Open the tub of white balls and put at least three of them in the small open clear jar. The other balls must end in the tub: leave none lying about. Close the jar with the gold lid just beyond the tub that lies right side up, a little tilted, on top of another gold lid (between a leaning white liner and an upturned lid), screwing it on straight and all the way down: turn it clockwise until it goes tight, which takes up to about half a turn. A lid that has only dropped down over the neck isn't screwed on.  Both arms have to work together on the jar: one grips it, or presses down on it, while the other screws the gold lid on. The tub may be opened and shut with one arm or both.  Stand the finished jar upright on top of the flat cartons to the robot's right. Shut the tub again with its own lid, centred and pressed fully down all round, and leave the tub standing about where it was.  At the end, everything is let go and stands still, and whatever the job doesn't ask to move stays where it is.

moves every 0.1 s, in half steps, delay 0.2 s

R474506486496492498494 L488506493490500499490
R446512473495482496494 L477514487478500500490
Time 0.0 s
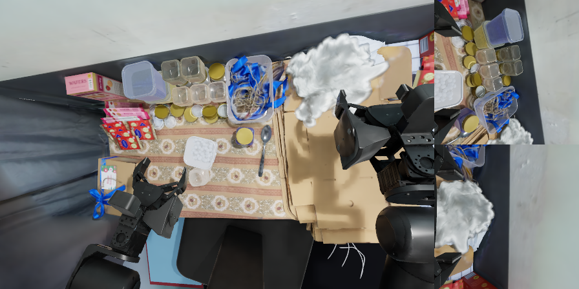C603 R556630279496558582600498506105e562596150 L436633232516558580598503479105e412569109

R445512471496482498495 L476506492483500499492e460504519
R447512470495482496489e537488490 L475504495483500499484e455504522
R440512467494480494491e542488494 L471512488477502501486
R434514465494478494494 L468508492478500500490
R453510476496486498500 L479502497488500500500
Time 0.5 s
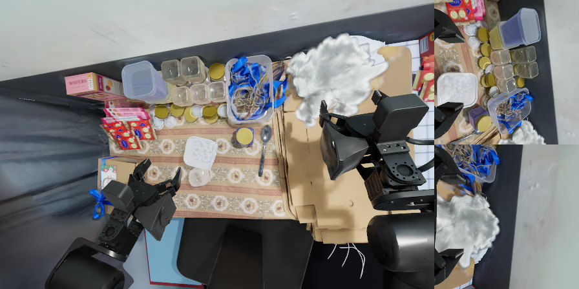C603 R545632273488561578598495519095e566594148 L431637228517571568598498478088e407571112

R455510475496486498492 L479504497486500500487e478510524
R446512469494480494492 L475512488477500498487e474518534
R432516461492476496494e523492506 L464510493478500500491
R454508477496486498500 L479506497487500502500
R455506479498486497491 L477506498487500502486
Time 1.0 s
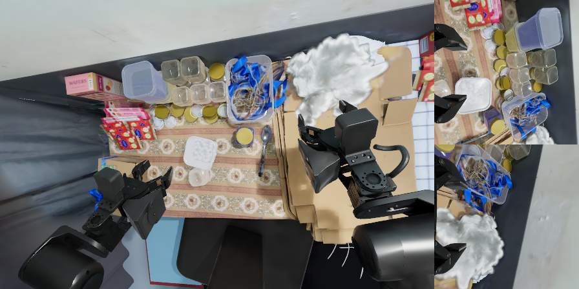C603 R531635265478566572593493535084e570593148 L425640224518582554597492479070e403575119

R444510472495482496491 L475510488479500497486
R432512466493478497494 L465512490476498499491
R457506478498486497500 L477506498487498502500e478510536
R457506478498484497491 L480506499487500499486e475506535
R445510471495480496492 L471514485477500498486
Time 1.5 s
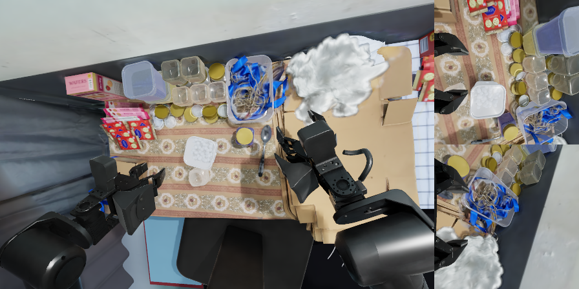C603 R518638258470569566587493548075e573592150 L420643221518590539597488481057e400581128

R433512467494478494494 L466514489476500499491
R455506479498486497500 L476508496486500500500
R455506479496486498491 L471510493484498501486
R447510470495482496491 L476512485478500500486e440470547
R432512466495478496494 L464518485474500500491
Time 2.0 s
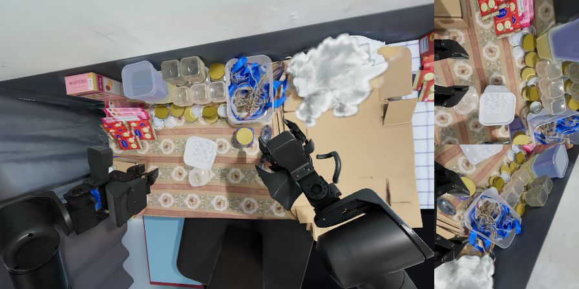C603 R506641252463573558579492561066e573593154 L414645218520595523597484483041e390580138

R454508477496484498500 L479514490483498499500
R455506479496486498491 L483510492486498500489e466476529
R446510473495482496491 L482510488482500498489e455464537
R432512466495478496494 L472514487480500499492
R458506480498486497500 L485510491487500499500
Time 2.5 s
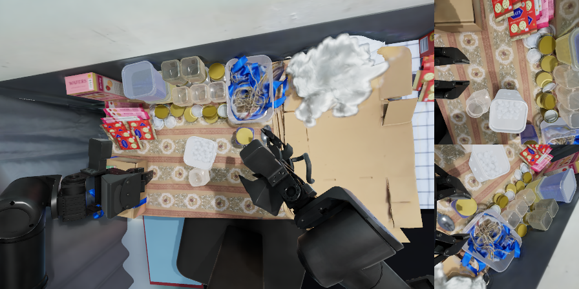C603 R493644245458576549569492572054e571594159 L409648215520598506597481486024e379573148

R457506478496486498492 L493504497e474470515
R445512471494480494492 Le469462511
R432512466494478494494 L498502494
R456506481498486497500 L503502493
R457506478498486497491 Le478468510
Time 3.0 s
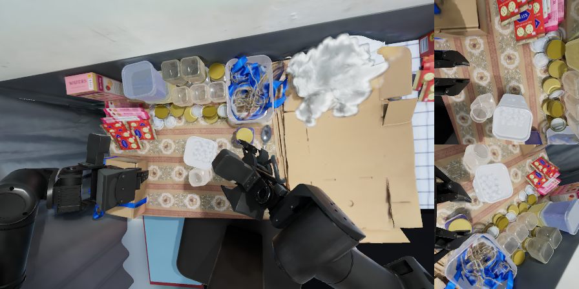C603 R480647237454580538556494582044e567594167 L406649214521598500597479488020e372566154

R448512472495482496491 Le469456515
R431512464493478497494 L498502494
R458508480498486497500 L504502495
R458506480498484497491 Le477462515
R448512472495480496491e472494545 Le472456519
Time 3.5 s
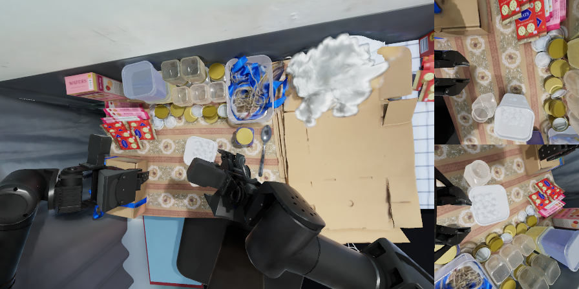C603 R466649230451583527543496590035e559595175 L406649214521598499597479487020e369562155

R435510466495478496494
R460506483498486497500
R460510483498488497493
R455516479497486495493 Le485474514
R451514477498486497495 Le487476513
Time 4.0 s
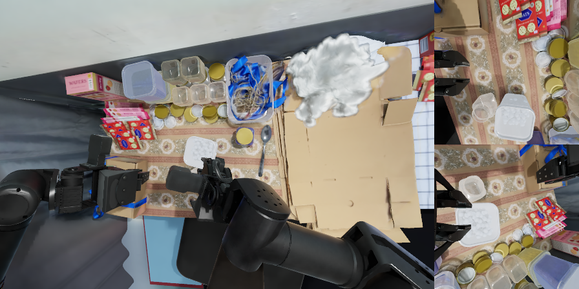C603 R455652224450585517530499595026e553594182 L406649214521598499597479487020e366558156

R464510485499490498500
R480508492499494498500e488492525
R484510498e491492523
R487514506
R487514502
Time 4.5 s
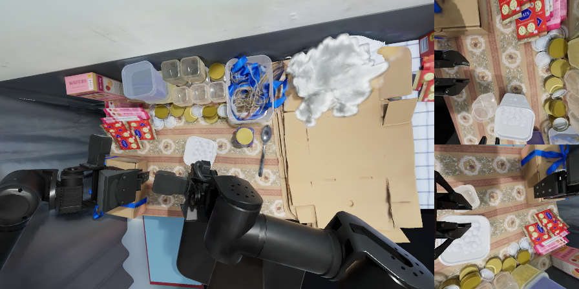C603 R446655219451586511523500597020e546593187 L406649214521598499597479487020e365556157

R488512500
R488510500
R491510501500498500500
R490510499
R489510502
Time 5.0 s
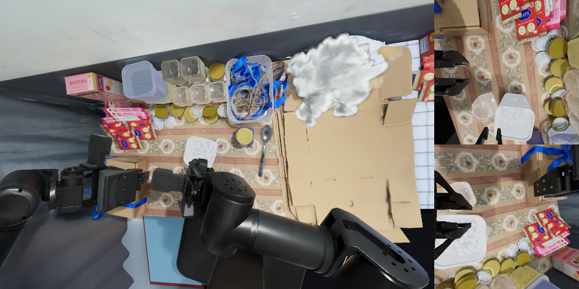C603 R443658220451587511522500598020e543592188 L406649214521598499597479487020e365555158

R493506500e493494512
Re500494512 Le496492505
Le496492505
hold
hold
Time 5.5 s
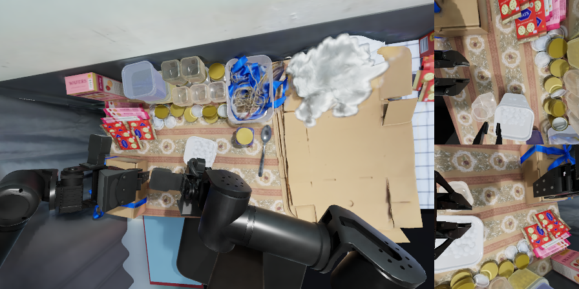C603 R442659220451586511522500598020e542591189 L406649214521598499597479487020e364555158

hold
R503512501
R507524500
R509528499
R503524498
R501514497
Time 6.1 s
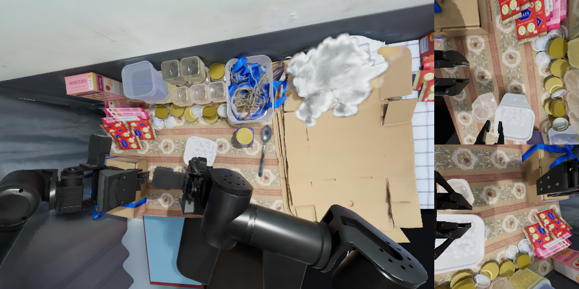C603 R443662220451586511521500598020e543591190 L406649214521598499597479487020e364554158

R498510497
R498504497e499496510
R498502497e499496510
R499500503502498499480
R501500502500498500480
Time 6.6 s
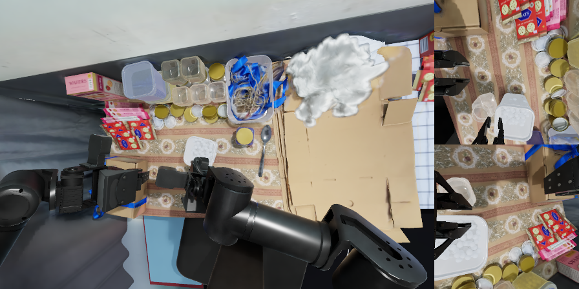C603 R443665220451587510522501598020e543591190 L406649214521598499597479487019e364554158

R500498500500498500490
R500498500500500500494
R498498501500500500494
R500500500500500500494
R500492500
R500486500
R501464502
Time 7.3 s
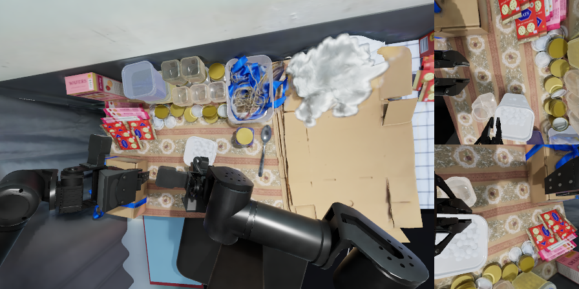C603 R443665220451587510521500598007e543591191 L406649214521598499597479487019e364554158

R506448501
R531460504
R559480502
R571496499
R569496496 L520506508501498504493
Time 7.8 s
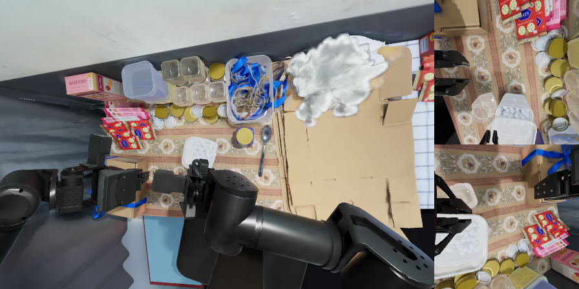C603 R447657220451586510520500598007e548590191 L406649214521598499597479487019e364555159

R569498493 L540514517500494507493
R570502494 L548514519501494504500
R568500494 L551518524499494506500
R570498494 L559520528500492507500
R569500496 L561520527502492506500
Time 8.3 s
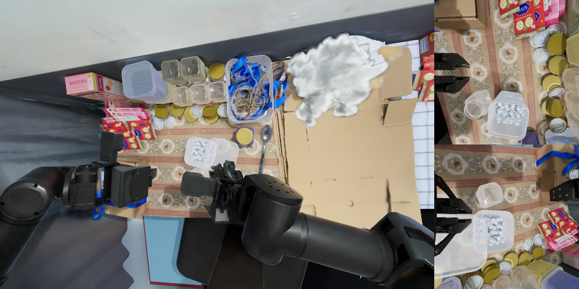C603 R467657219451587510521500598007e567588188 L414652217515599499599485492013e368562162

R569500496 L561518524499492506500
R570500494 L562520526500492507500
R572502496 L562520529500494507500
R564502496 L561520527500494507500
R554500495 L556518528502492506500
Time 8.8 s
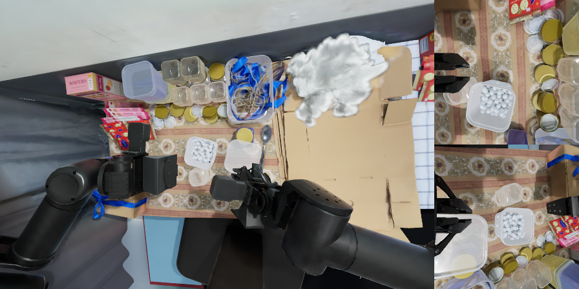C603 R483656218451587510521500598007e581584185 L428657223508600500600492499013e377575167

R544500498 L548514521501494504500
R532500498 L535510517499496506500
R516500499 L527510516501496504500
R504498499 L525508512499496503500e510504522
R499498498 L519506511e504500524
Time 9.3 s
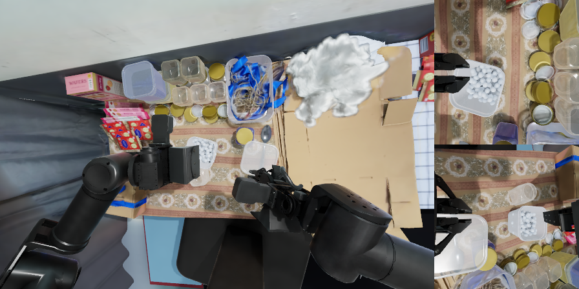C603 R494657217451587510521500598007e591579182 L440661228503600500600497504013e388584172

L515506512502498503500
L513506508
L513504506499498503500
L511504510e500498519
L513504508e497494521
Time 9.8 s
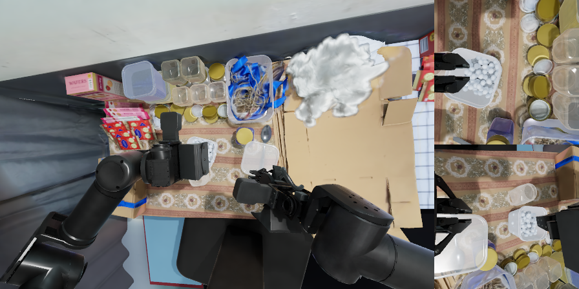C603 R494656217451587510521500598007e591578182 L445663229501600500600499506013e390585175

L507502507
L505500504
L501500504
hold
hold
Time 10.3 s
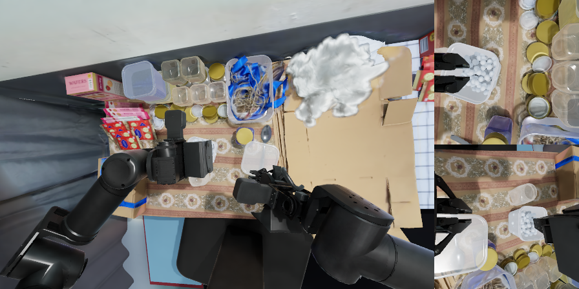C603 R494656217451587510521500598007e591578182 L447663230500600500600500507013e391585177

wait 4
L501520502501498502500
L501540502
L501542497
L499536498
L499524498
L498514497
L500508500
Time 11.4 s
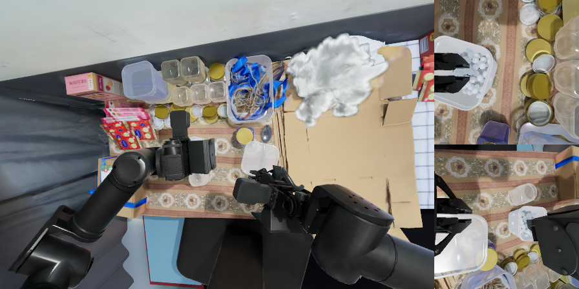C603 R494656217451587510521500598007e591578182 L447672231500600501600500508013e394587178

L500508500
L500508500e497496509
L499510498e497496509
L499510498
L499510498
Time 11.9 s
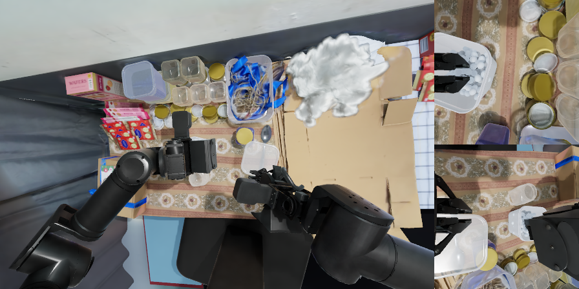C603 R494656217451587510521500598007e591578182 L448674231500600500600500508013e394587179

L500506500
L500504500
hold
hold
L500500500500500500487
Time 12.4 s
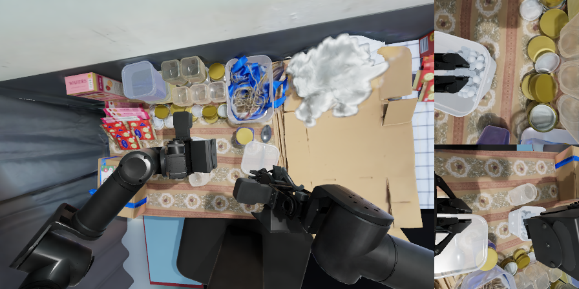C603 R494656217451587510521500598007e591578182 L447676231500600500600500508013e394587179

L500500500500500500487
L500500500500500500491
L500500500500500500491
L500500500500500500491
L500468500
L500436500
L496432476
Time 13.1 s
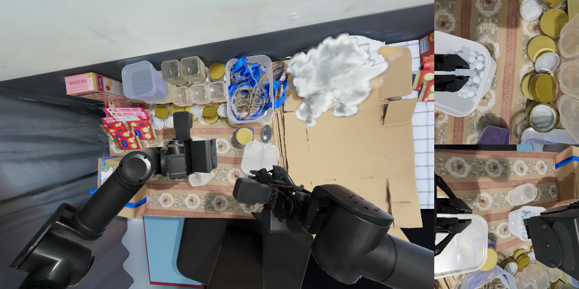C603 R494656217451587510521500598007e591578182 L447675231499600500600501508010e393586179

L490442449
L489470428
L489490428
L487500429e464472464
L489506440e470474472
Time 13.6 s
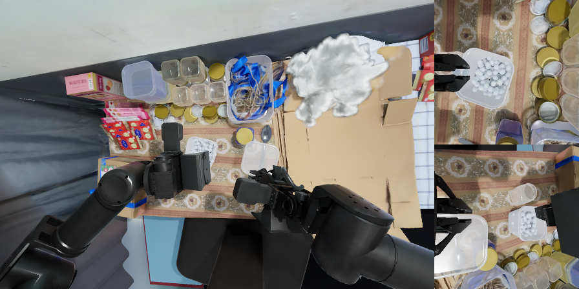C603 R494656217451587510521500598007e591578182 L445662219500600501600500508010e385582171

L492512448
L495514456
L494512466
L497506478
L500510488
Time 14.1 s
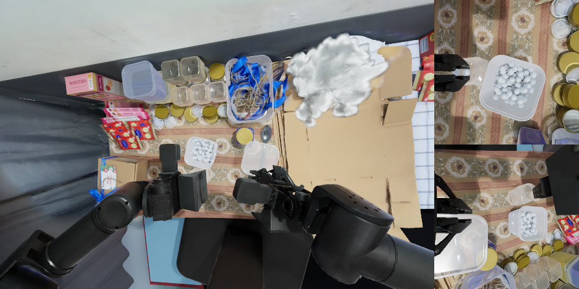C603 R494656217451587510521500598007e591578182 L443665209500600501600500508010e380578164

L499514496
L498516497
L499516498
L499514498
L501514497
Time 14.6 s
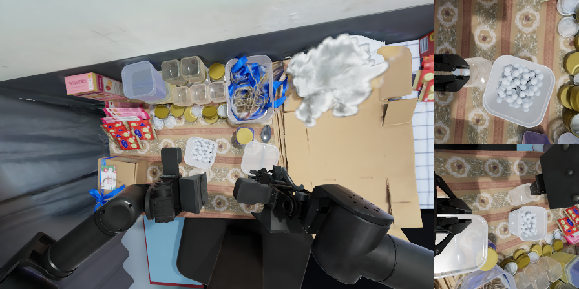C603 R494656217451587510521500598007e591578182 L443668207500600500600500508010e380578163

L499512498
L499508498
hold
hold
hold
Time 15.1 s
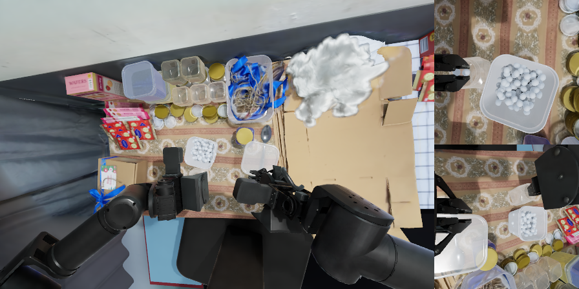C603 R494656217451587510521500598007e591578182 L442670207500600500600500508010e381579163

hold
L502500499500500500514
L500500500500500500509
L499500498500500500506
hold
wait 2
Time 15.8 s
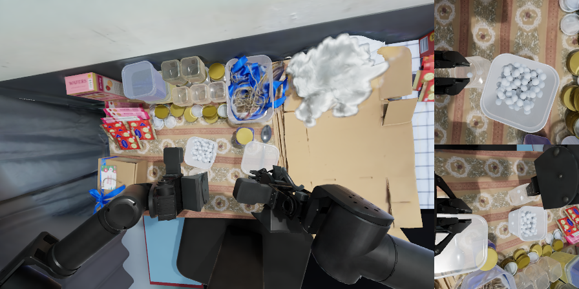C603 R494656217451587510521500598007e591578182 L443670206500600500600500508018e381578163

L502468506500504500500
L503438515500506500500
L512454547502516499494
L517484570502524499494
L514496569502522499500
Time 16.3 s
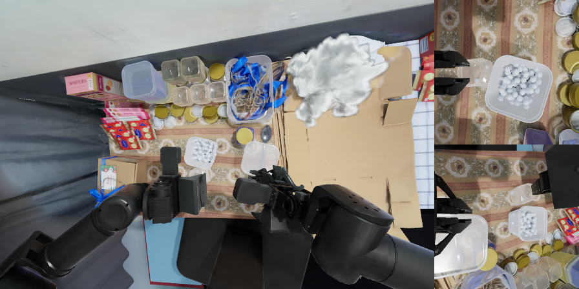C603 R494656217451587510521500598007e591578182 L443664208499600499600501503018e380577166

L511500567500522500500
L511502564500522500500
L512502559501518502500
L509502542501512502500
L506502532500510500500
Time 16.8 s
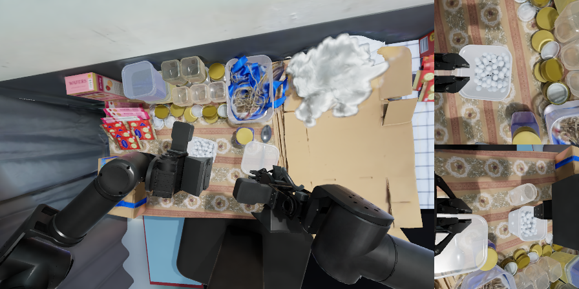C603 R494656217451587510521500598007e591578182 L446663224500600500598500483013e386581180

L504502528500510500500e509494535
L505500526500508500500e508492533
L503500522500508500500
L504500517500506500500
L504500517500504500500
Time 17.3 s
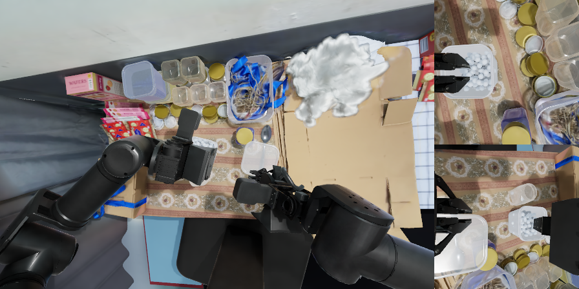C603 R494656217451587510521500598007e591578182 L448663232500600500596500474013e390581189

L504500514500506500500
L503500515
L503500512500504500500
L501500509
L501500504
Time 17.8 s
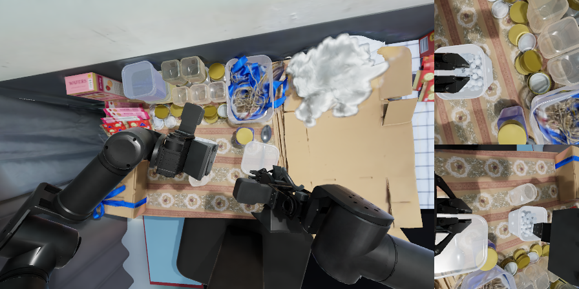C603 R494656217451587510521500598007e591578182 L449663235500600500595500469013e392581192

hold
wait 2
L501520502
L501540502
L499542498
L498536497
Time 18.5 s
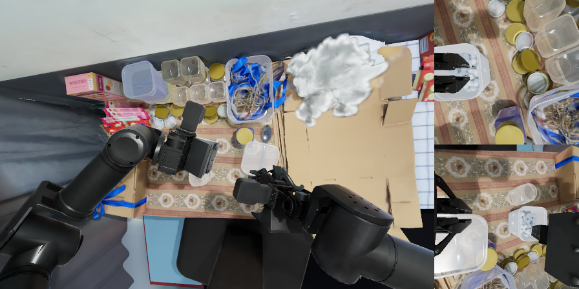C603 R494656217451587510521500598007e591578182 L449666236500600500595500468013e393581193

L499524498
L499514498
L500510500
L500508500
L501508502
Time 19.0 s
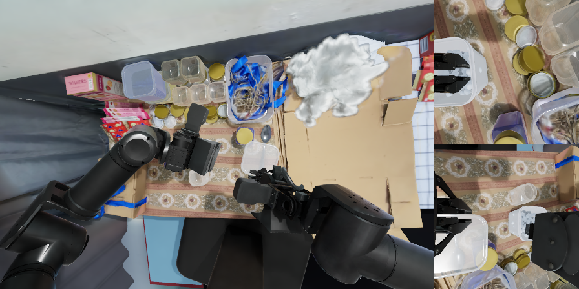C603 R494656217451587510521500598007e591578182 L449673236500600500595500468013e395583194

L501508502
L501510502
L500510500
L500506500
L498504501
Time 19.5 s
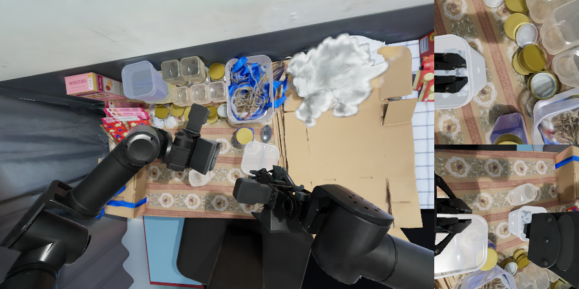C603 R494656217451587510521500598007e591578182 L449675236500600500595500468013e396583194

hold
hold
L501500502502500499487
L501500502502500499487
L500500500500500500491
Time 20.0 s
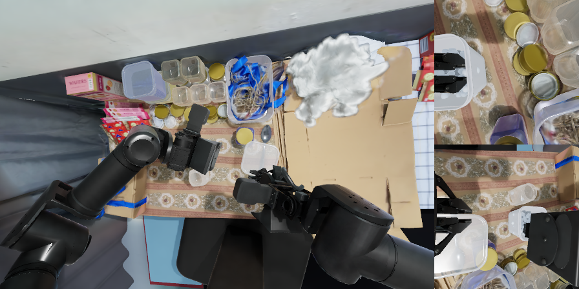C603 R494656217451587510521500598007e591578182 L449676236500600500595500468012e396583194

L499500498500500500491
L500500500500500500491
L500464500
L500426500
L497434478
L493458449
L490476442
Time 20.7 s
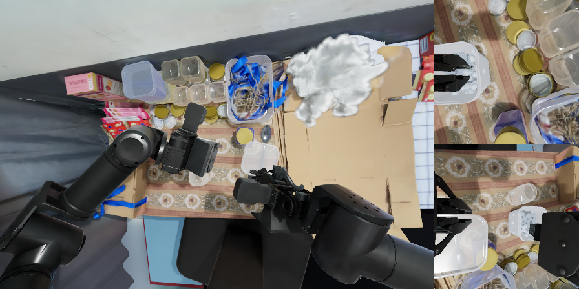C603 R494656217451587510521500598007e591578182 L448667235499600500595501469010e393581192

L493486442
L489496436
L487500425
L493498452
L495504460
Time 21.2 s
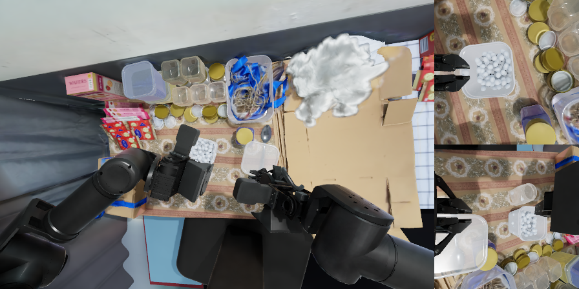C603 R494656217451587510521500598007e591578182 L445663220500600500595500469010e384578182

L493508459
L491510453
L494508461
L496504476
L498510489
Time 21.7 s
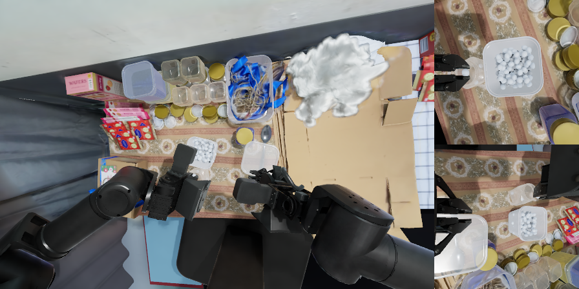C603 R494656217451587510521500598007e591578182 L443664209500600500595500468010e380576175

L501516497
L499518496e511512491
L501516497e511512491
L499514498
L498514501
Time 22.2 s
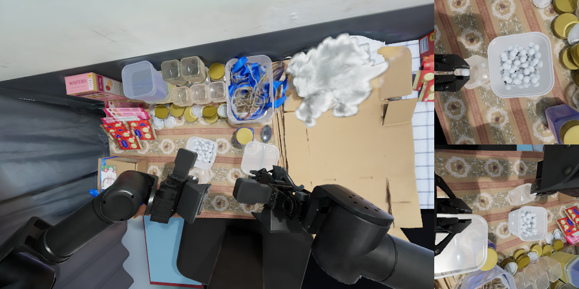C603 R494656217451587510521500598007e591578182 L443667206500600500595500468010e380577173

L499514498
L501510497
L501506497
hold
hold
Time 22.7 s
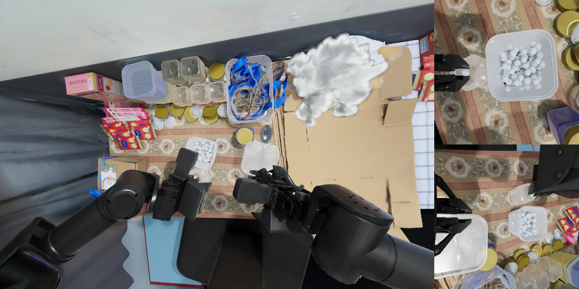C603 R494656217451587510521500598007e591578182 L442670207500600500595500468010e381578172

hold
hold
L500500500500500500540
L500500500500500500540
L500500500500500500540
L500500500500500500526
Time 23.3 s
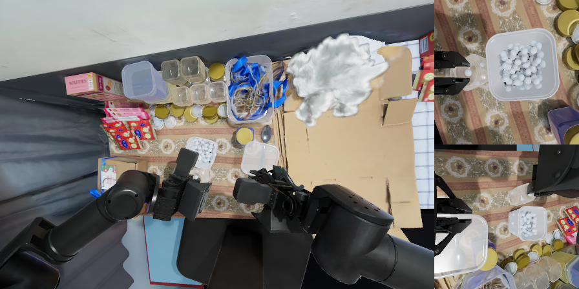C603 R494656217451587510521500598007e591578182 L442670206500600500595500468028e381578172

L500500500500500500514
L500500500500500500506
hold
hold
hold
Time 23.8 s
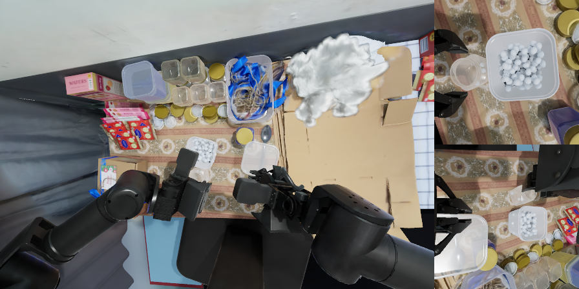C603 R494656217451587510521500598007e591578182 L442670206500600500595500468063e381578172

hold
L500510500
L500520500
L500520500
L498516501
L499510503
L499506503
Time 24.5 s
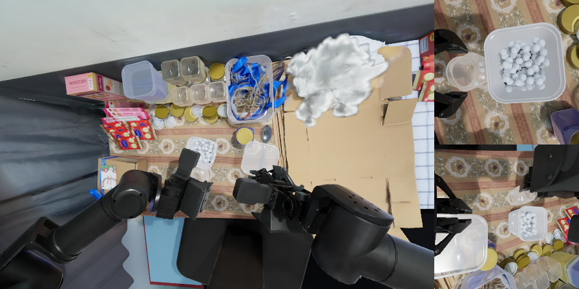C603 R494656217451587510521500598007e591578182 L443674206500600500595500468063e382579172

L501502504500500500460
L501500504500500500460
L501500504500500500460
L501500502500500500460
L501500502500500500460
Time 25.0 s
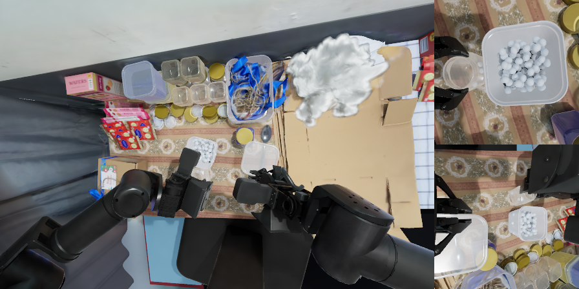C603 R494656217451587510521500598007e591578182 L442675206500600500595500468050e383579172

L501500502500500500460
L507490500500504500490
L512480497500510500490
L532484491502522499490
L546494486502532499490
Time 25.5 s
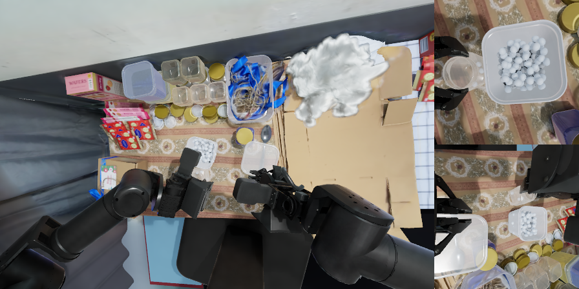C603 R494656217451587510521500598007e591578182 L443674206499600500594500467050e383580173

L551498483500534500490
L541498490500530500490
L529500493500522500490
L523500495500518500490
L520500494500516500490
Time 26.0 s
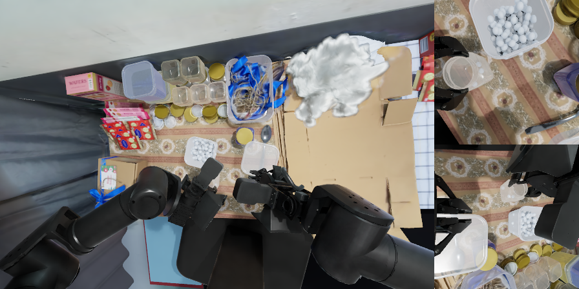C603 R494656217451587510521500598007e591578182 L454673203500600500583500444050e389584177

L518500495500514500490
L514500496501512502490
L509500496501508502490
L503506498
L500512500
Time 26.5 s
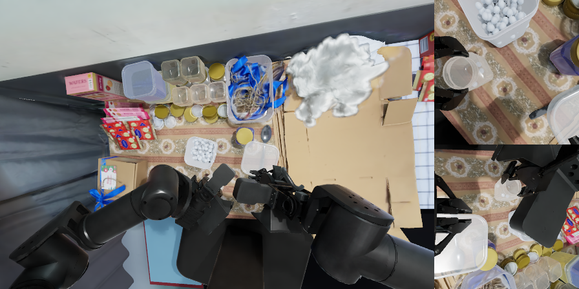C603 R494656217451587510521500598007e591578182 L458673201500600500575500434050e393586180

L500514500
L501510502
L499504503
L501502502
hold
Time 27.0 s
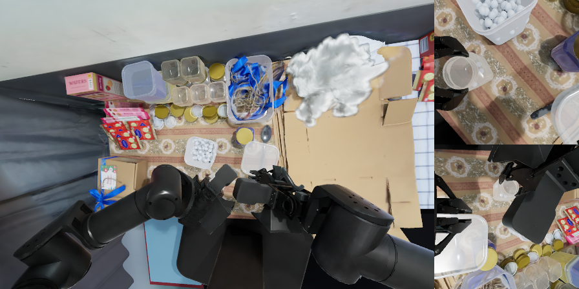C603 R494656217451587510521500598007e591578182 L459675201499600500574500433050e394587180

hold
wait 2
L500500500500502500514
L500500500500502500514
L498500501500500500512
hold
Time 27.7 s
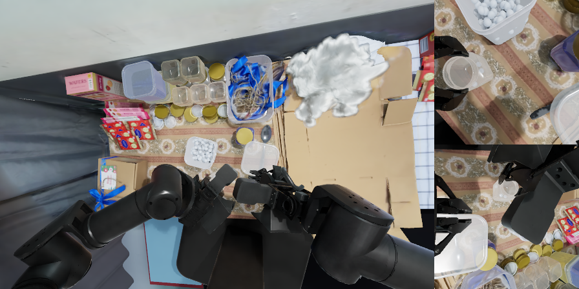C603 R494656217451587510521500598007e591578182 L459675201500600500574501433055e394587180

hold
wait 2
L500470500
L500440500
L503450501
L498464525502496499500
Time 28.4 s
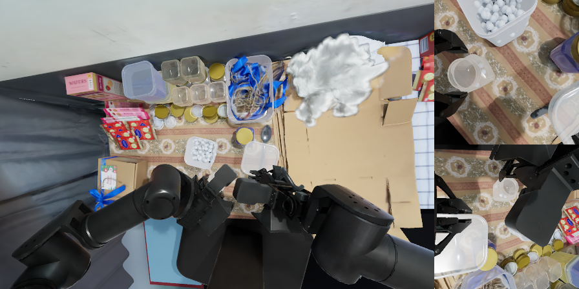C603 R494656217451587510521500598007e591578182 L458671201499600500574501433063e394586181

L493464548502492499500
L494468557504492499500e487480535
L490484561504490499500e491482537
L489496567504490499500
L488500573504488499500
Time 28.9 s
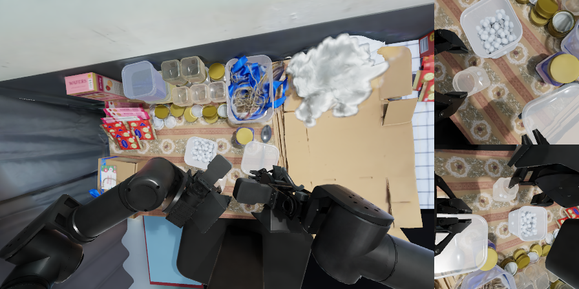C603 R494656217451587510521500598007e591579182 L458662210500600501577501437063e391583185

R479502502 L491498573504488499500
R456502502 L489498574504488499500
R445500503 L489498571504488499500
R440500503 L488498573504488499500
R434502505 L491498573504488499500
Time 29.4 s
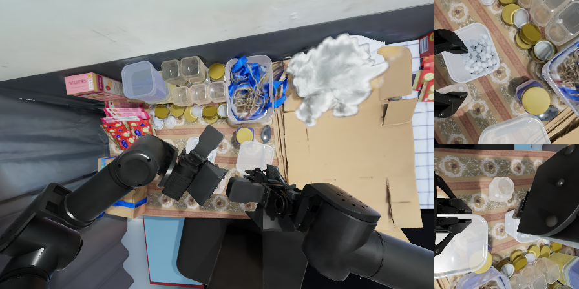C603 R489657218451587510521500598007e586581183 L455661227501600505584502445063e393581192

R428502504 L489498574504488499500
R430502503 L489498571504488499500
R431502504 L488498573504488499500
R431502504 L489498571504488499500e514484539
R430502506 L489506571503488501500e516484540
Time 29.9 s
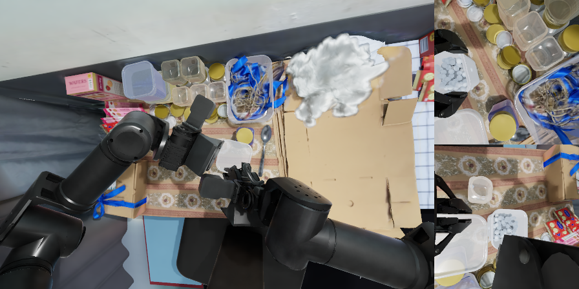C603 R472657218451587510521500598007e572587187 L452661246501600508589503454063e396580199

R428502504 L490516569503488501500
R434502505 L491518559503490501500
R434502505 L493536536503494501500
R432504506 L498554516
R436502504 L499558503
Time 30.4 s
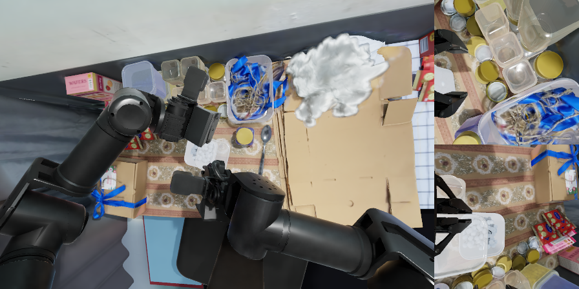C603 R455658219451587510521501598007e556590190 L450664262501599511593504463063e401577208

R466502503 L499530503
R485510503 L499524503
R492518503 L502532503
R491516501 L500534500
R493512500 L498526501
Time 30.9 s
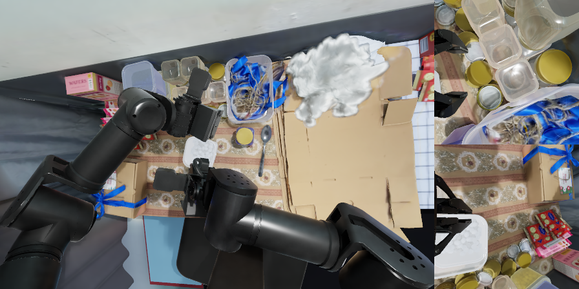C603 R445660220451587510521500598007e545591191 L450675264501599511593504464063e405578209

R493510500 L499520503
R494508499 L503516501
R496510498 L503508501
R497514499e498494511
R499510498e499494513
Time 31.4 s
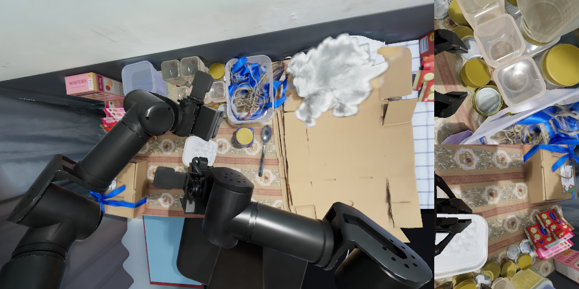C603 R443662220451587510521500598007e544591191 L450681264500599511593504464063e408579210

R502508503
R501512502
R500510500
R500506500
hold
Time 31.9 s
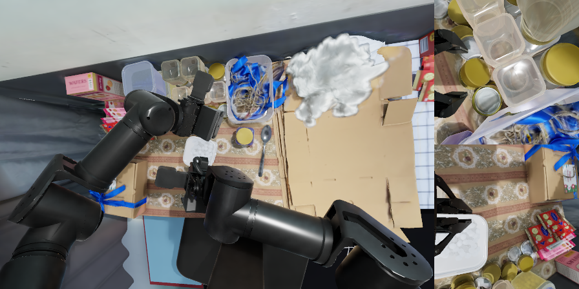C603 R443665220451587510521500598007e543590192 L450681264500599511593504464063e408579210

hold
hold
R500500500500500500516
R500500500500500500516
R500500500500500500512
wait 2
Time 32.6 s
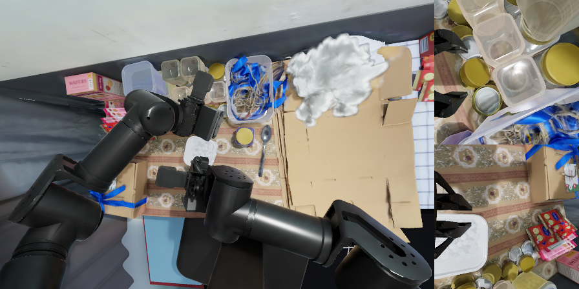C603 R443665220451587510521500598020e543590192 L450681264500599511593504464063e408579210

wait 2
R504484517
R508468533
R510482551
R510506556
R511524536
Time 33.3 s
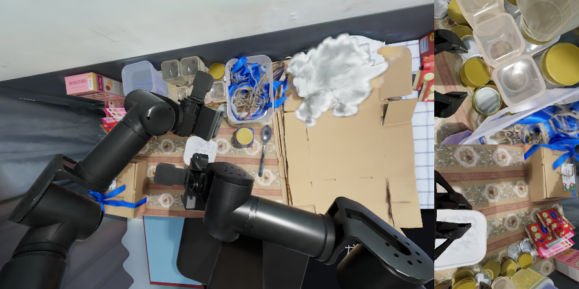C603 R443662223451587509520501598021e544589194 L450681264500599511593504464063e408579210

R505524516
R500516500
R500506500
R511478488501500502500
R522454479501500504500
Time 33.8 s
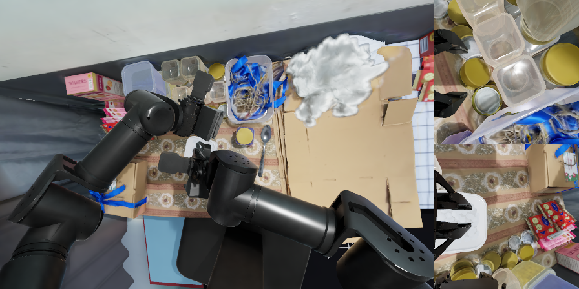C603 R444666230451586510521500598021e544588196 L450681264500599511593504464063e408579210

R534466464502500513509
R544490454504500517509
R558510443503500515507
R553508442501500516511 L499510503502502496500
R553508442501500516510 L501522504506504491500
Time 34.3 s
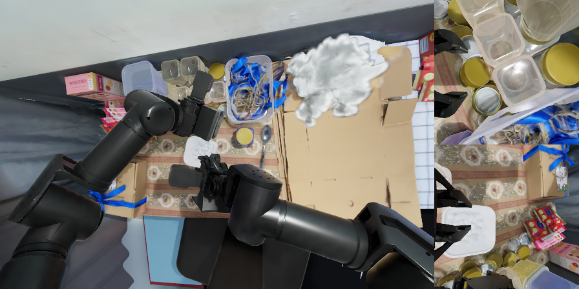C603 R452660222443581513521499598029e558589191 L450681264500599511593504464063e408579210

R554510443503502515506 L494528502506506491500
R554510441504502517510 L494524494502504496500
R553508439501500516509 L496518493
R554510441500500514507 L499516496
R549518444504500521512 L499512496
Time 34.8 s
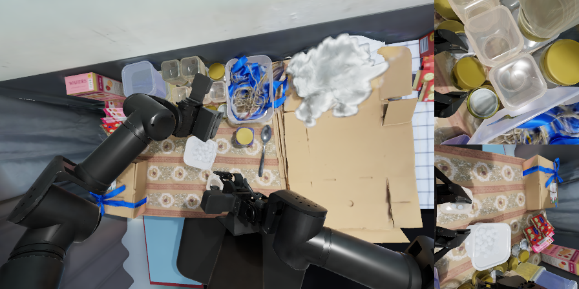C603 R464661209431570516522499598043e577588178 L450685265506599515592500461063e407579209

R551530443505500526511 L499508496
R544534454500502514507 L501506497
R517544479502502513511 L503504501498500497500
R491542501504500521509 L502504506
R495552503503500515506 L499502510499500498500
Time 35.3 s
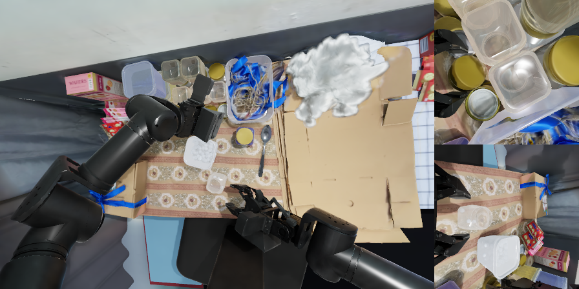C603 R474665198419555518522500598058e587585168 L450687265507599515592499461063e409580209

R501540504501502509500 L499500506
R496528505501502509507 L499500503499500498500
R496524505503502508507 L498502501
R496524505502502506505 L498502501499500498500
R498520504501500504500
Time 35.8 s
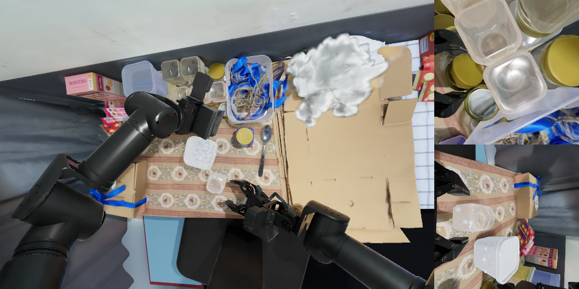C603 R472673199412543520522500598069e578590167 L451688266509599514592497461063e410579210

R498516504501500504500
R499516506501502504500 L500502500499498498500
R497516507501502504500
R496516505501502504500
R499510503
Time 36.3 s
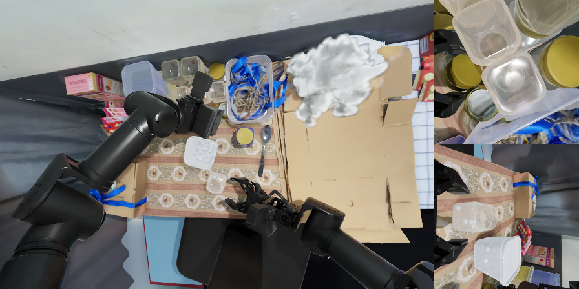C603 R471677199410538520522500598072e570593167 L451688267510599513592496461063e410579211

R501506502
hold
hold
hold
hold
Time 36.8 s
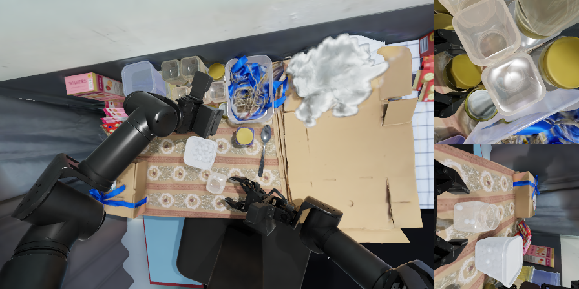C603 R470679199410537521522500597072e566595167 L451688267511599513592495461063e410579211

hold
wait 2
R485506503 L500500500499500498460
R470512505 L500500500499500498460
R459512507 L500500500500502500460
R462514511 L500500500500502500460
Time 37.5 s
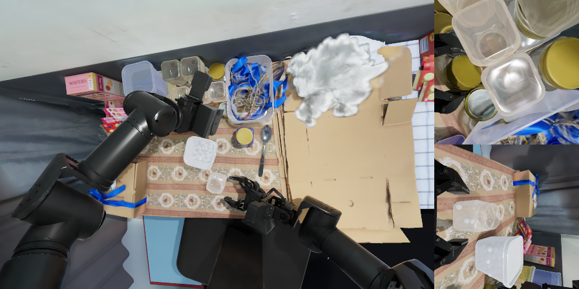C603 R469680200410537521523500597072e564595168 L451688267511599513592494462056e410579211

R463516512 L498486497500500500460
R463516512 L497472492
R479510509 L501448494
R496504505 L506432498
R504504502 L507430503
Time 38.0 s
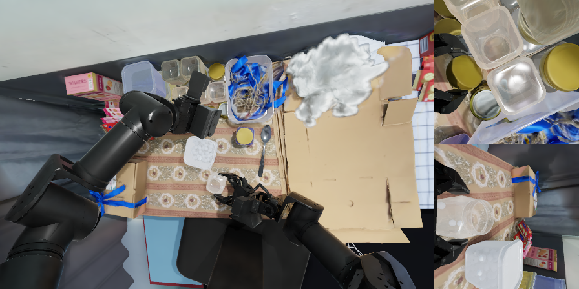C603 R459683202409537521523501597072e551597169 L450684265510599512592495462056e406578210

L506432501
L506428498
L506424501
L507452503
R500500500500500500460 L508468483503516498490e483498489
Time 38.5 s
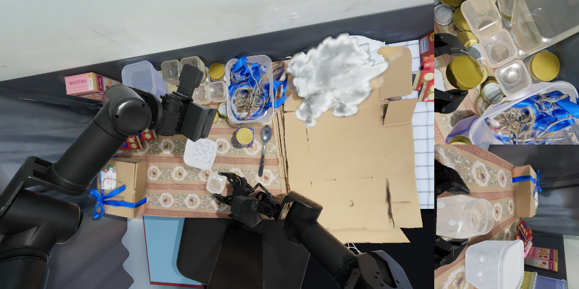C603 R459683202410537521523500597072e549597170 L450667265511599512592495462056e398575208

R500500500500500500460 L507468460502530499490
R500500500500500500460 L511478452503538498490
R500500500500500500460 L513492451503540498490
R504496495500500500460 L512496445503540498490
R508492490 L511496447503540498490
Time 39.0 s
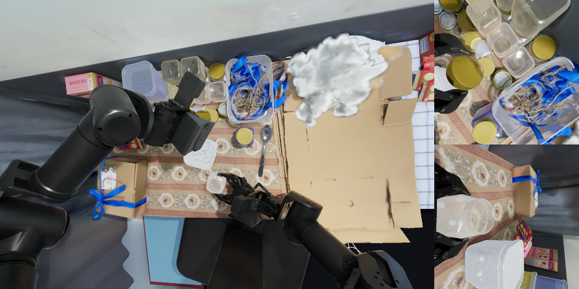C603 R459683202410537521523500597062e550597170 L451660257515598511582494443056e392573206

R511500488 L511496447503540498490
R507508486 L514496448503540498490
R503508491 L513498446503540498490
R500504493 L514498445503540498490
R499500496 L513496446503538498490
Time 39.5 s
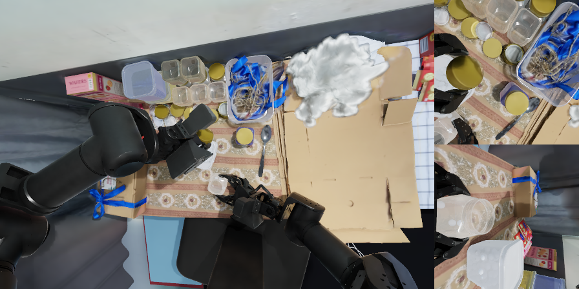C603 R460683201410537521523500597062e552597169 L453660242520598506554494416056e385568204

R499500496 L513496446502538496490
R501502494 L512498445502540496490
R501504494 L510498443503540498490
R501502494 L510498443503540498490
L512498445501540497490
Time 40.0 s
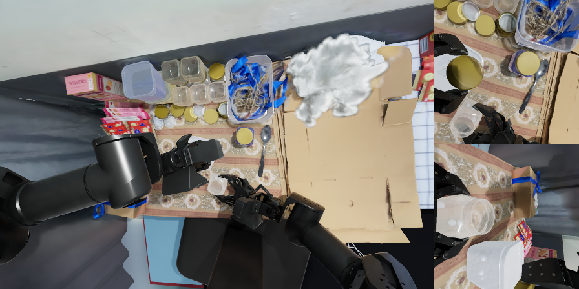C603 R461683200410537521523500597062e552597169 L455660229523597501522496403056e381563204

L510498443501540497490
L512498445503538498490
L509498441503538498490
L510496443501540497490
L509498441501540497490
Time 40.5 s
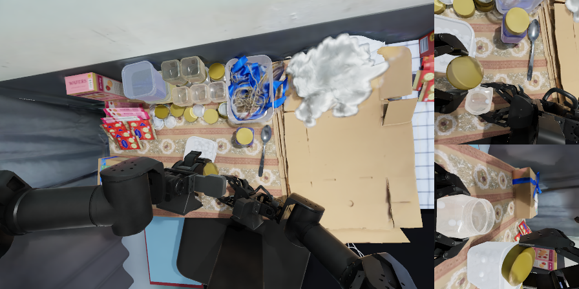C603 R460683200409537521523500597062e552597169 L457660217524597496490498400056e380559205

L512498445502538496490
L510504446501534497490
L508510457502528499490
L505510468500522500490e506508501
L505512482499512498490e504510495
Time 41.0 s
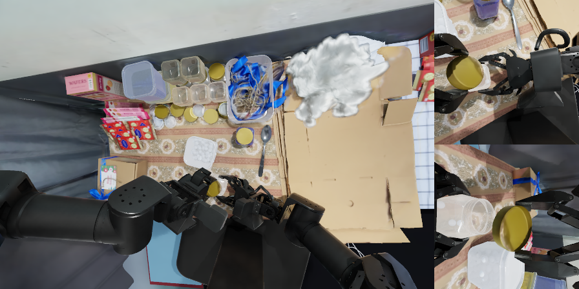C603 R460683200410537521523500597062e552597169 L459661203523597489457500410056e381558208

L504518492
L501518497
L502514496
L502512496
L503512498
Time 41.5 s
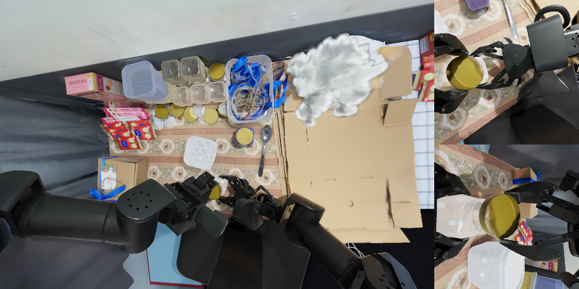C603 R460683200410537521523500597062e552597169 L459665201523597488452500412056e382559208

L503512498
L503508498
L503502498
hold
hold
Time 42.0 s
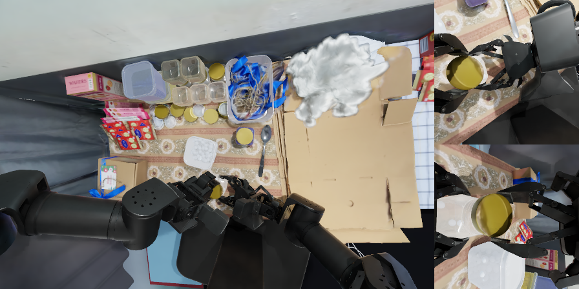C603 R460683200410537521523500597062e552597169 L460668200523596487452500412056e383561208

hold
L492498505502502503490
L482494512503502505490
L474492515504500507490
L471492514505498508490
L481496508502500506490
L491498504
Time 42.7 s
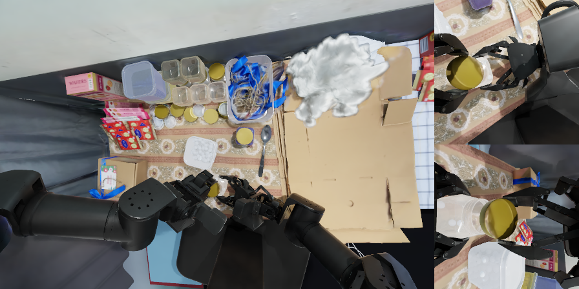C603 R460683200410537521523500597062e552597169 L457666202520597490451501413056e383559209

L498506504
L499512503
L497516502
L494518502
L494512499
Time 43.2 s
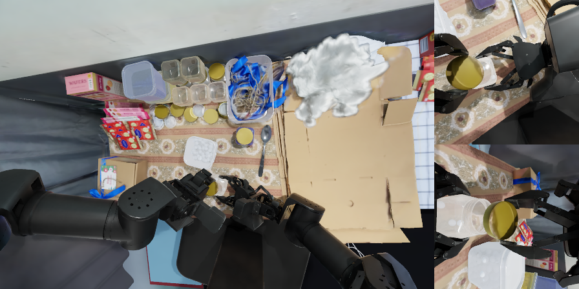C603 R460683200410537521523500597062e552597169 L456667203519598490451500413056e383559209

L496506498
L504494495
L507484493
L512486490
L517492493
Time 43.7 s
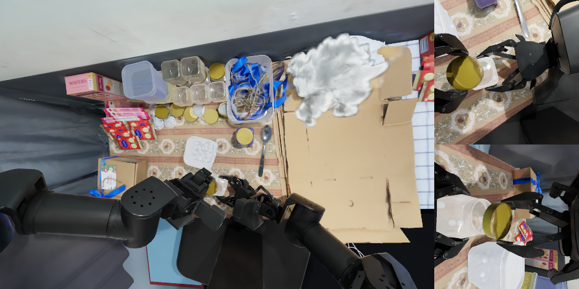C603 R460683200409537521523500597062e552597169 L455668203518598490451500413055e383560209

L517496493
L518498491
L516498492
L513498494
L507498496
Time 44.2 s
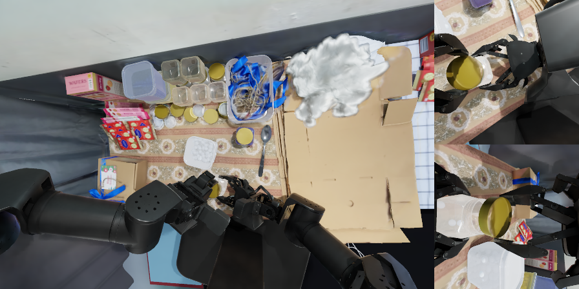C603 R460683200409537521523500597062e552597169 L458667201518598490451500413055e385561209

L505498497
L503498498
L503498498
L503498498
L503498498
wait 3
L501502502508500495490
L501506502515500490490
L496508493513500491490
L497508495515500490490
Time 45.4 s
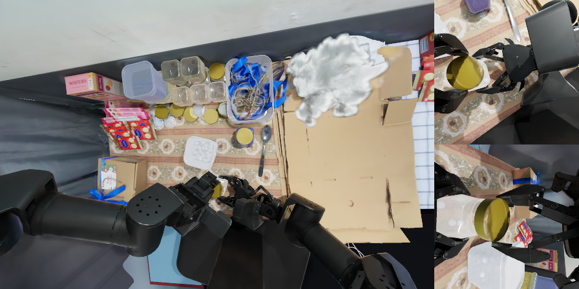C603 R460683200410537521523500597062e552597169 L460667202521598495452506413055e385562209

L498506497508500495490
L496504493
L499508498
L499516498
L499514498
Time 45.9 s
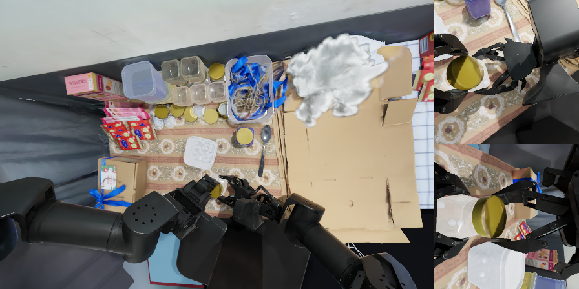C603 R460683200410537521523500597062e552597169 L460669201526597503452515413055e382563205

L498512501
L500514500
L502514499
L502508499
L500506500
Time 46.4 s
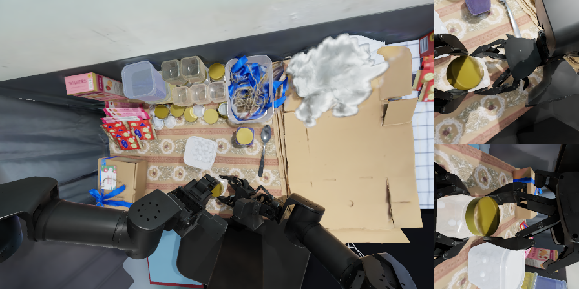C603 R460683200410537521523500597062e552597169 L459672201526597503452515413055e383564205

L500504500
L500504500500502500514
L500504500500500500513
L500504500500500500510
hold
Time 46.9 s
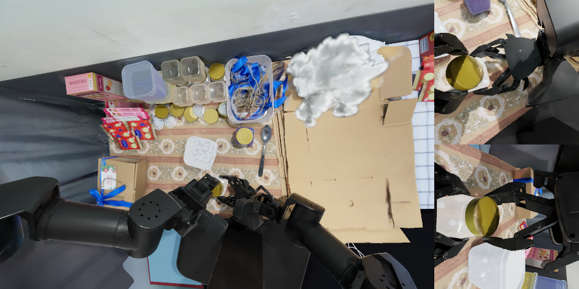C603 R461683200410537521523500597062e552597169 L460673201526597502452515413060e384564205

hold
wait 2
L503500498493500504500
L505498497487500509500
L508496504485500510500
L506498506485500510500
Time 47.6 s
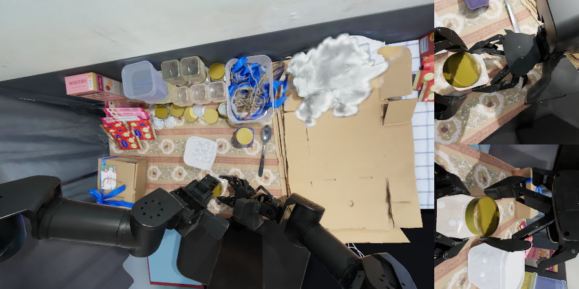C603 R460683200410537521523500597062e552597169 L460673200524597498452510413066e385565206

L503498508493498504500
L500498507
L497500502501500502460
L498500501501500502460
L500500500500500500460
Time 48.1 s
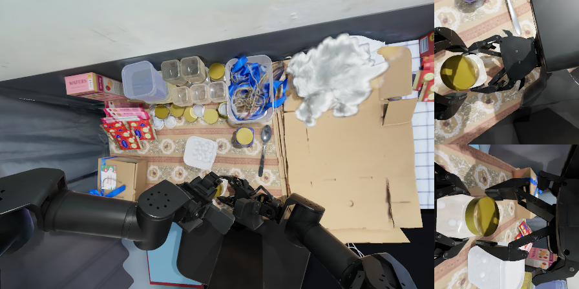C603 R460683200410537521523500597062e552597169 L461673200519598490452501412061e388565209

L500500500500500500460
L501500502500500500460
L500500500500500500460
hold
hold
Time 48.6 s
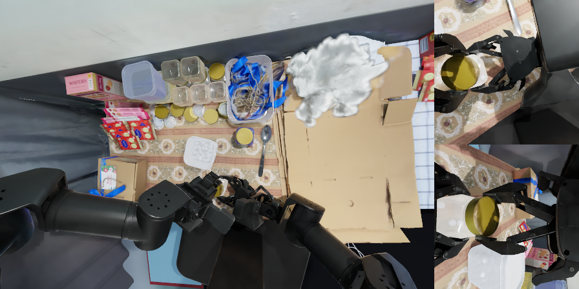C603 R460683200410537521523500597062e552597169 L461673200518598490452501412055e388565210

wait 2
L501502502500516500490
L503506501500534500490
L502506499500540500490
L502506499500540500490
L500504500500540500490
L500504500500542500490
L500504500500542500490
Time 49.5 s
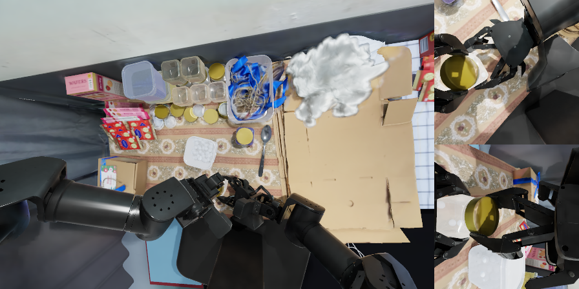C603 R461683200410537521523500597062e552597169 L461673200515598485428500430055e393561217

L500504500502540499490
L500504500502540499490
L500504500500540500490
L500504500500540500490e526492519
L500506500502542499490e525494517
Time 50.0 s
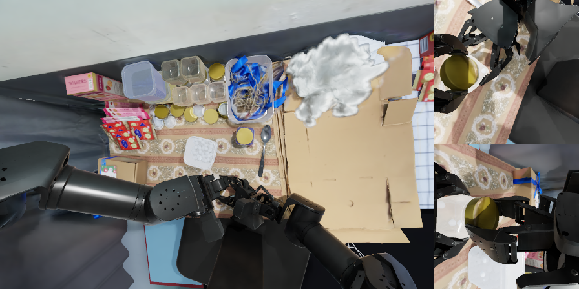C603 R461683200410537521523500597062e552597169 L461673200508598481408500461055e400557224

L500506500502540499490
L500506500500540500490
L500506500500540500490
L502504499500540500490
L502502499500540500490
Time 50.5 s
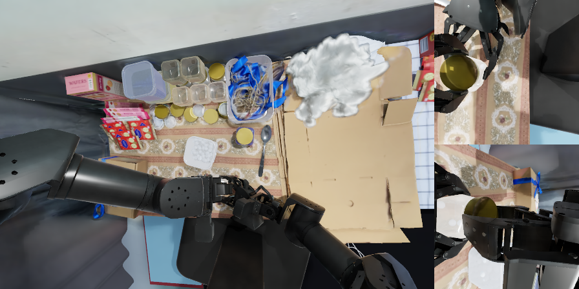C603 R461683200410537521523500597062e552597169 L461674200500598479400500498055e408554230

L502500499500540500490
L502500499500540500490
L502500496500540500490e525500505
L502500496499540498490e518506502
L505502497499538498490
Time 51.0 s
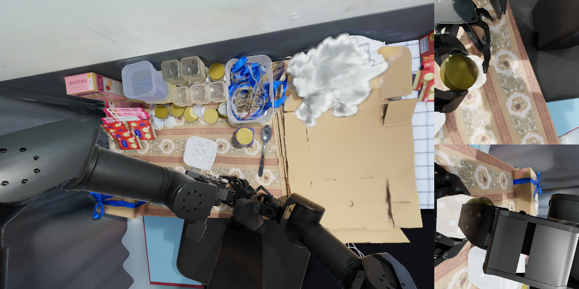C603 R460683200410537521523500597062e552597169 L461675200492598481406499534055e419551234

L503502498500538500490
L502500496498540501490
L502500496497540499490e512512497
L502500499499538498490e500518493
L503502498499536498490
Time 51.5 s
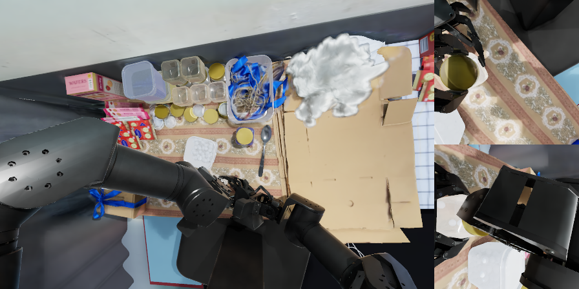C603 R460683200410537521523500597062e552597169 L461675200486598485425499566055e427551235

L502502496500538500490
L501500497500522500490e504512495
L501500497500506500490e487514494
L502502496
hold
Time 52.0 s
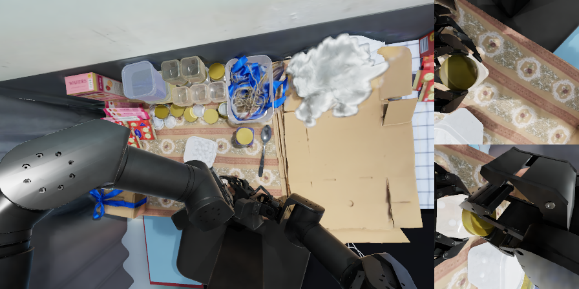C603 R460683200410537521523500597062e552597169 L461675200482598489446500584055e429553235

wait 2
L501500497500516500490
L501500497500530500490
L501500497497534499490e508514495
L501500497497534499490e499520491
L501500497500532500490
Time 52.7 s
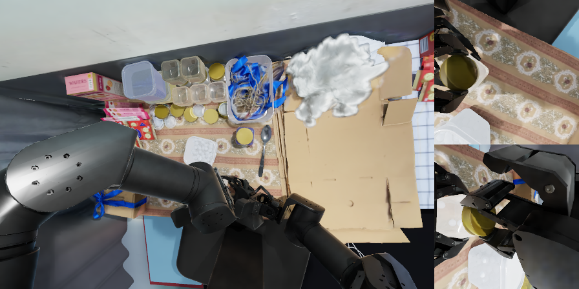C603 R460683200410537521523500597062e552597169 L462675200481598492462500593055e432554234

L501500497500534500490
L501500497500536500490e507516493
L499500498500536500490e498522489
L501500497498518501490
hold
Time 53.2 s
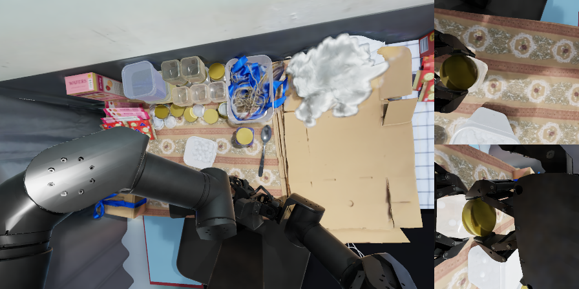C603 R460683200410537521523500597062e552597169 L462675200479598498490500600054e434557233

hold
hold
hold
L502496499500500500516
L503492501500500500516
L501492502499500498513e481508496
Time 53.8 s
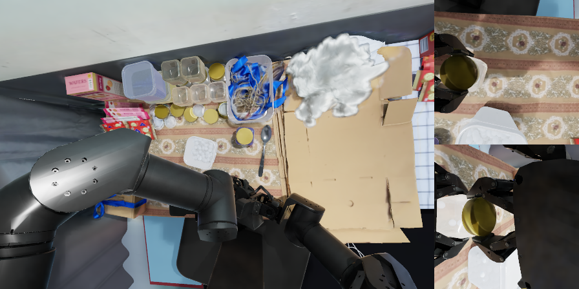C603 R460683200410537521523500597062e552597169 L462675200479598499495500600055e434559232

L501496509e482508495
L502500503502482499500
L504500502502466499500
L499500506501460502500
L500500507501462502500e449522481
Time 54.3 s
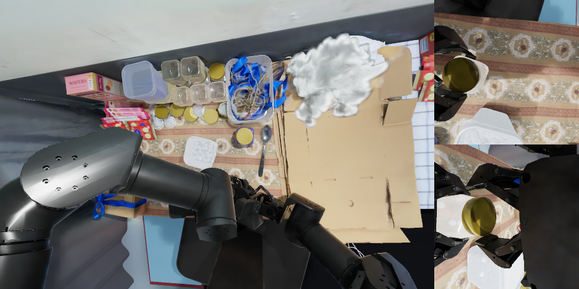C603 R460683200409537521523500597062e552597169 L462674199479598497487501599069e430560231

L503500508502462499500e444524477
L502500503501460497500
L503500505502460499500
L499500503500460500500
L499500503500460500500
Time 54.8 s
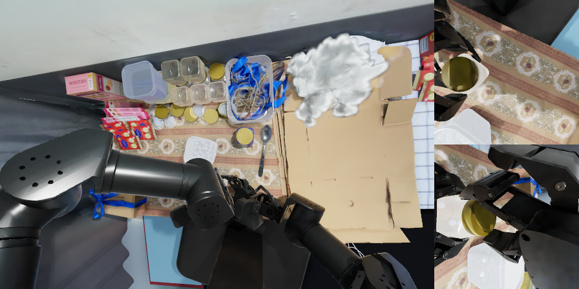C603 R460683200410537521523500597062e552597169 L462674200482598490453500588069e418564227

L499500506503460501500
L501500504502462499500
L501498502500462500500
L499498503500460500500
L499500503500460500500
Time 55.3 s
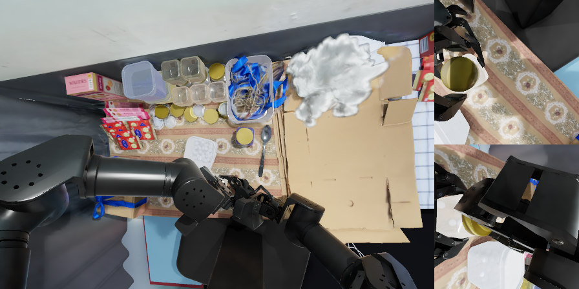C603 R460683200410537521523500597062e552597169 L462674200487598484422500562069e407566222

L498500504500462500500
L501498502502462499500
L499498503503460501500e463512465
L500498500500462500500
L500498500499462498500
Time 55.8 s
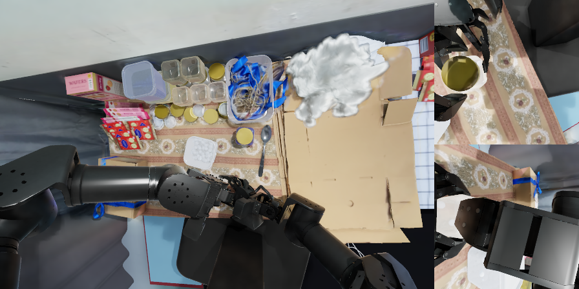C603 R460683200410537521523500597062e552597169 L462674200493598481406500534069e399567217

L499498503500460500500
L498500501500460500500
L500500500500462500500
L498498501500462500500
L501498502500462500500
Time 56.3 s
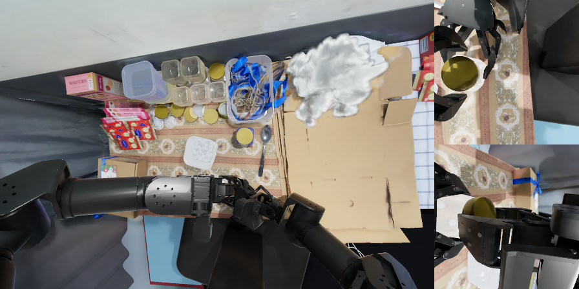C603 R460683200410537521523500597062e552597169 L461674200501598479400500498069e392569209

L500498500500478500500
L500498500500494500500
L498498504501498502460
L498500504501498502460
L499500503502500499460
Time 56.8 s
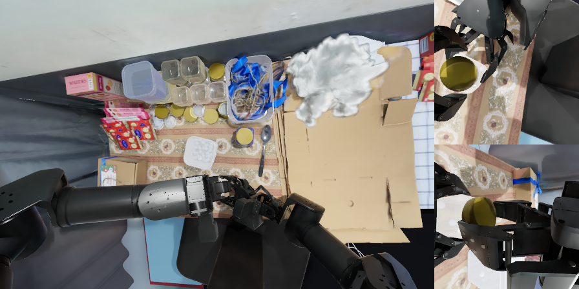C603 R460683200410537521523500597062e552597169 L462674200505598479402500478063e388570205

L499500503502500499460
L499500503500500500460
L499500503500500500460
hold
hold
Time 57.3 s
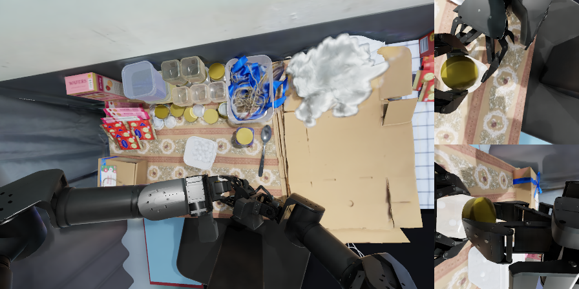C603 R461683200410537521523500597062e552597169 L461674200505598479403500478056e389570205

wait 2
L502502499500516500490
L503502498500530500490
L503502498500536500490
L503502498500536500490
L502502499500536500490
L502502499502536499490
L502502496502538499490
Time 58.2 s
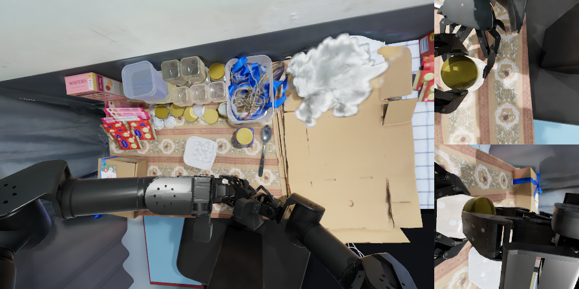C603 R461683200410537521523500597062e552597169 L461674200499598479400500505056e393569210

L501502494500538500490
L500502493498538501490
L501502494498538501490
L501502497500538500490
L502500499501536497490e525502512
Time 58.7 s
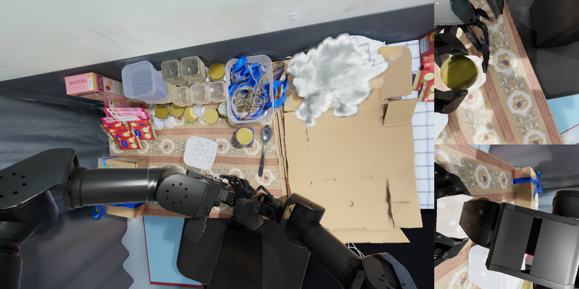C603 R461683200410537521523500597062e552597169 L462674200492598481407499537056e399568216

L502500499499522498490e512504504
L502500499500506500490
hold
hold
hold
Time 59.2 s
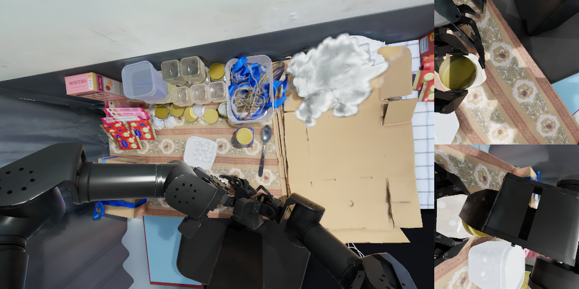C603 R461683200410537521523500597062e552597169 L461674200488598482416500554056e403568219

hold
hold
hold
hold
L502500499500500500514
L502500499500500500509
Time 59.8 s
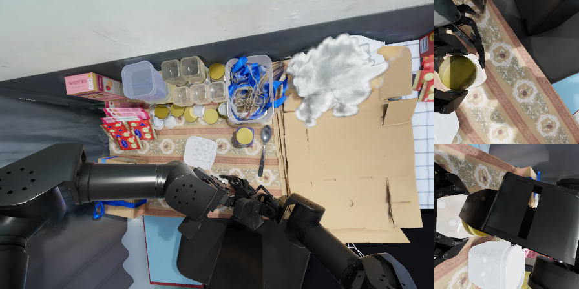C603 R461683200410537521523500597062e552597169 L461674200488598483416500555056e403568218

L502500499500500500507
R504502507
R504504507
R505504504
R502502503 L500474500
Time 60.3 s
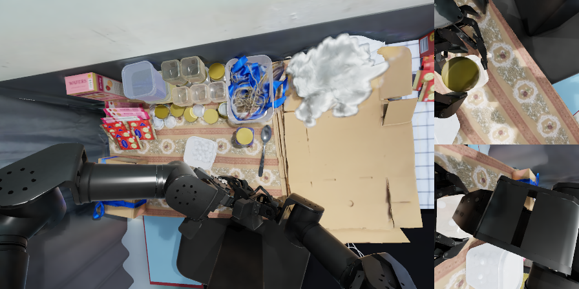C603 R460683199409537520522500598062e552597169 L462674200489598483416500555064e403568218

L500448500
L487436506
L473436506
L476454504
R513494491 L469464504
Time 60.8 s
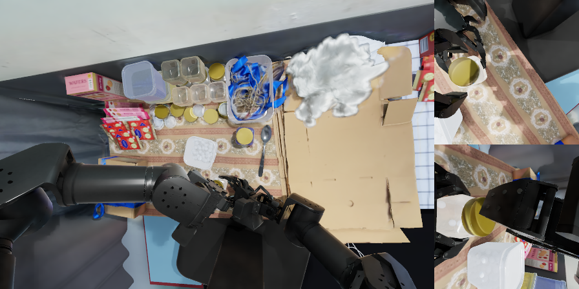C603 R460683200409537521523500597062e552597169 L459664199488598482416500554064e398564218

R526488481 L448462505
R525490476 L452468507
R535484470 L460472505
R550476467 L454470504
R542486473 L467478505
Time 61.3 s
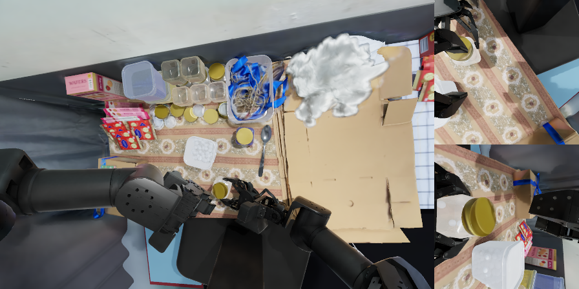C603 R465681198410537522523500597062e560596167 L449655200488598482416500554064e387556216

R541484475 L491492504
R550476474 Le496504493
R559482473 Le496504493
R558484486500502500490
R563482497500506500490
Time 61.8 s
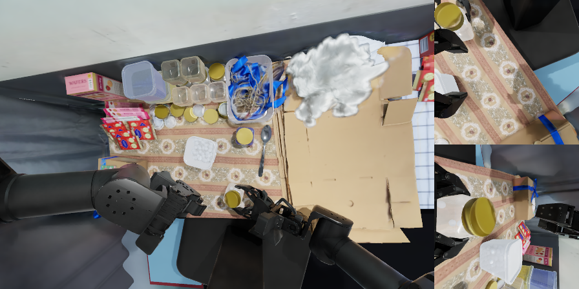C603 R478676193410537522523500597062e575592164 L445652200489598483416500555064e382553213

R566486502500506500490
R563492516500510500490
R560496530498514501490
R562498536500516500490
R542502520499510498490
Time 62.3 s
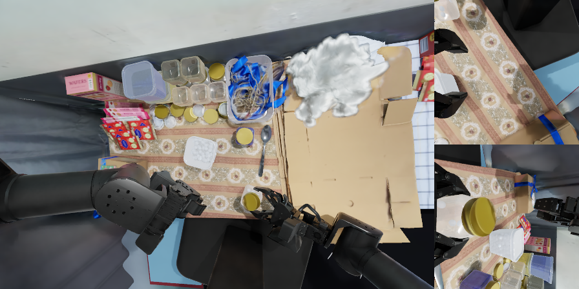C603 R493673195411537528530500595062e585587161 L444652201488598483416500555064e382553213

R540502521499510498490
R550498532500514500490
R564500539500516500490
R544504524500510500490
R541504523500510500490e504498488
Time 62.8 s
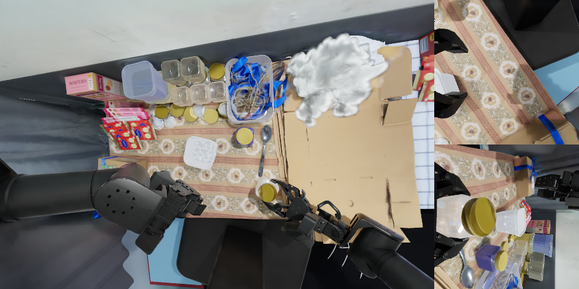C603 R506672204415537539542500591062e589585160 L444652201488598483416500555064e382553213

R549500530500514500490
R561500539499518498490
R543502522499510498490
R541502523500510500490
R550500532500514500490
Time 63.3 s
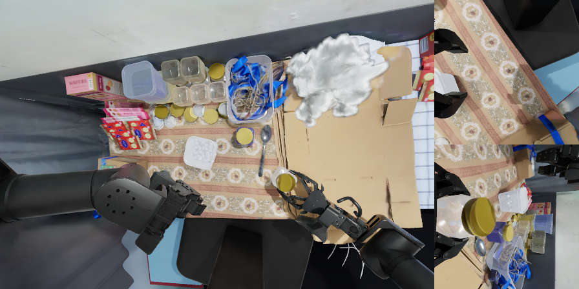C603 R519672212421537549552500585062e590584159 L444652201488598483416500555064e382553213

R561502539499516498490
R541500523500510500490
R541502523500510500490
R544504526500512500490
R546506530502512499490
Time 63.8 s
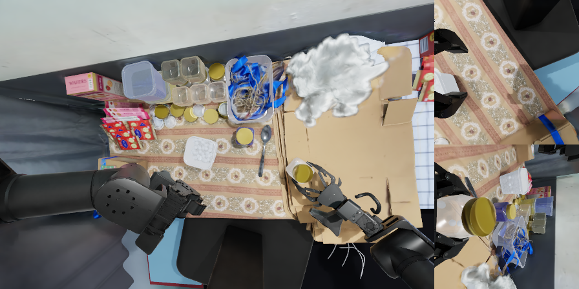C603 R531672220427537557561500579062e591583159 L444652201488598483416500555064e382553213

R536504522500510500490
R519502511
R507512503
R504522499
R504524502
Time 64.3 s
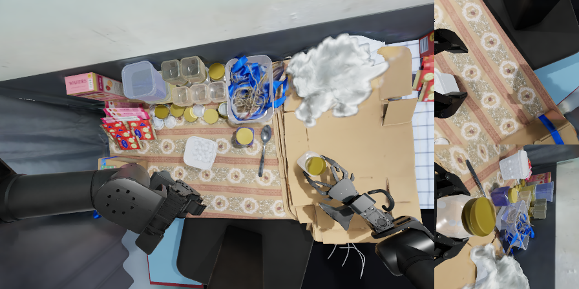C603 R539673226431537563568500574062e589585160 L444652201488598483416500555064e382553213

R505518504
R505516504
R502512503
R499512503
R501512502
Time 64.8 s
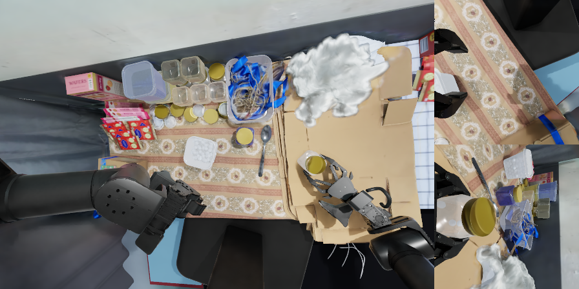C603 R540678226431537563568500574062e582589161 L444652201488598483416500555064e382553213

R500514500
R501508502
R501506502e499500496
R502504499
R503504498e507498493
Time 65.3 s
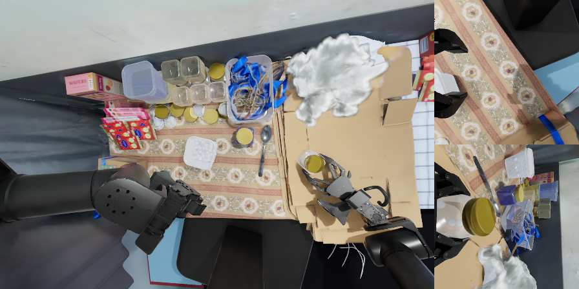C603 R540679227431536563567500574062e576592163 L444652201488598483416500555064e382553213

R502504496
R502504496
R501504497
R501504497
R501504497
R501504497
R501504497
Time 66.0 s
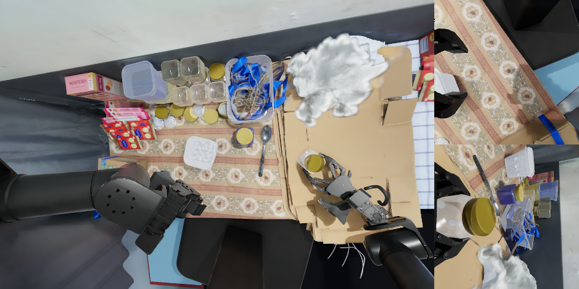C603 R540679227431536563568500574062e575592162 L444652201488598483416500555064e382553213

R501504497e508496497
R501502497e509496496
R501504497499502498515e509496496
R501504497499500498515
R499502496497498499513
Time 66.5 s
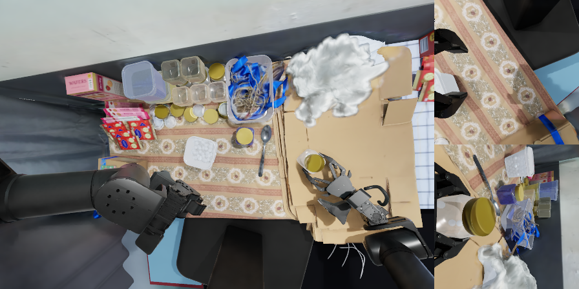C603 R540679227432536564568500573062e576592162 L444652201488598483416500555064e382553213

R499494503
R498496501
hold
hold
R516488485
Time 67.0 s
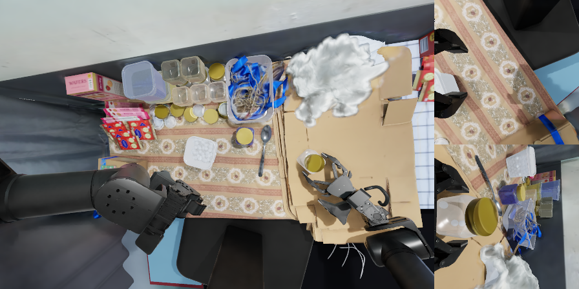C603 R540680226432537563568500573075e578590161 L444652201488598483416500555064e382553213

R536480467
R550468453
R546454450
R535434458
R523422466
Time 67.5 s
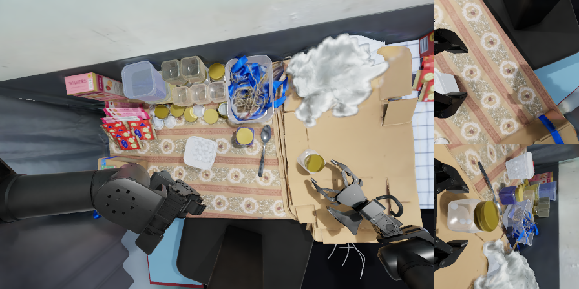C603 R548675221432537564568500573075e587586157 L444652201488598483416500555064e382553213

R508448480
R500484488e511488488
R495500496e496504491
hold
hold
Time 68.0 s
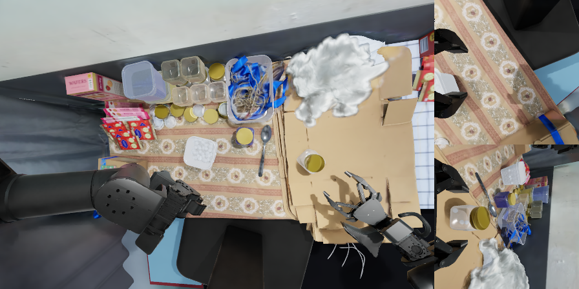C603 R552664215432537563568500574075e601574152 L444652201488598483416500555064e382553213

hold
hold
hold
hold
hold
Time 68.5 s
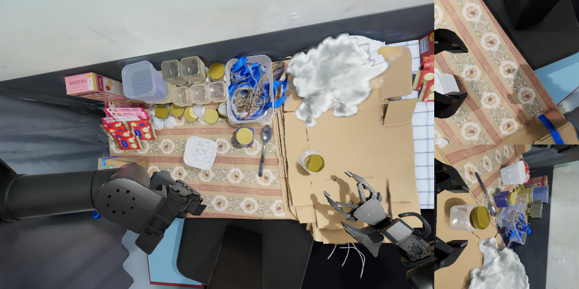C603 R552663215432537563568500573075e601574151 L444652201488598483416500555064e382553213

hold
hold
hold
hold
hold
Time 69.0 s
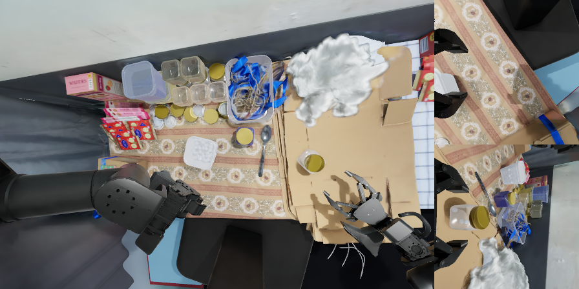C603 R552663216432537563568500573075e601574151 L444652201488598483416500555064e382553213

hold
hold
hold
hold
hold
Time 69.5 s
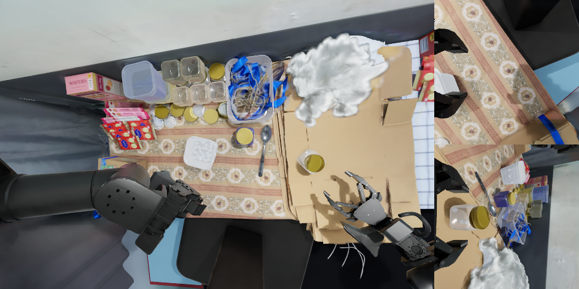C603 R552663216432537563568500573075e601574151 L444652201488598483416500555064e382553213

done
